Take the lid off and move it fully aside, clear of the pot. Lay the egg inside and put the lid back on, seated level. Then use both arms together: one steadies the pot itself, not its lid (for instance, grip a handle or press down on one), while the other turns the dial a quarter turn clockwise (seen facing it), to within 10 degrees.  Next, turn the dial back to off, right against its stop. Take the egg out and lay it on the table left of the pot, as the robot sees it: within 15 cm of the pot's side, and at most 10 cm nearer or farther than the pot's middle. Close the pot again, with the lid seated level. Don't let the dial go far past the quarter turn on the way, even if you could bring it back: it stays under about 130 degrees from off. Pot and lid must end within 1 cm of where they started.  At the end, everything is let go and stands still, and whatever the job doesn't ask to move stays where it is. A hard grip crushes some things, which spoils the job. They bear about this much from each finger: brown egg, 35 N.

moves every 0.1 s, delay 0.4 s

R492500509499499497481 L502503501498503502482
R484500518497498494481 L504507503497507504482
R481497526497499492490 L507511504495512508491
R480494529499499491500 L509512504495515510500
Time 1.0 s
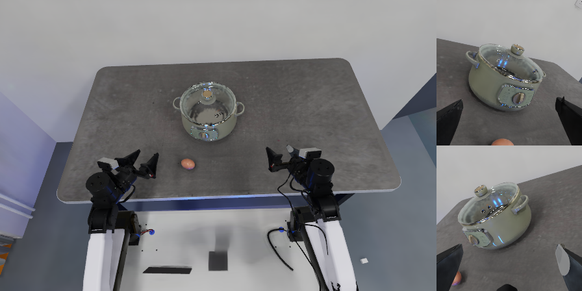C559 R547676362456524586585543531088 L441674357544512589584461463088

R487494520500499494500 L508507501497512507500
R486494520500498494500 L507509501497512507500
R480494525499497492500 L508511503496514509500
R485496519500498494500 L506510502497511507500
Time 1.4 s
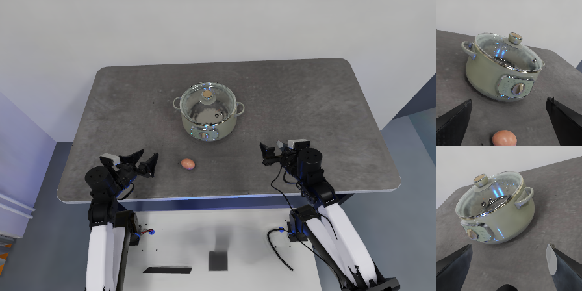C559 R538678369454535582587537532070 L443678359553522582583464457071

R485496520500498494500 L507509502498512508500
R480495525498497492500 L508510503497515510500
R485496520499497494500 L506509502497512507500
R485497519499497494500 L507510500498512507500
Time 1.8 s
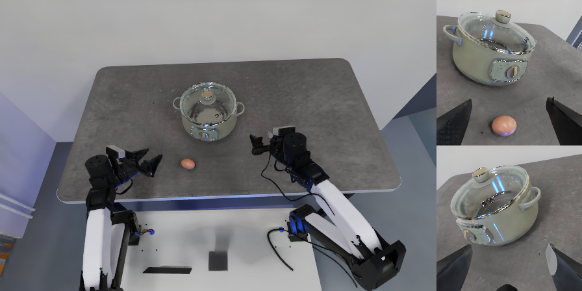C559 R532678377455541579589531534070 L445681360561531572579468447071

R480497524498496492500 L508511502498515509500
R484498519498497493500 L506508501498512507500
R485500519498497493500 L507509500498512507500
R480500524497496492500 L508511501498515509500
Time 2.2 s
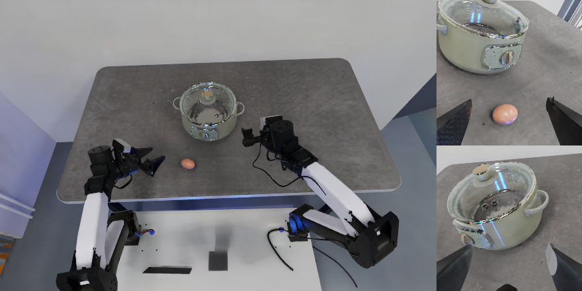C559 R525677384456547576590525537070 L447685362567541562573474437071

R485500518498497494500 L505510502498511507500
R485501518497496493500 L505510501499512508500
R480500524496495491500 L507511502499515509500
R484502518497496493500 L505510501499511507500
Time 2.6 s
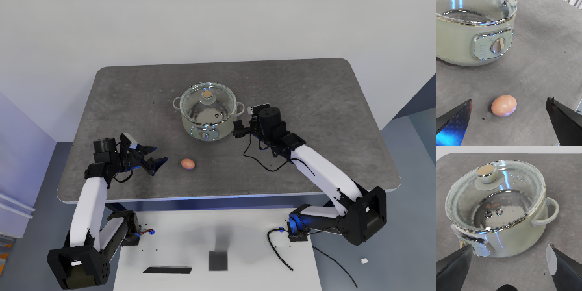C559 R517677393456554572590519540070 L450689363572551548564479427071

R485503517497496493500 L505510501499511508500
R481501523496496492500 L506511502499514509500
R485502518497496494500 L504510501498511507500
R485505517496496493500 L504511500499512507500
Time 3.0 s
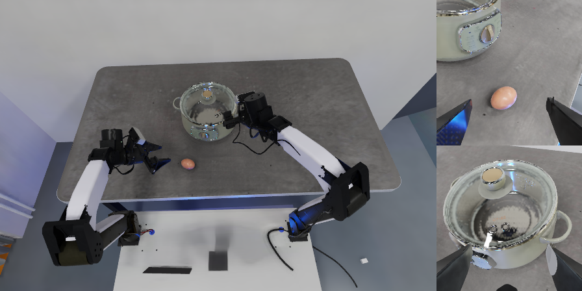C559 R510677400458560568589513544070 L451692364572559537555484418071

R480503524496495492500 L506511501499515509500
R484504518497496493500 L505510500499511507500
R485505516496495492500 L504510500499512507500
R480502523495494492500 L506511501499515509500
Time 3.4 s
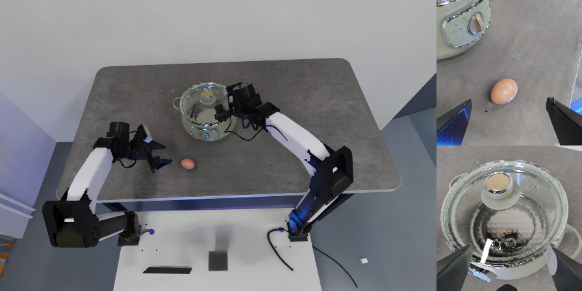C559 R504676407460565564588508548070 L453695366570566526544489411071

R485505517496495494500 L504510500499511506500
R489509511496496494500 L504510499499512507500
R486505514496496494500 L506512501500515509500
R490505510497497496500 L507515502500518511500
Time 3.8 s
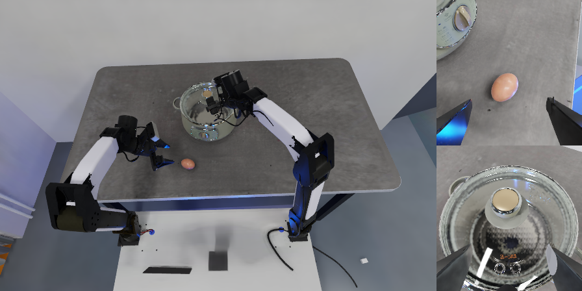C559 R496675416461570560585502553070 L455699368565574514529493405071

R498509501497498497500 L505515501500518511500
R500505500 L505514501501518510500
R499503501 L505514500501516509500
R499503501 L503510499500512507500
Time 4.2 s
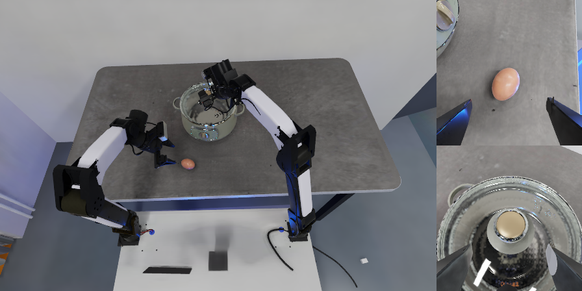C559 R491676421464575555583499556070 L457703369558582504512497401071

R499504501 L502508498499510505500
R500503501 L502508498499509505500
L503509498499509505500
L502507497499507504500
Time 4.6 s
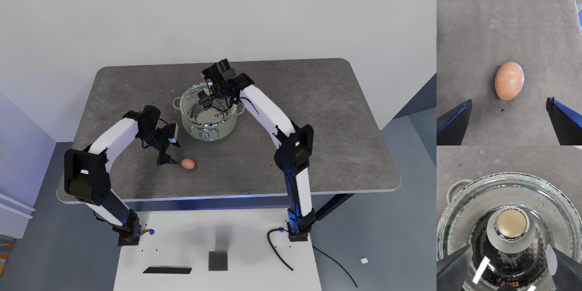C559 R491677421464575555583499556070 L459708371547588498492501400071

L502507497499507504500
L502508498499508504500
L502507497498506503500
L500504496497503502500
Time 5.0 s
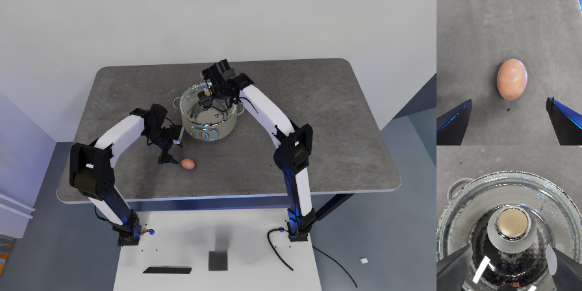C559 R491677421464576554582499557070 L460710372541591495482503402071

L500502495497501500500
L499502495497500500500
L500502495496500500500
L500502495497500500500
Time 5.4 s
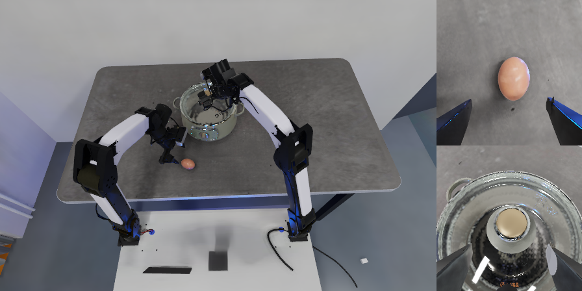C559 R491677421464576554582499557070 L460711373537593494475504403071

L500502496
L501501497
hold
hold
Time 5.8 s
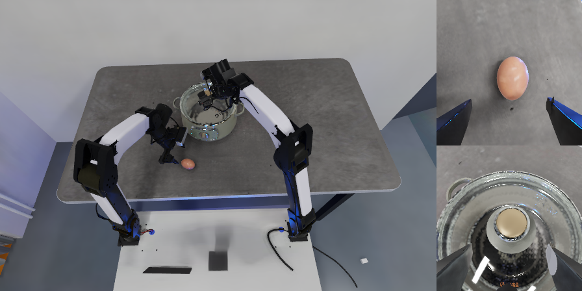C559 R491677421464576554582499557070 L460712373537593492475502403071

hold
hold
hold
R496506506 L504511498
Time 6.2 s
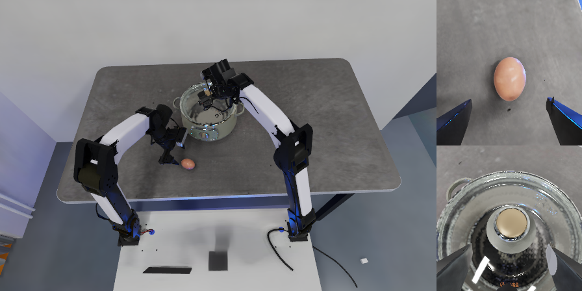C559 R491677421464576554582499557070 L460712372537593492475501403071

R493511513 L508521497499499500500
R490519517 L512529498
R489521519 L514532500
R489517517 L513528501
R491513513 L511522502
R495505507501500500460 L506511504502499499463
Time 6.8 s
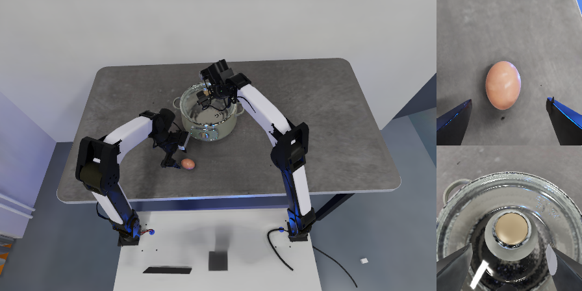C559 R489682424464577554582499557070 L463719370536592489475498403071

R498501503501500500460 L502504503502499499463
R499499501501500500474 L500500503501500499478
R499499501501500500485 L500500502501500500493
R499499500501500500485 L500500502501500500493
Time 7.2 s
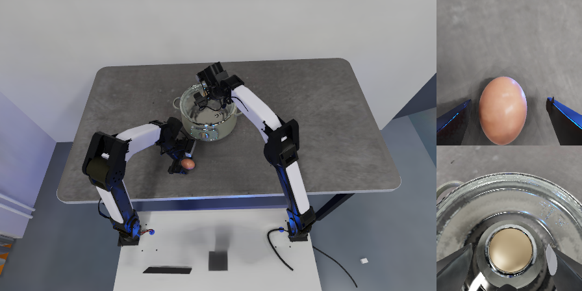C559 R486688429464577554582499557056 L466728369537592489475499403057

R499499500501500500485 L500500503501499500493
R499489501 L500489502
R498480500 L500477502
R498476500 L499466501
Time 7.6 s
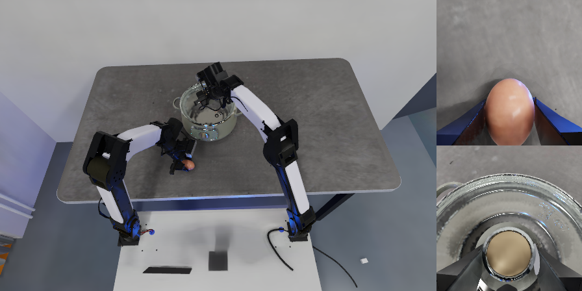C559 R486688429465576554582498557045 L467728369537592490475499403042

R498473501503500502490 L498463499
R497471504504500503490 L498466498
R497476504505500503490 L498466498498496501490
R498483504504500503490 L498464498498493501490
R498486503504500503490 L498463498499492501490
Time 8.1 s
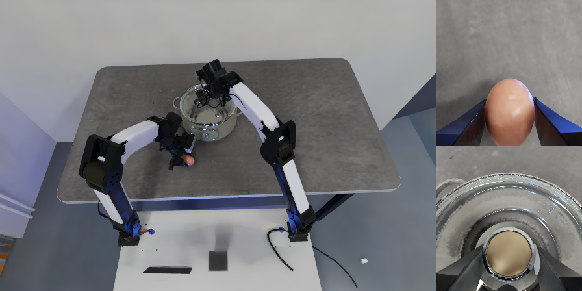C559 R486685428467579551582498557045 L467717371538592492476502403042

R497483504505500503490 L498467498499489501490
R497483505505500504490 L498472499499487501490
R497481505505500504490 L499477499499487501490
R497484504505500503490 L499481500500488501490
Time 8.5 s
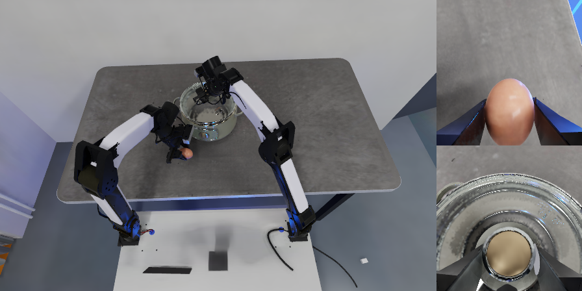C559 R486684428467580551582498557045 L467703371539592494482501402042

R498487503504500502490 L499484500500489501490
R500494501 L499487501500491501490
R500498500 L500489501500493501490
L500490501500494501490
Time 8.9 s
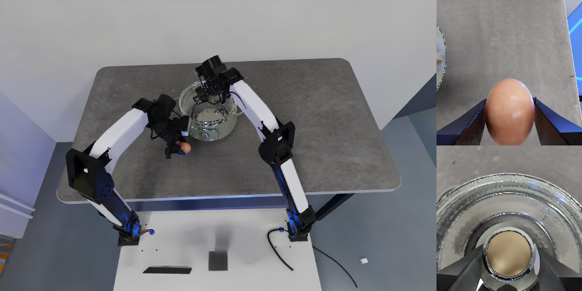C559 R486681429465578553582498557045 L467694370539592499497500400042

L499494501501496501490
L499494501501496501490
L500493501501496501490
L500491501501495500490
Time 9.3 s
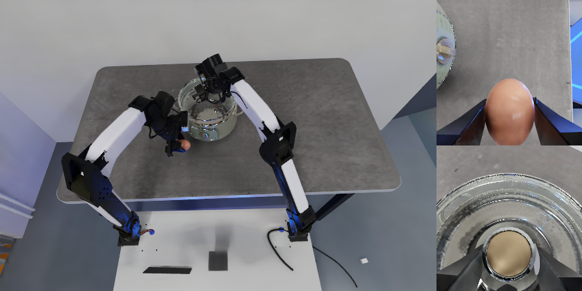C559 R486680429465577554582498557045 L467689371539592502507499400042

L499493501501496500490
L499495502
L499498502
L499499502
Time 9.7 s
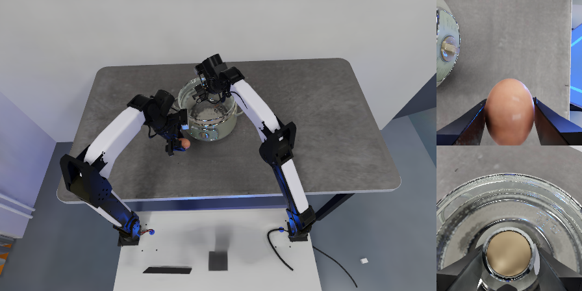C559 R486680429465577554582498557045 L467687371538592504512499401042

L499499502
hold
hold
hold
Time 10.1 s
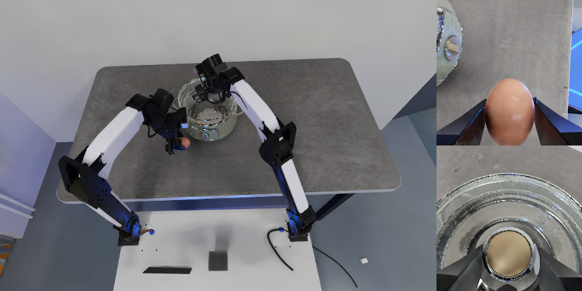C559 R486680429465576554582498557045 L467687371538592505513499401042

hold
R512500501500502500490 L504499509500496499490
R524500501500503500490 L507499517500492498490
R536499503500505500490 L511500527501486497490
R541499505500506500490 L513500533501482496490
R527500504500504500490 L509500525501487497490
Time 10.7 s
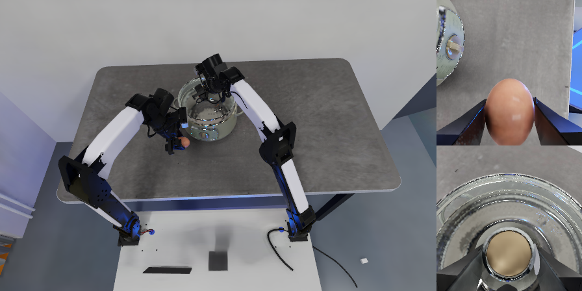C559 R486680429464576554582498557045 L467686372538592506515500401042

R525502502499504500490 L509500526502487497490
R529503500499504501490 L511499532502484496490
R525503500499503501490 L510500526502487497490
R529500503500504500490 L510500526502486497490
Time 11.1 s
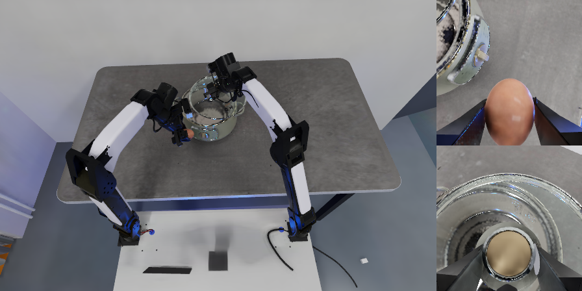C559 R500678431469576557586497551045 L471687382540591513532500405042

R531500502500504500490 L513499532502483496490
R524502500499503500490 L511500526502487497490
R528502502499504500490 L510500526503487497490
R530503501499504501490 L512499532503484497490
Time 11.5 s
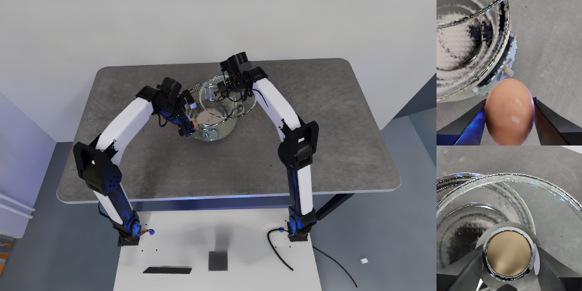C559 R509678432471576558589498546045 L474686391540589521548500412042

R524503500499503501490 L511499527503487497490
R528501501500504500490 L510500527503486497490
R530501500500503500490 L513499532504484497490
R524502500 L510499527504487498490
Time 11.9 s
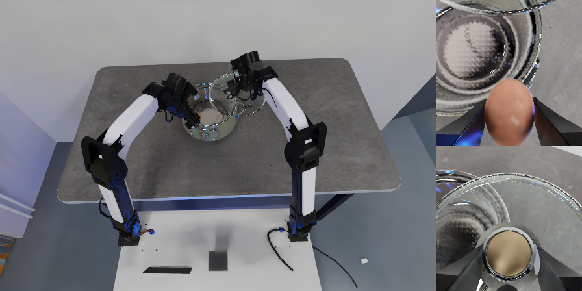C559 R520678432474576559591498542045 L478687403538587531563500423042

R528502502499504500490 L510500527503486498490
R530503500499504501490 L512498533504483498490
R524503499499503501490 L509501525503487498490
R528502500499504500490 L509502526503487498490
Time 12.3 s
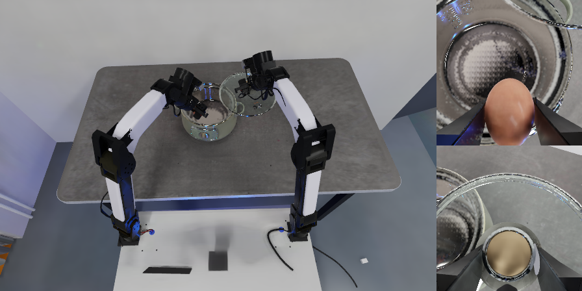C559 R531677434478576561593497536045 L482687412534585540576500435042

R529502500499503501490 L511499534505483498490
R524503500499503501490 L509501526504487499490
R527503500499504500490 L507512521501488501490
R529503500499503501490 L507520525499487501490
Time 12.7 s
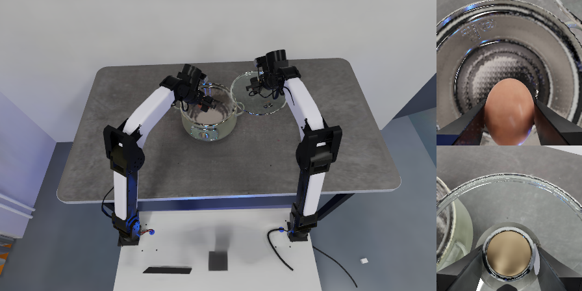C559 R541677434481576563595497532045 L485686422530583548585500448042

R523502499 L505520518499489502490
R520503499499503501490 L501527508495494503490
R514503499 L501530505495496503490
R512503499499501502490 L500532504495497503490
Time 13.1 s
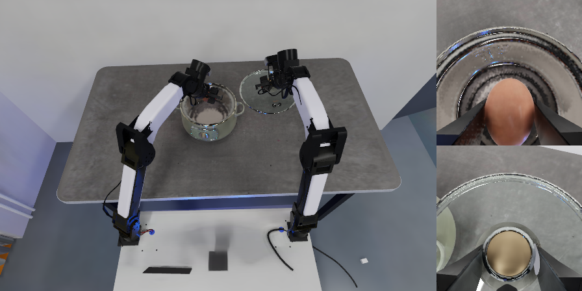C559 R552677435484576563596498527045 L489689433522581555593500463042

R508503499 L499536502493498504490
R502503498 L499536502493499504490
R499503498 L498530501494499503490
R499503498 L497523501496499502490
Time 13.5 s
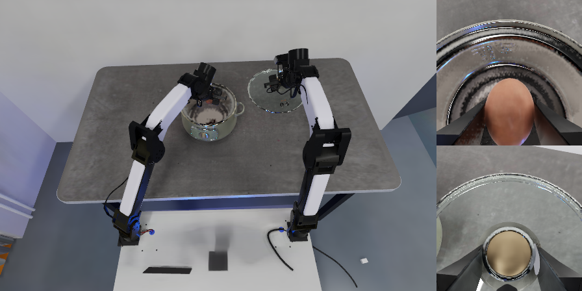C559 R559677436486576564597498523045 L490700434516585549595500468042

R499503499 L498517503498500501490
R499503499 L499516503
R499502499 L499518503
R500502499 L500511503
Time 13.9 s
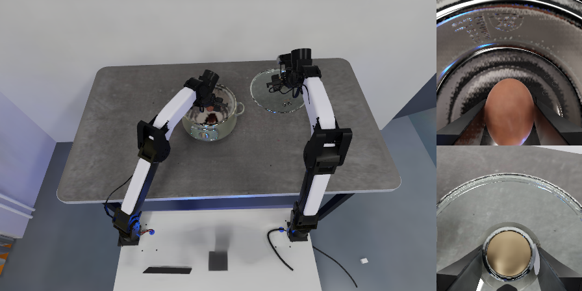C559 R560677436487576564597498522045 L490711434513590542595501469042

L500503504
L500501504502499500521
L499501503501499501521
L499501502501500501514
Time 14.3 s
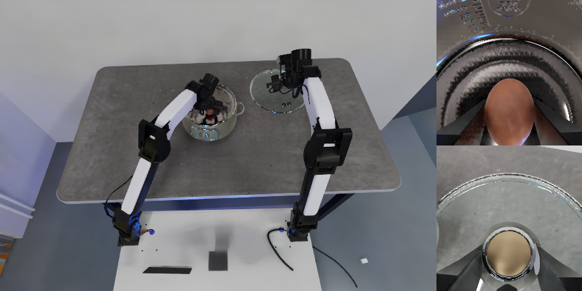C559 R560677436486576564597499523045 L489716434512591541595501469042

L499502502
L499503501
L499502501
L499502501
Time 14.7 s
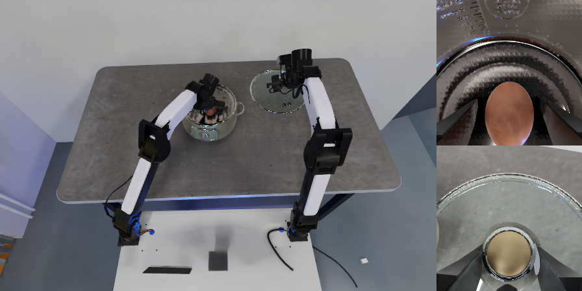C559 R560678436486576564597499523045 L490715435513590542595500469062

L500488501503500499500
L500474501506500498500
R491501500499498500490 L501461501510500497500
R483501499 L502455502511500496500
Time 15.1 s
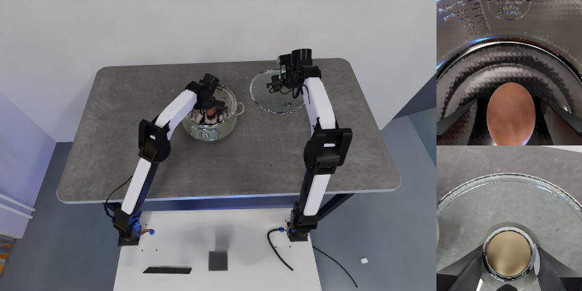C559 R560678436486576564597499523045 L490716435512590542595501469062

R476500499500496500490 L503457501511500496500
R484500501 L502473500507500497500
R483500501500498499490 L500475492508500497500
R476500501501498499490 L498473483510499497500
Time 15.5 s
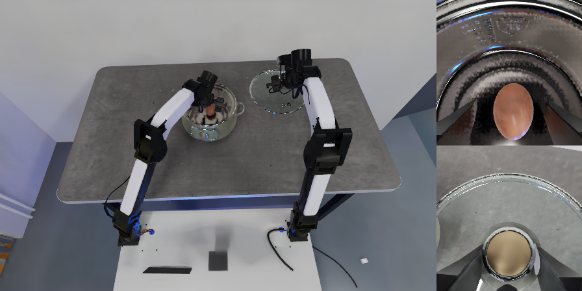C559 R557678435485576563597499525045 L489705435514585550595501470062

R470500500501496500490 L500465483513499495500
R466501501500496500490 L500471479513498494471
R465501501500496500490 L496484473512497495471
R473501501 L498491478508498497483
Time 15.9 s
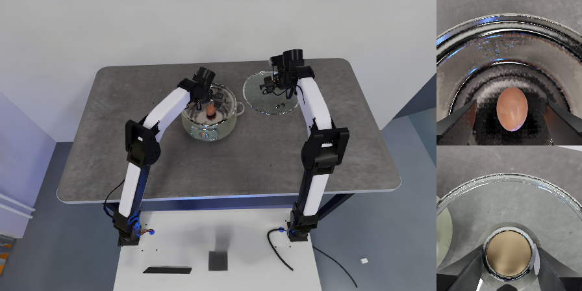C559 R549678434483577562596498529045 L488696431516580558596502471062

R473501500500497500490 L499490479509498496500
R470500501501497499490 L495493472509497496500
R473501501500497499490 L497492477508497497500
R470501500500496500490 L498490478508497496500
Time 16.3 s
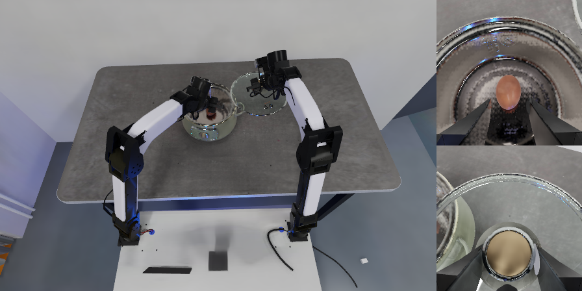C559 R536678433477577560593499536045 L488689422518571568596502472033

R470501501500497499490 L495493472509496496500
R475501501 L497493477507497496500
R471501500500497500490 L497492478508497496500
R470501500500497499490 L494493472509497496500
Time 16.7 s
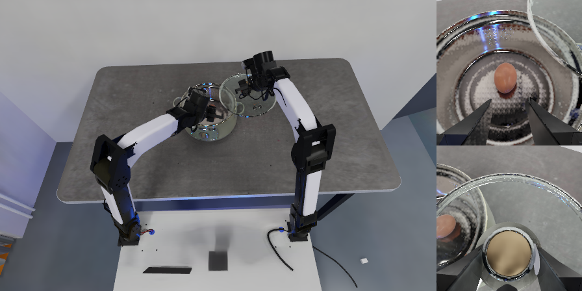C559 R526678432474576559591499541045 L486689412517564575597503475033

R474501501 L496494476508498497500
R471502499500497499490 L497497478509497496500
R469502500500497499490 L495504474511496496500
R474502501 L496503479509496497500
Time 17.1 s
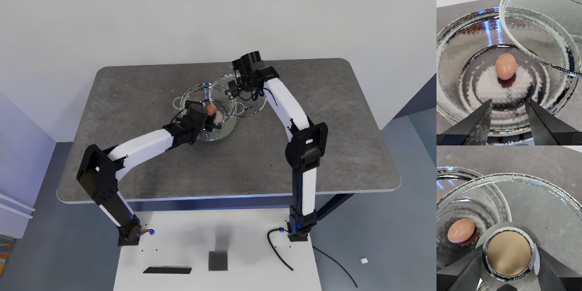C559 R514678432472577558589499546045 L484689400516557580598503478033

R473502499500497500490 L497509487510496496500
R471501500500497499490 L498520489511496495500
R474501501501497499490 L499519491509497496500
R474506499500497499490 L500510497508497496500
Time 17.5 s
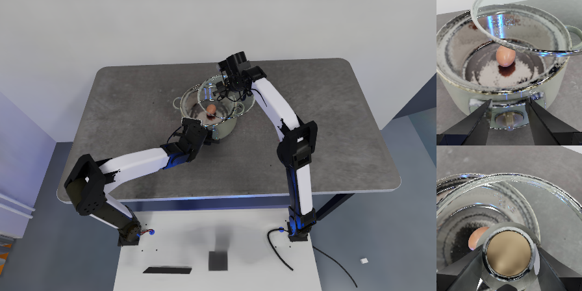C559 R502679430468577556586499551045 L483691391515548586598504481033

R478508500500498499490 L501506501507498496500
R479508500500498499490 L500509500506498497500
R486505500 L501504500504499498500
R494508501 L501497500503500498500
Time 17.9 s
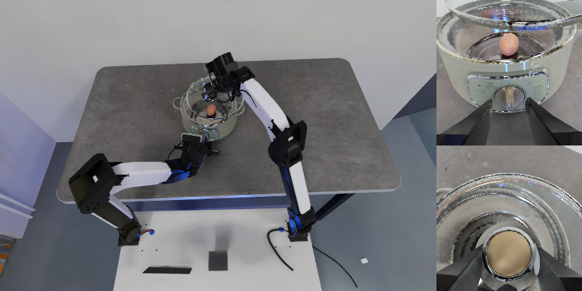C559 R492679430465576554583499556045 L482700388512539591599503486033

R499511502 L501495500
R500512502 L500497500
R500505502 L500498500
R500498504503501500490 L500498499
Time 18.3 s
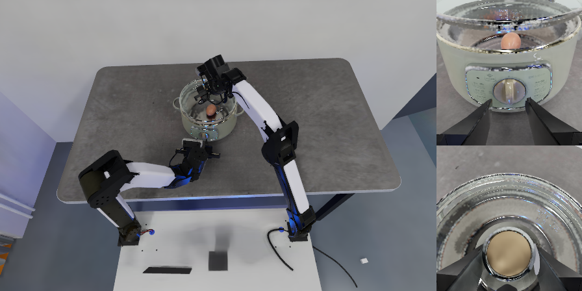C559 R486682429463577553581499558045 L482703388511534593599502487033

R500498504503501500490 L500498500
R500502503
R500504502
R501502502
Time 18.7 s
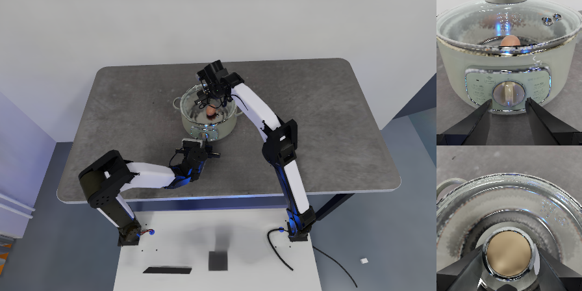C559 R486687429464578551581499558045 L482703388512534593599501487033

R501502502
R501502502
R501502501
R502502501
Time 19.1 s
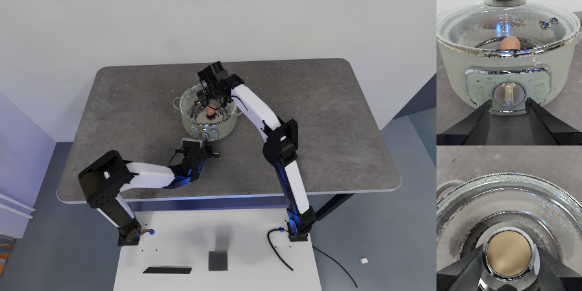C559 R486688429464577552581499558045 L482702388512534593599501487033

R502502501
R501501501
hold
hold
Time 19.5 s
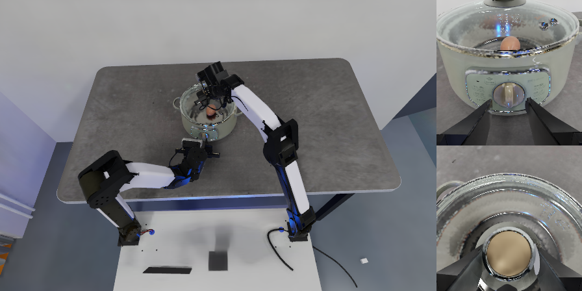C559 R486688429464577553581499558045 L482702388512534593599501487033

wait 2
R501501500500501500517
R500501500500500500517
R500502499499500500513
R502509495497500499500
R502510495497500498500
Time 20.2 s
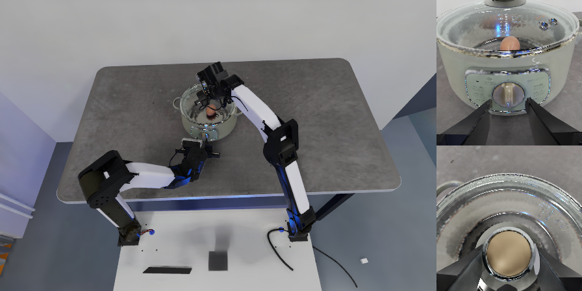C559 R486687430464576554582498557048 L482702388512534593599501487033

R501507497
R500503498
R506494493499499500526
R511485486499498500526
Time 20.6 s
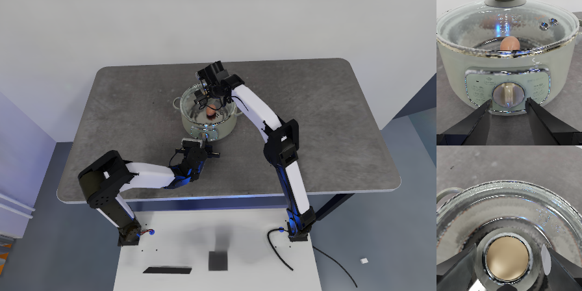C559 R486687430464576555582498557061 L482702388512534593599501487033

R523486487499492499514
R532493491499486499500
R539505495498482498500
R538508495498479498500
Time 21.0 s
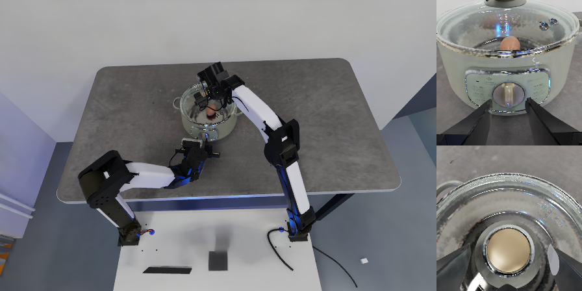C559 R488685427464577553582498557085 L482702388512534593599501487033

R521505495499484499500
R521505494499484498500
R526506492499481498500
R524504495499486499500
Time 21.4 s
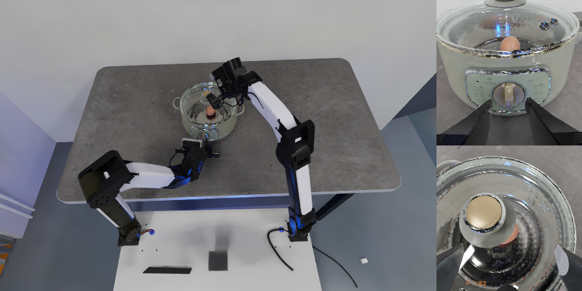C559 R502685426456578544570499571087 L482702388512534593599501487033

R525505495499485499500
R526506493499480499500
R522507495498485499500
R524510494498485498500
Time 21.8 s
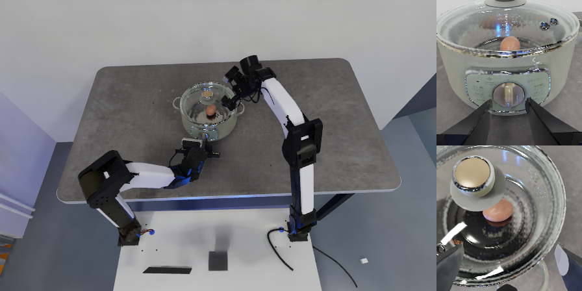C559 R513687426451580535557499582087 L482702388512534593599501487033

R524509492498480499500
R516519495498479499500 L500506502503500500500
R502527495498480500500 L500510505505500499500
R491521495499484501500 L500508505505499499500
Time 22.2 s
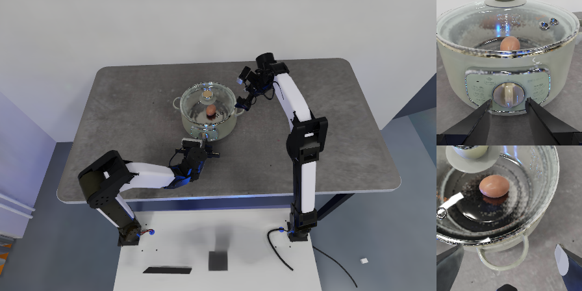C559 R521688425448581525541498591087 L482702388512534593599501487033

R489514496499490502500 L501504506505499499500
R489511498500494502500 L501505506505499499500
R488512498499495502500 L499507506504500499500
R490511499499496501500 L499504505503500499500
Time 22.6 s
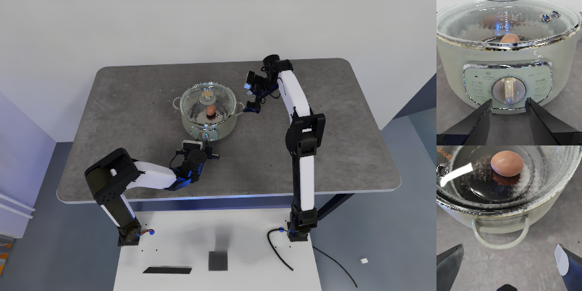C559 R525696425445583512519499598087 L482706389512530595599501487033

R492509499499497501500 L501502505
R493507499 L502502504
R494508499 L501502505
R494509498 L501503505
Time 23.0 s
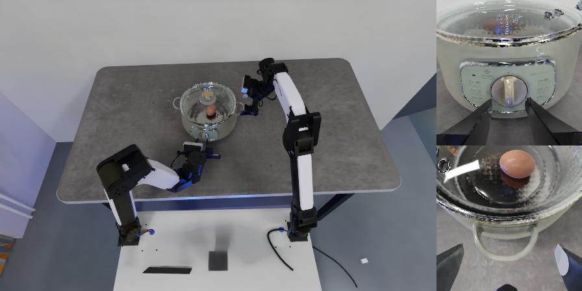C559 R522700425445583509514499599087 L482708391512525596599501487033

R494509498 L501503504
R495507498 L501503502501500500500
R497504498498500501473 L501501501501500500478
R499503498498500501473 L500500500500500501478
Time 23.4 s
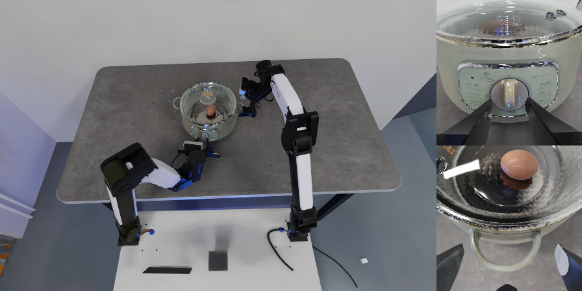C559 R520702425444583509513498599087 L482709393512524596599501487033

R499503498498500501484 L500500500500500501489
R499502500499500501490
R499503500499500501490
R499502500499500501490
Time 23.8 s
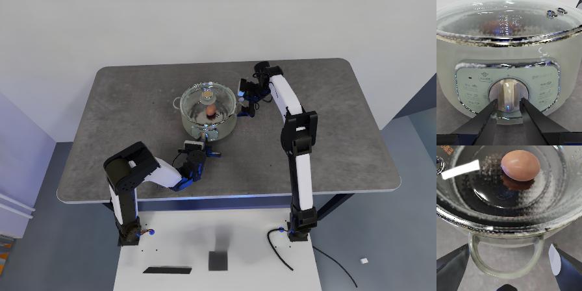C559 R519703425444582508512498599070 L483709394512524596599501488014

R499502500 L500501500502503511500
R499502500 L500501500504506523500
R499502499 L500501500506510539500
R499502499 L500501500508513551500
R499502499 L500501500509514558500
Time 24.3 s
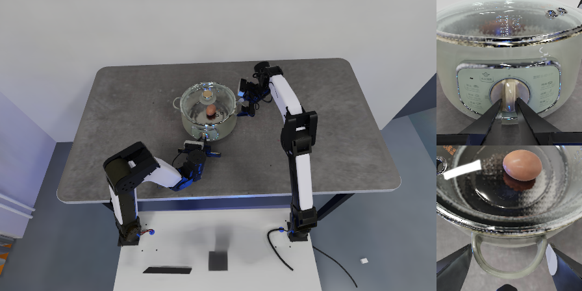C559 R519703425444582508512498599070 L483709394512524596599506486014

L500501500509515561500
L500501500509515560500
L500502500509515560500
L500502500507513549500
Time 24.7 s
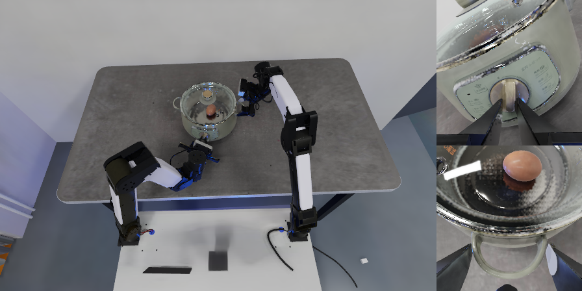C559 R519703425443582508512498599070 L482709394512523597577559476014

L500502500505510538500
L501502500502506521500
L500502500500503509500
L500503499
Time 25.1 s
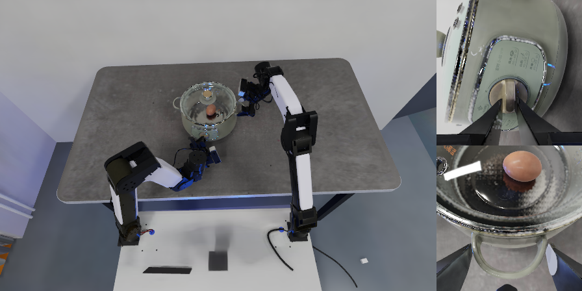C559 R519703425443582508512499599070 L482709394513523596514596475013

L500503499
L500503500
L500503500
L500502499
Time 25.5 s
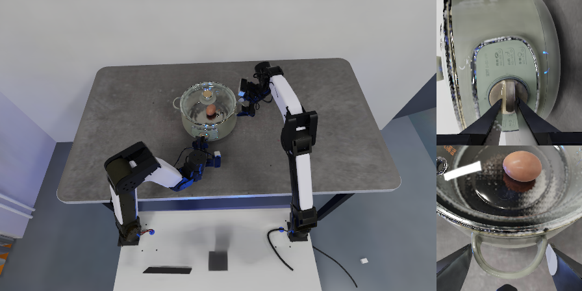C559 R519703425443582508512499599070 L482709394513524596496597477013

L500502499
L500502500
L500502500
L500502500
L500502500
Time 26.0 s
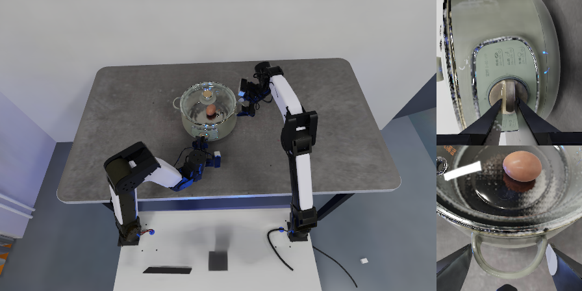C559 R519703425443582508512499599070 L482709394513524596495597477013

hold
L501502500498497487500
L500502500496493473500
L500502500493489457500
L500501499491487446500
L500501500490485441500
L500501500490485439500
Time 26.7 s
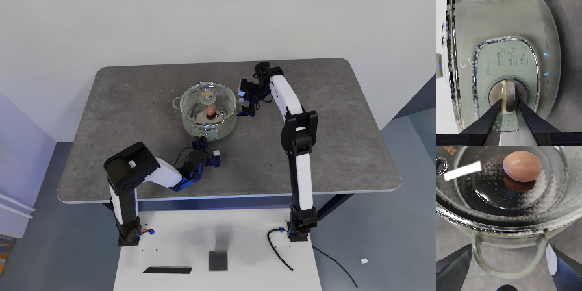C559 R519703425443582508512499599070 L482709394513523596511596475013

L500501500490485439500
L500500500490484439500
L500500500491486448500
L500500500493488456500
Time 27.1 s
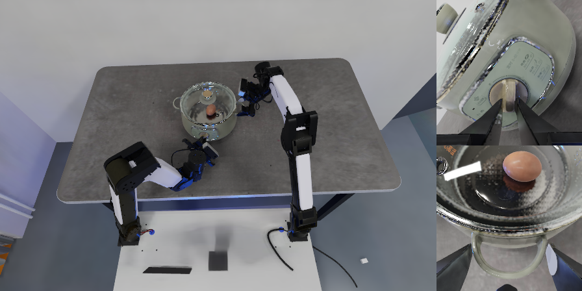C559 R519703425443582508512499599070 L482709394512523596574562475013

L499500500496493475500
L499499500499497489500
hold
hold
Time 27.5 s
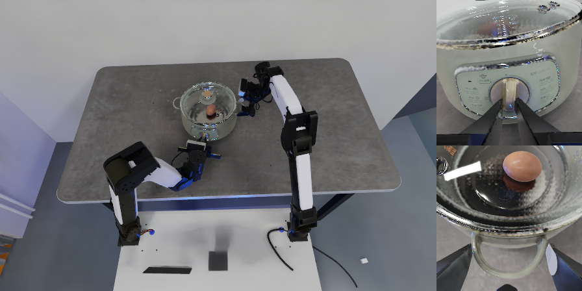C559 R519703425443582508512499599070 L483709394512524596599499488013

hold
hold
hold
hold
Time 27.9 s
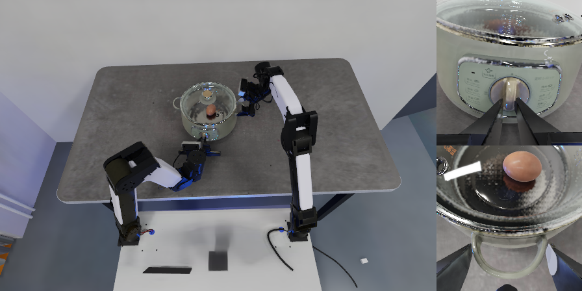C559 R519703425443582508512499599070 L483709394512524596599489490013

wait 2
R500501499500500499514 L500499501500499500514
R500501499499500499514 L500499501500500500514
R500499499500500499510 L500498501500500500508
R503495500 L500497500
R502495501 L501498500
R502495501
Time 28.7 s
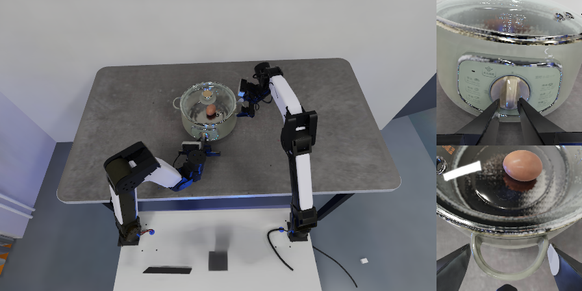C559 R518705424443582507513501599082 L483710394512525596599490490026

R502496501
R509487500 L500494495498501503500
R515478498 L499489491495503507500
R520471496500505500500 L497486488491505509500
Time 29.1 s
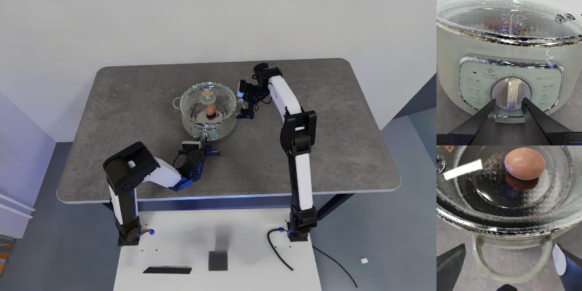C559 R519704424443582507513500599083 L483709394512524596599490490026

R520468494500509500500 L494488488488506511500
R517471496500510501500 L494491489488505511500
R500478497499515502500 L486491494485505509540
R485484497498519503500 L480488497481505507540
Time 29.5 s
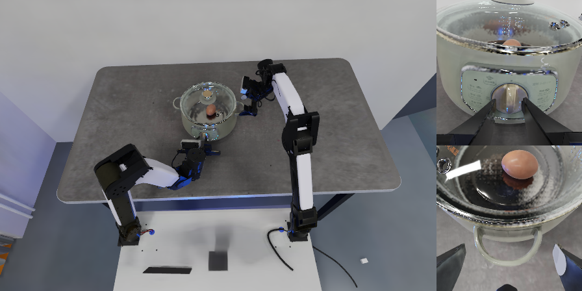C559 R524697424444582509515499599083 L482704392513530595599494488026

R469484500501520503486 L476485498478505506530
R463486502502521504486 L477488496477505507511
R476493504501514503493 L485496495484504505500
R477492504502515503500 L485495495485504505500
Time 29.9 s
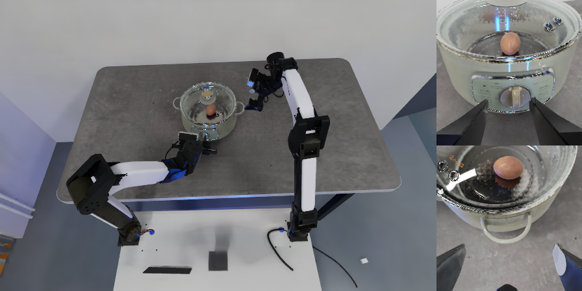C559 R526687423445582519532499595083 L478698390516547587598501482060

R473492503502519503500 L482488497482505506500
R476491502502513503500 L485488499487503504500
R475490503502514503500 L485492495486504505500
R478492505502517502500 L484492495485505506500
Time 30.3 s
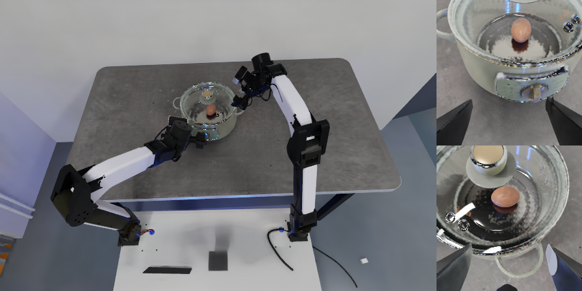C559 R515684422448580532551499586070 L471693389517567573597501477070

R476491502503513502500 L486489498488504504500
R480492502503511503500 L491495497491503503500
R486494504502512502500 L494497497493503503500
R484494503502511502500 L495496498495502502500
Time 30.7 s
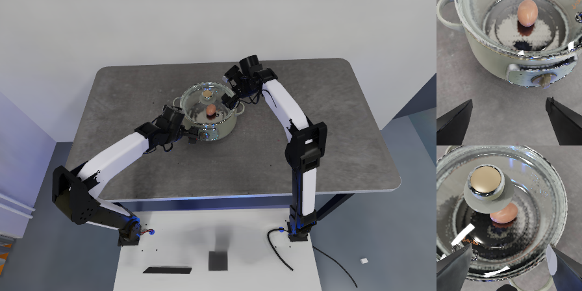C559 R505681421453578542566498575070 L465687389516579559596501474070

R486494503502509501500 L496496499497502502500
R489497504502507501500 L496497499497501501500
R493500503501504500500 L498498500
R494499503501504501500
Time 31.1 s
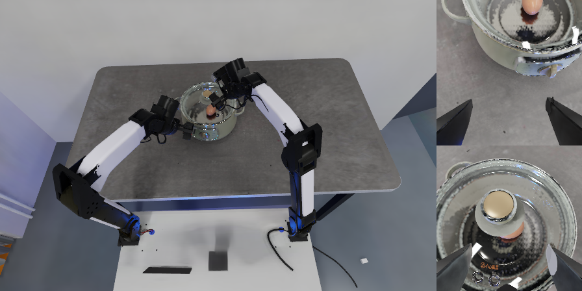C559 R497678421457576550575499566070 L462686388515585550596501471070

R493499503501505501500
R491498502502505501500
R490498503502505500500
R493499503502504500500
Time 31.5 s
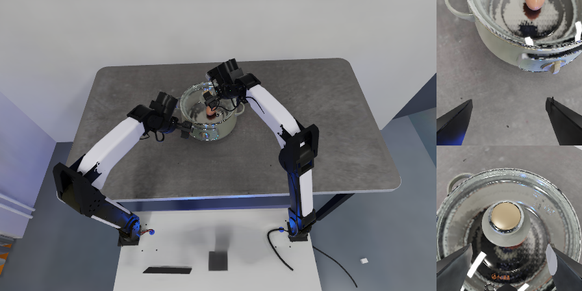C559 R495677421460575553579499562070 L461685388514587548596501471070

R496501503
R498502503
R498501502
R498501502
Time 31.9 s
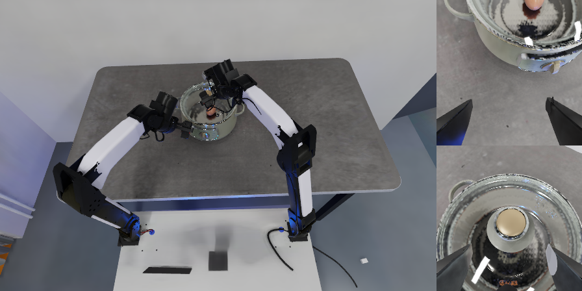C559 R492676420462574556581498558070 L461685388514587548596501470070

R498501502
R499501502
hold
hold
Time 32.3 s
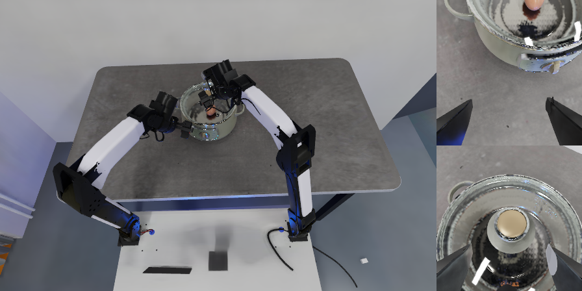C559 R492676421463574556582498557070 L461685388514587548595501470070

hold
hold
R496508506
R493515512
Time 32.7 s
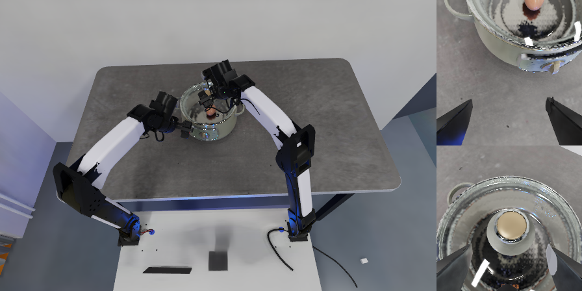C559 R491676421463573557582498557070 L461685388514587548595501470070

R491521517
R490521520
R491517518
R494514515
R497505509500500501460
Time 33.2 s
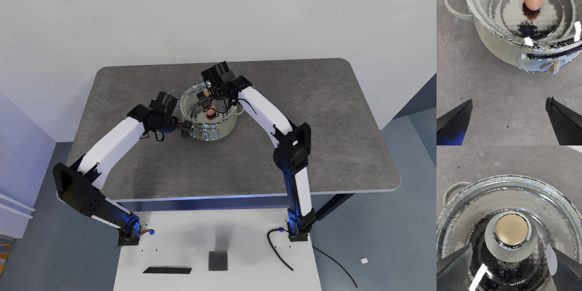C559 R489682424463574556582498557070 L461685388514587548595501470070

R500499504500500501460
R501497501500500501474
R500498500500499500486
R500498500500499500486
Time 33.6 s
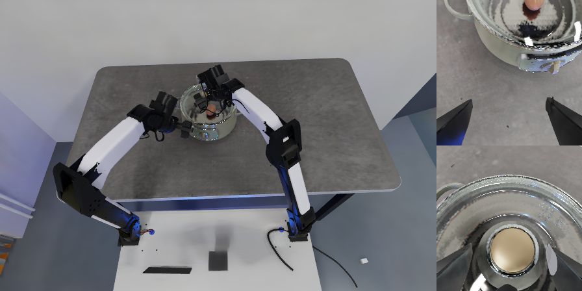C559 R486688430463574556582498557056 L461685388514587548595501470070

R500498500500499501486
R501487500
R501476500
R514471501501502501490
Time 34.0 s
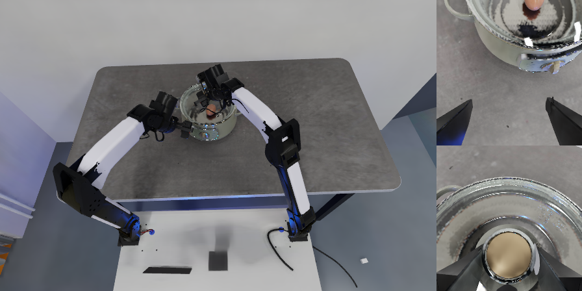C559 R486688430463574557583498556045 L461685388514587548595501470070

R525467505504504502490
R536471508505506502490 L506500509501500500496
R541475509506507502490 L512501518
R526481508506505502490 L511501515
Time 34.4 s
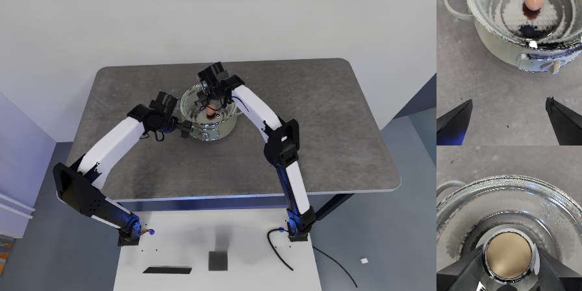C559 R488687428465578552582499557045 L461685388514587548595501470070

R522480508507504503490 L514500518
R524478507508503504490 L519499526502501499500
R521478507508503503490 L515501519
R526478510508504502490 L516501519
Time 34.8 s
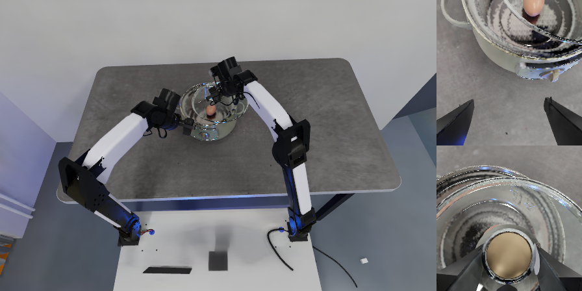C559 R502684430470579554587499549045 L464686393514587548595501470067

R528478509508504502490 L520499525502500499500
R520478508507502503490 L515502519
R524477509508504502490 L514502519
R527479508508504502490 L518499526502500500500
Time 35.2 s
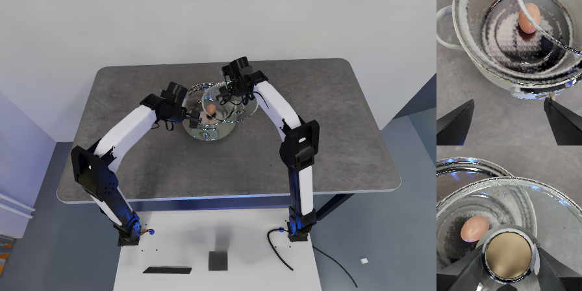C559 R511684430472579555589499546045 L469685401515586549595501470067

R521479507508503502490 L514502519
R525478509508503502490 L514503518
R528478509508503502490 L518501525502499500500
R522479508508503502490 L513504518
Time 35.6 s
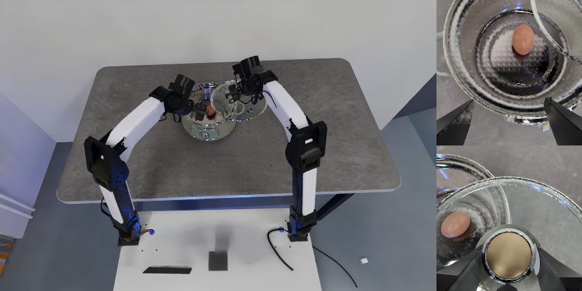C559 R521684431475579556591500541045 L475685411516585551595501469067

R525479509508504501490 L513506518
R527479508508503502490 L518504525
R522479507508502502490 L514506518
R526479508508503500490 L510517512496500502500
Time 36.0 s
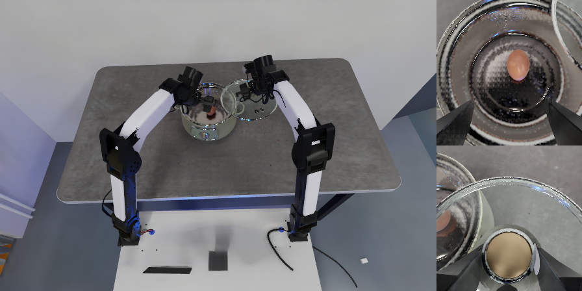C559 R533683432478579558593499536045 L480686419516584552595501469067

R526479508508503501490 L511522515495500502500
R521480508508502501490 L509522511495500502500
R521480508508503500490 L503521503495499503500
R517480507508502501490 L501514501496499502500
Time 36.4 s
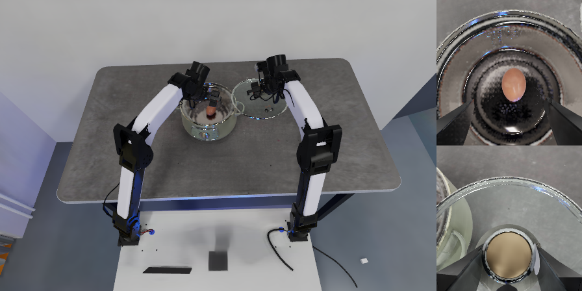C559 R542683433481578559595500531045 L486687427516584553595501469067

R517479507508501501490 L501514501496499501500
R516479508508501500490 L501515500496499501500
R508480507508500500490 L500511500
R505480507507500501490 L500506500
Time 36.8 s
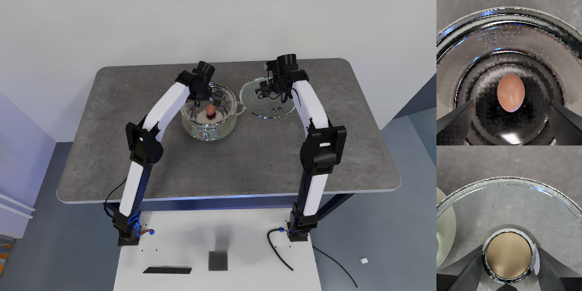C559 R551683433483578560596500527045 L488694430514586548595502469067

R505480507507500501490 L500504500
R507480507507500501490 L500504500
R508480507508500500490 L500504500
R507480507508500500490 L500504500
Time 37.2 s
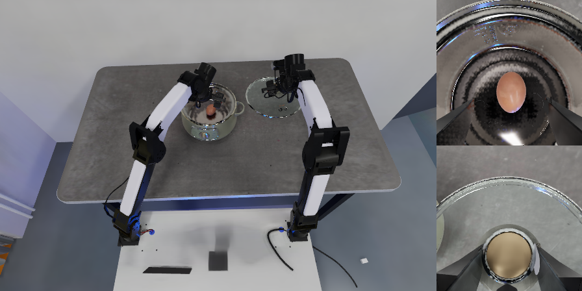C559 R555683434485578560597500525045 L488697430513588546595502469067

R506480507508500500490 L500504500
R503480507508500501490 L500503500
R501480507507499501490
R499480507507499501490
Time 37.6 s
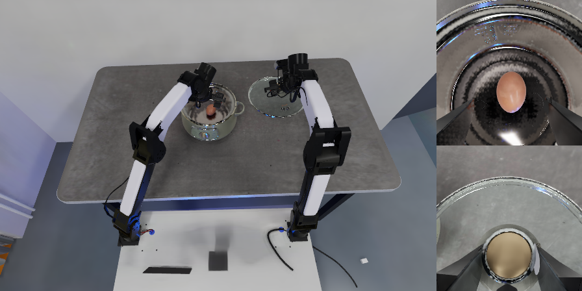C559 R559683434486578561597500523045 L488697430513588546595502470067

R499480506508499500490
R499481507508499500490
R499482507507499500490
R499484506506499500490
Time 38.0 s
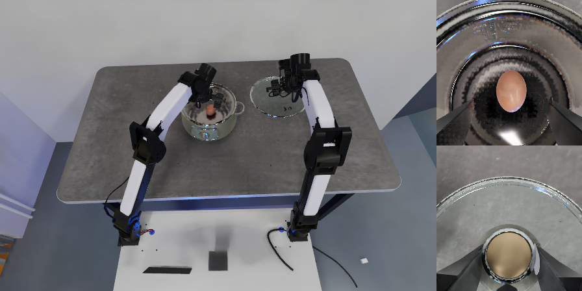C559 R560682434486578561597500522045 L488698430513588545595502470067

R499489503504499500490
R499493502
R500497501
hold
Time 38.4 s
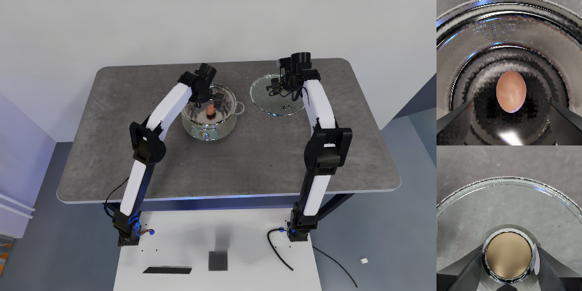C559 R560680435486576564597499523045 L488698430513588545595502470067

hold
hold
L502512502498502501500
L503525504497503501500
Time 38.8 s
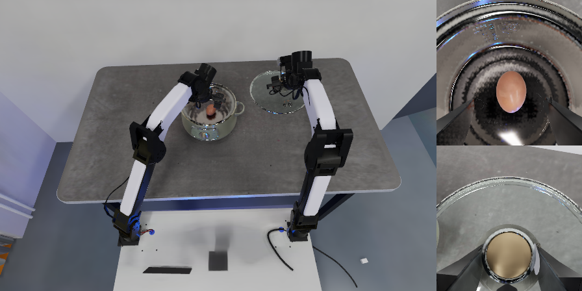C559 R559678436485574565597499524045 L488698430513588545595502470067

L503535505497503501500
L504536507499503501500
L504522506
L503517506
L503516506
L502513504500501500467
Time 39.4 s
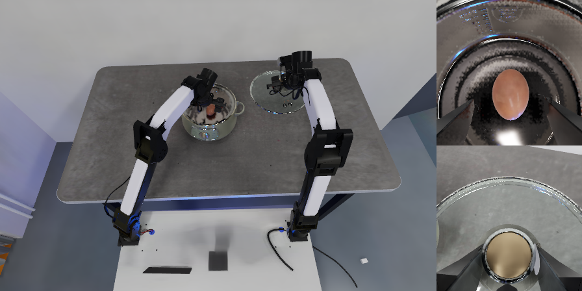C559 R560678436485574565597499524045 L488710432512590541595502468067

L501505502500501500467
L501498501500501500481
L500497501501500500493
L500498500500500500493
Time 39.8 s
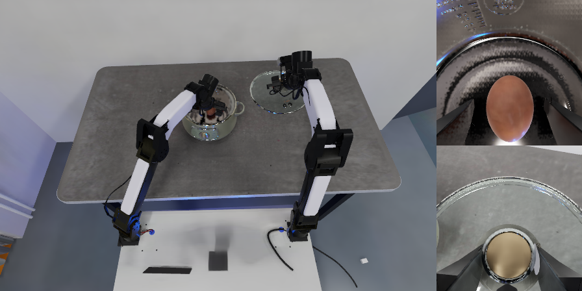C559 R560678436485574565597499524045 L489717434513590541594502467053

L500497500500500500493
L500486500503500499490
L500478500504500499490
L502459502508500497490
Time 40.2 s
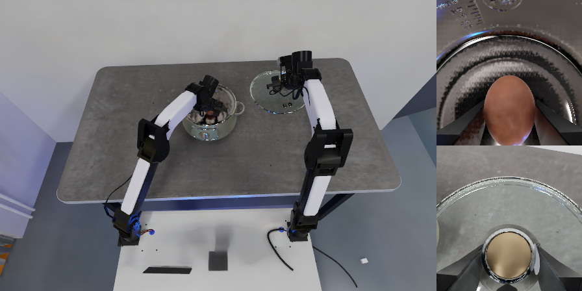C559 R560678436485574565597499524045 L489717434513590541594502467042

L502447502511501496504
L502444501511501496500
L502447501511500496490
L501461500508500498490
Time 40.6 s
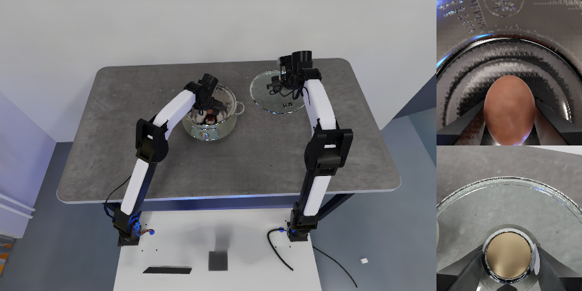C559 R560678436485574565597499524045 L489710434515588544594501467042

L501470500506500499504
L501485499503500500500
L501494499501500500490
L501497499
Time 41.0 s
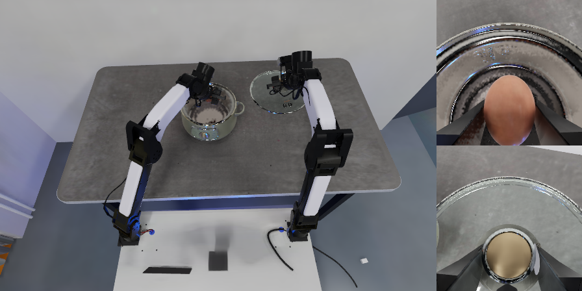C559 R560678436485574565597499524045 L490691435519581556594501467042

L501497499501500500504
L501497499
L502496500502500500490
L501496500
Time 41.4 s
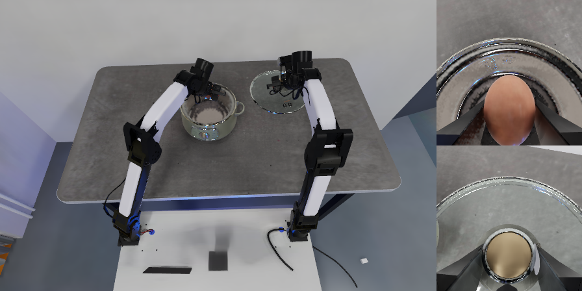C559 R560678436485574565597499524045 L490688435519580557594501467042

L501498501501500500504
hold
L500500500500500500490
L499503499
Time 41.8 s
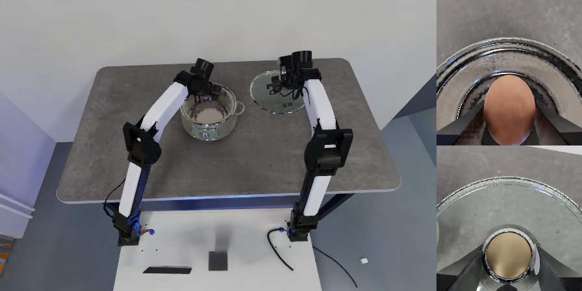C559 R560678436485574565597499524045 L490687434519579558594501467042

L500502500499500500504
hold
L500500500500500500490
L499502499
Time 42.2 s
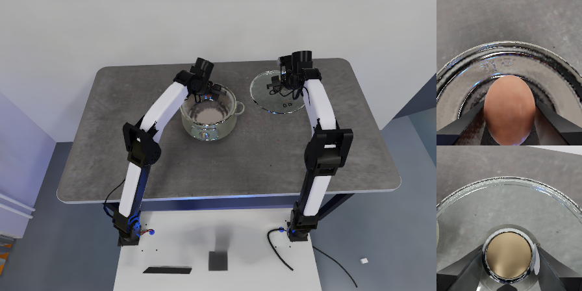C559 R560678436485574565597499524045 L490687434519579558594501467042

L500501500500500500504
L501497501
L500497501501500499490
hold
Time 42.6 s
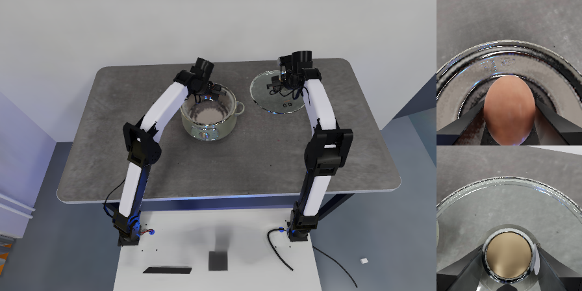C559 R560678436485574565597499524045 L490688434519579558594502467042

L500499500500500500504
hold
L500500500500500500490
L499503499
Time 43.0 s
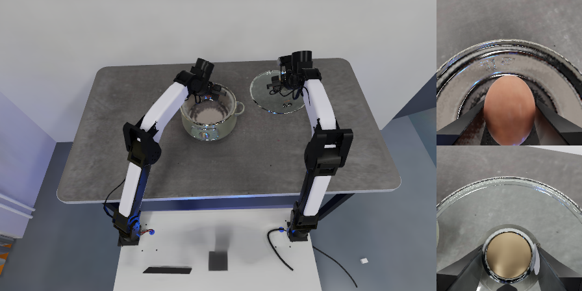C559 R560678436485574565597499524045 L490687434519579558594501467042

L500502499499500500504
hold
L500499500500500500490
hold
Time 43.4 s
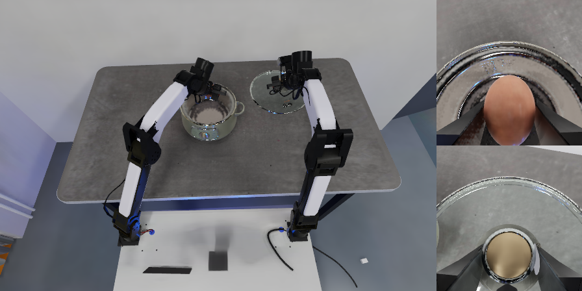C559 R560678436485574565597499524045 L490687434519579558594501467042

L500502500500500500504
R487500500500498500490 L487501499498501501500
R474500499500497500490 L474499498497502501490
R462501498500495500490 L463495498496503502490
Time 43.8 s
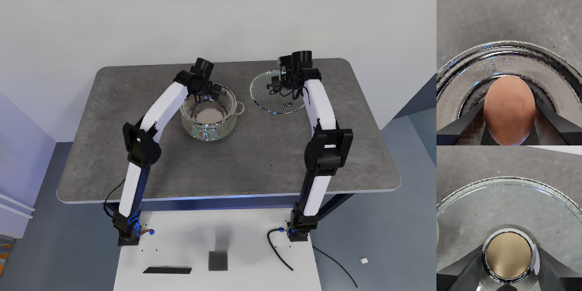C559 R560678436485574565597499524045 L490686434519579558594501467042

R459502498500495501490 L462495497496503502504
R474502499500497500490 L475499495496503502500
R475502500500498499490 L475499495496504502490
R471503500499498499490 L471499494496505502490
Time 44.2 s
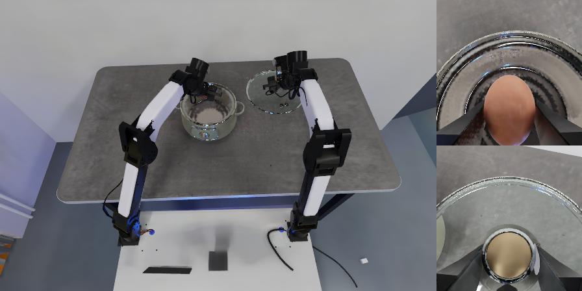C559 R551678435482574565596498529045 L481687434519581555594501466042

R473504499 L473498496497503501504
R471507498498497500490 L472497496497503502500
R470508499498497499490 L472498494495504502490
R475507499499497499490 L475499495496503502490
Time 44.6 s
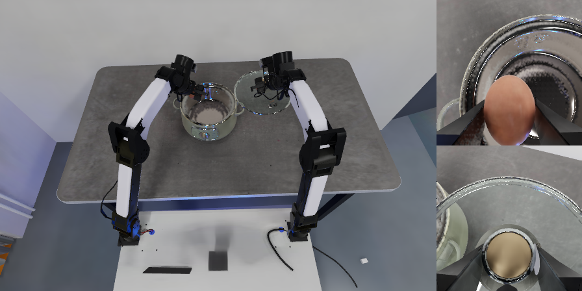C559 R540677434479573565594497534045 L470687432519585550593501462042

R472506498498497500490 L472498495496503502504
R470505500499497499490 L471498494496505501500
R474506499 L475498495496504501490
R472507497498497499490 L473502495496503502490
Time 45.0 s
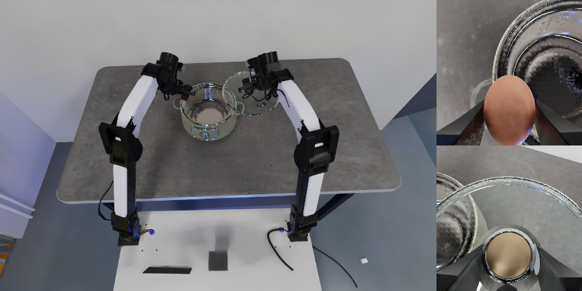C559 R528677433474573563592498540045 L458686431517587545592502461042

R470507499498497499490 L473506494496504502504
R475507499 L477507494496503501500
R472508497498497499490 L478514495497503501490
R470507498498497498490 L482521495497504501490
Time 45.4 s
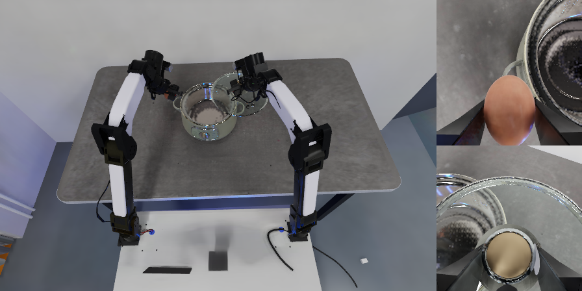C559 R517677432471573562589498545045 L448686430517590541591502458042

R474507499499498498490 L485518498498503501504
R474508497498497499490 L491521500
R474508499498498498490 L497529500501502499490
R475507499499498498490 L498529501
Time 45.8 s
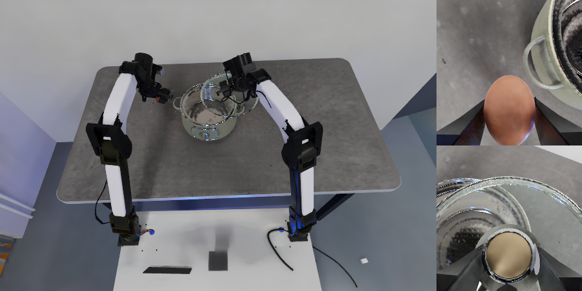C559 R505677432468573560587498549045 L438693427516592535589501455042

R474511497498497499490 L499527503501501499504
R475514498498498499490 L501529503
R477514499498498498490 L502529502501501499490
R487517499 L502528502
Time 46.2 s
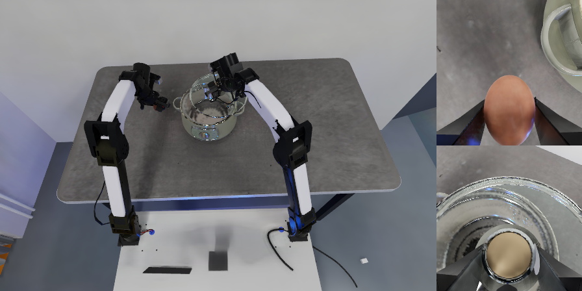C559 R494677431464573559584498554045 L435704426516593532589501454042

R497519499 L503526502502501499504
R502519501 L503524502
R503513501 L502519502501501499490
R502504502 L502510502
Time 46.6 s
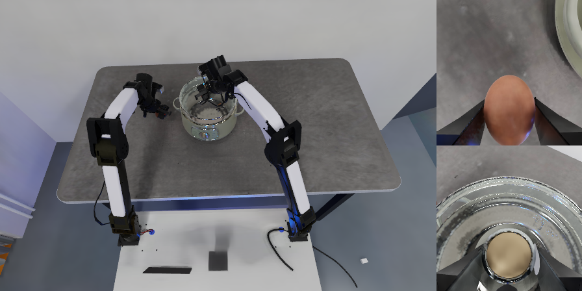C559 R485680430461573556581498558045 L435715427516593533589501454042

R502503502 L503509500500501499504
R502505501 L502510500
R503508500 L502511499500501499490
R503508500 L502509499
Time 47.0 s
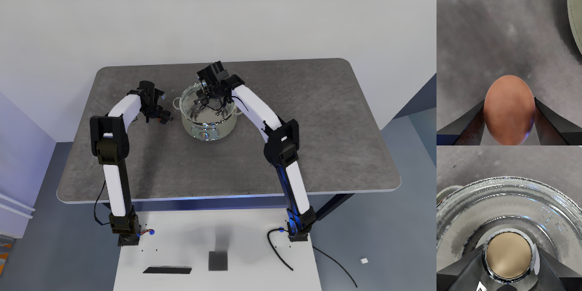C559 R486686430462575555581498558045 L435723427516593534589501454042

R503504501 L502505500500501499504
R502502501 L502505500
R503502501 L502507500500501499490
R503502500 L502508500
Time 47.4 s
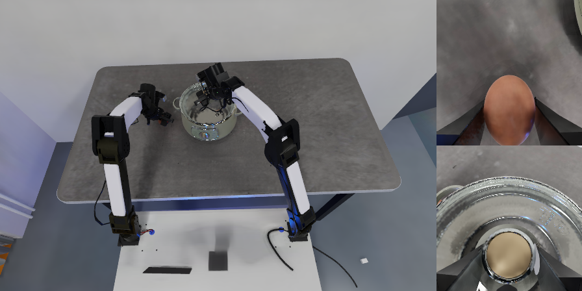C559 R486688430462574555581498558045 L435726427516593534589501454042

R503502500 L502506499500501499504
R503502500 L502503499
R502501500 L502501499500501499490
L502501499
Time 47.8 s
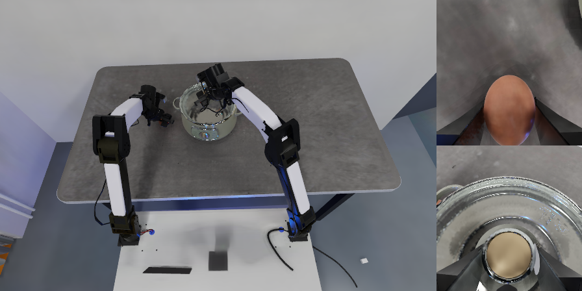C559 R486688430462574555581498558045 L435728427516593534589501454042

L502501499499501500504
L502501499
L502501498499500500490
L501501498
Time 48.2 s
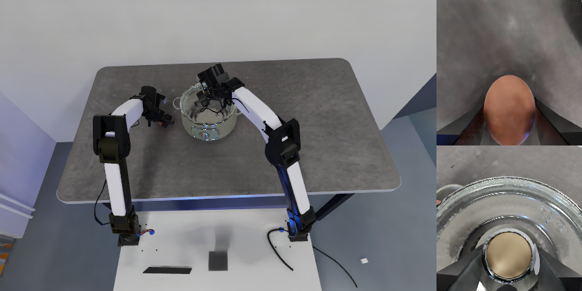C559 R486688430463574556582498557045 L435729427516592535589502454042

L501501499499500500504
L501501499
L501501499500500500490
hold
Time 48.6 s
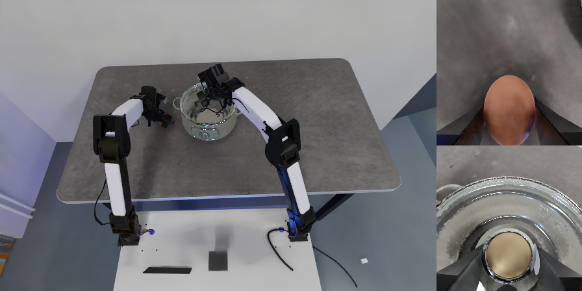C559 R486688430463574556582498557045 L435729427516593534589501454042

L501501499500500500504
hold
L501501499499500500490
hold
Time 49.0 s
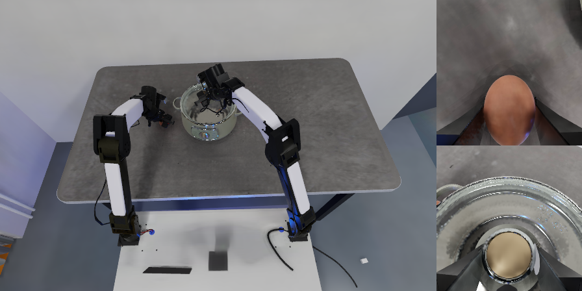C559 R486688430463574556582498557045 L435729427516592534589501454042

hold
L499501499500500500504
R500501500500500500520 L499501499500500500522
R500501500500500500520 L500501499500500500521
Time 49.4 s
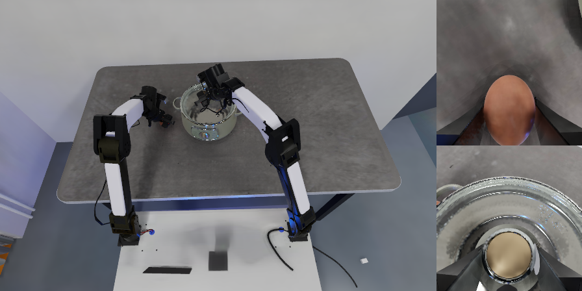C559 R486688430463574556582498557045 L435729427517593534588501453042

R500503499499500500513 L499499501500500500513
R502513497496500498500 L499498502
R502514497496500498500 L499498502
R501512498497500498500 L499498502
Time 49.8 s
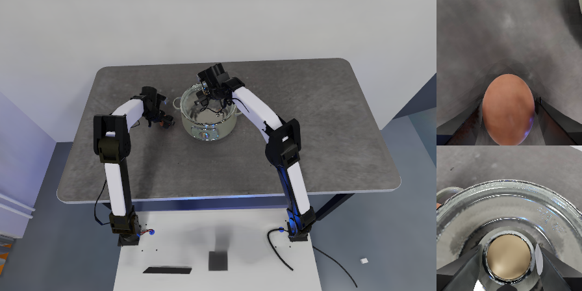C559 R486684431461571559582498557062 L435730426517593533588501453061

R501508499 L499498502
R505494491499500499507 L497489498501500500509
R510482484500500500507 L495480494501500500509
R515462477502500502500 L493464489501500499505
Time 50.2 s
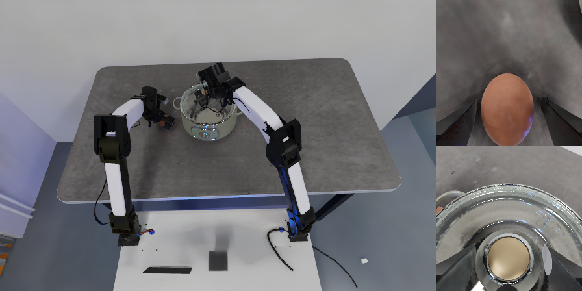C559 R486687430462573557582498557063 L435730427517593533588501453062

R516449474504501503500 L491457485
R512460480503501503500 L492462486501500499500
R507478488 L494472489502500499500
R504492494500500500500 L497481492
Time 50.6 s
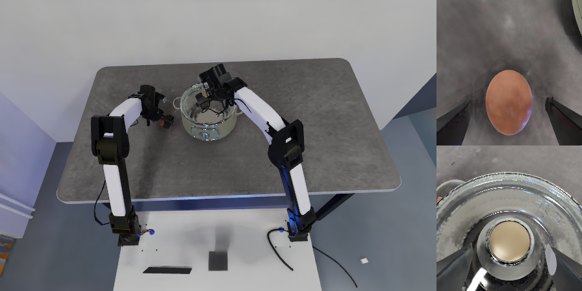C559 R489682425463574556582498557069 L434722425517592534589501454070

R504493495501500500500 L497485493501500499500
R503489496 L497487495
R502490497 L498490497
R501493498 L498492497
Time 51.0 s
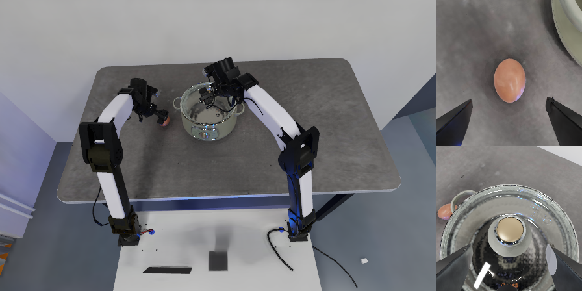C559 R493672420462572558583498556069 L432710421518591537589501454070

R501494499 L498492497501501500500
R501495499 L498490497
R501495499 L498490497502500499500
R501495500 L499491497
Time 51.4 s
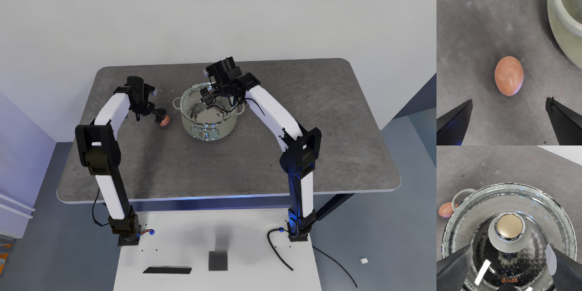C559 R493670419461571559583498556069 L431707420519591537589500455070

R500496500 L499493498
R500497500 L499496499
R500498500 L499497499
L499498500
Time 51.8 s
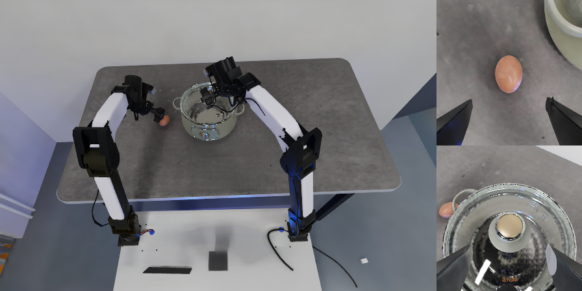C559 R494669419461571559583498556069 L431704419519590539589500454070

L499498500
L499498500
L500498500
hold
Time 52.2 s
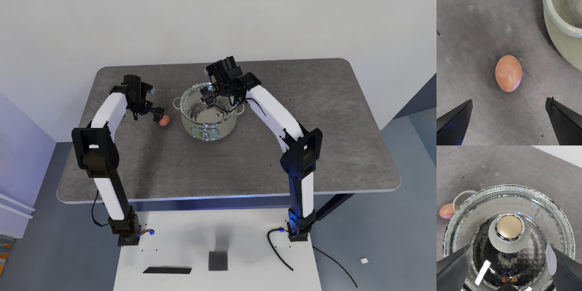C559 R494669419461570559583498556069 L431703419520590538589500454070

hold
hold
hold
hold
hold
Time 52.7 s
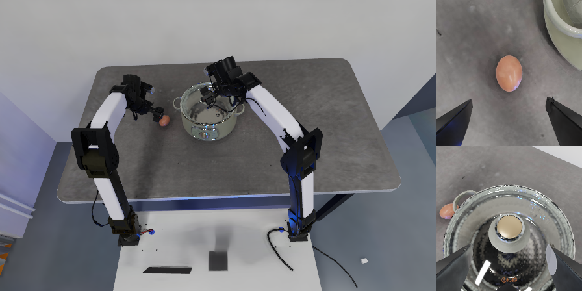C559 R494669419461570559583498556069 L431703419520590539589500455070

hold
hold
hold
hold
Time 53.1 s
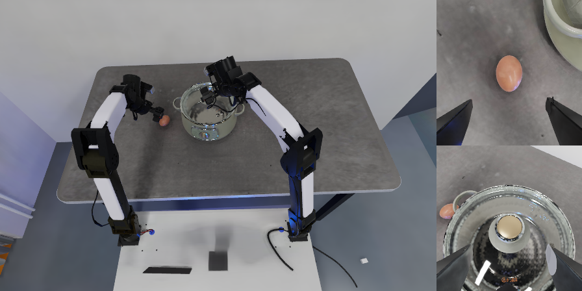C559 R494669419461570560583498556069 L431703419520590539589500454070

hold
hold
hold
hold
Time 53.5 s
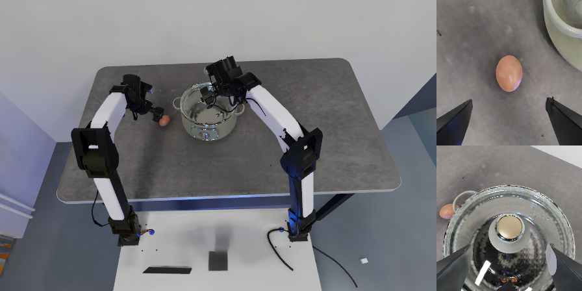C559 R494669419461570560583498556069 L431703419520590539589500454070

done
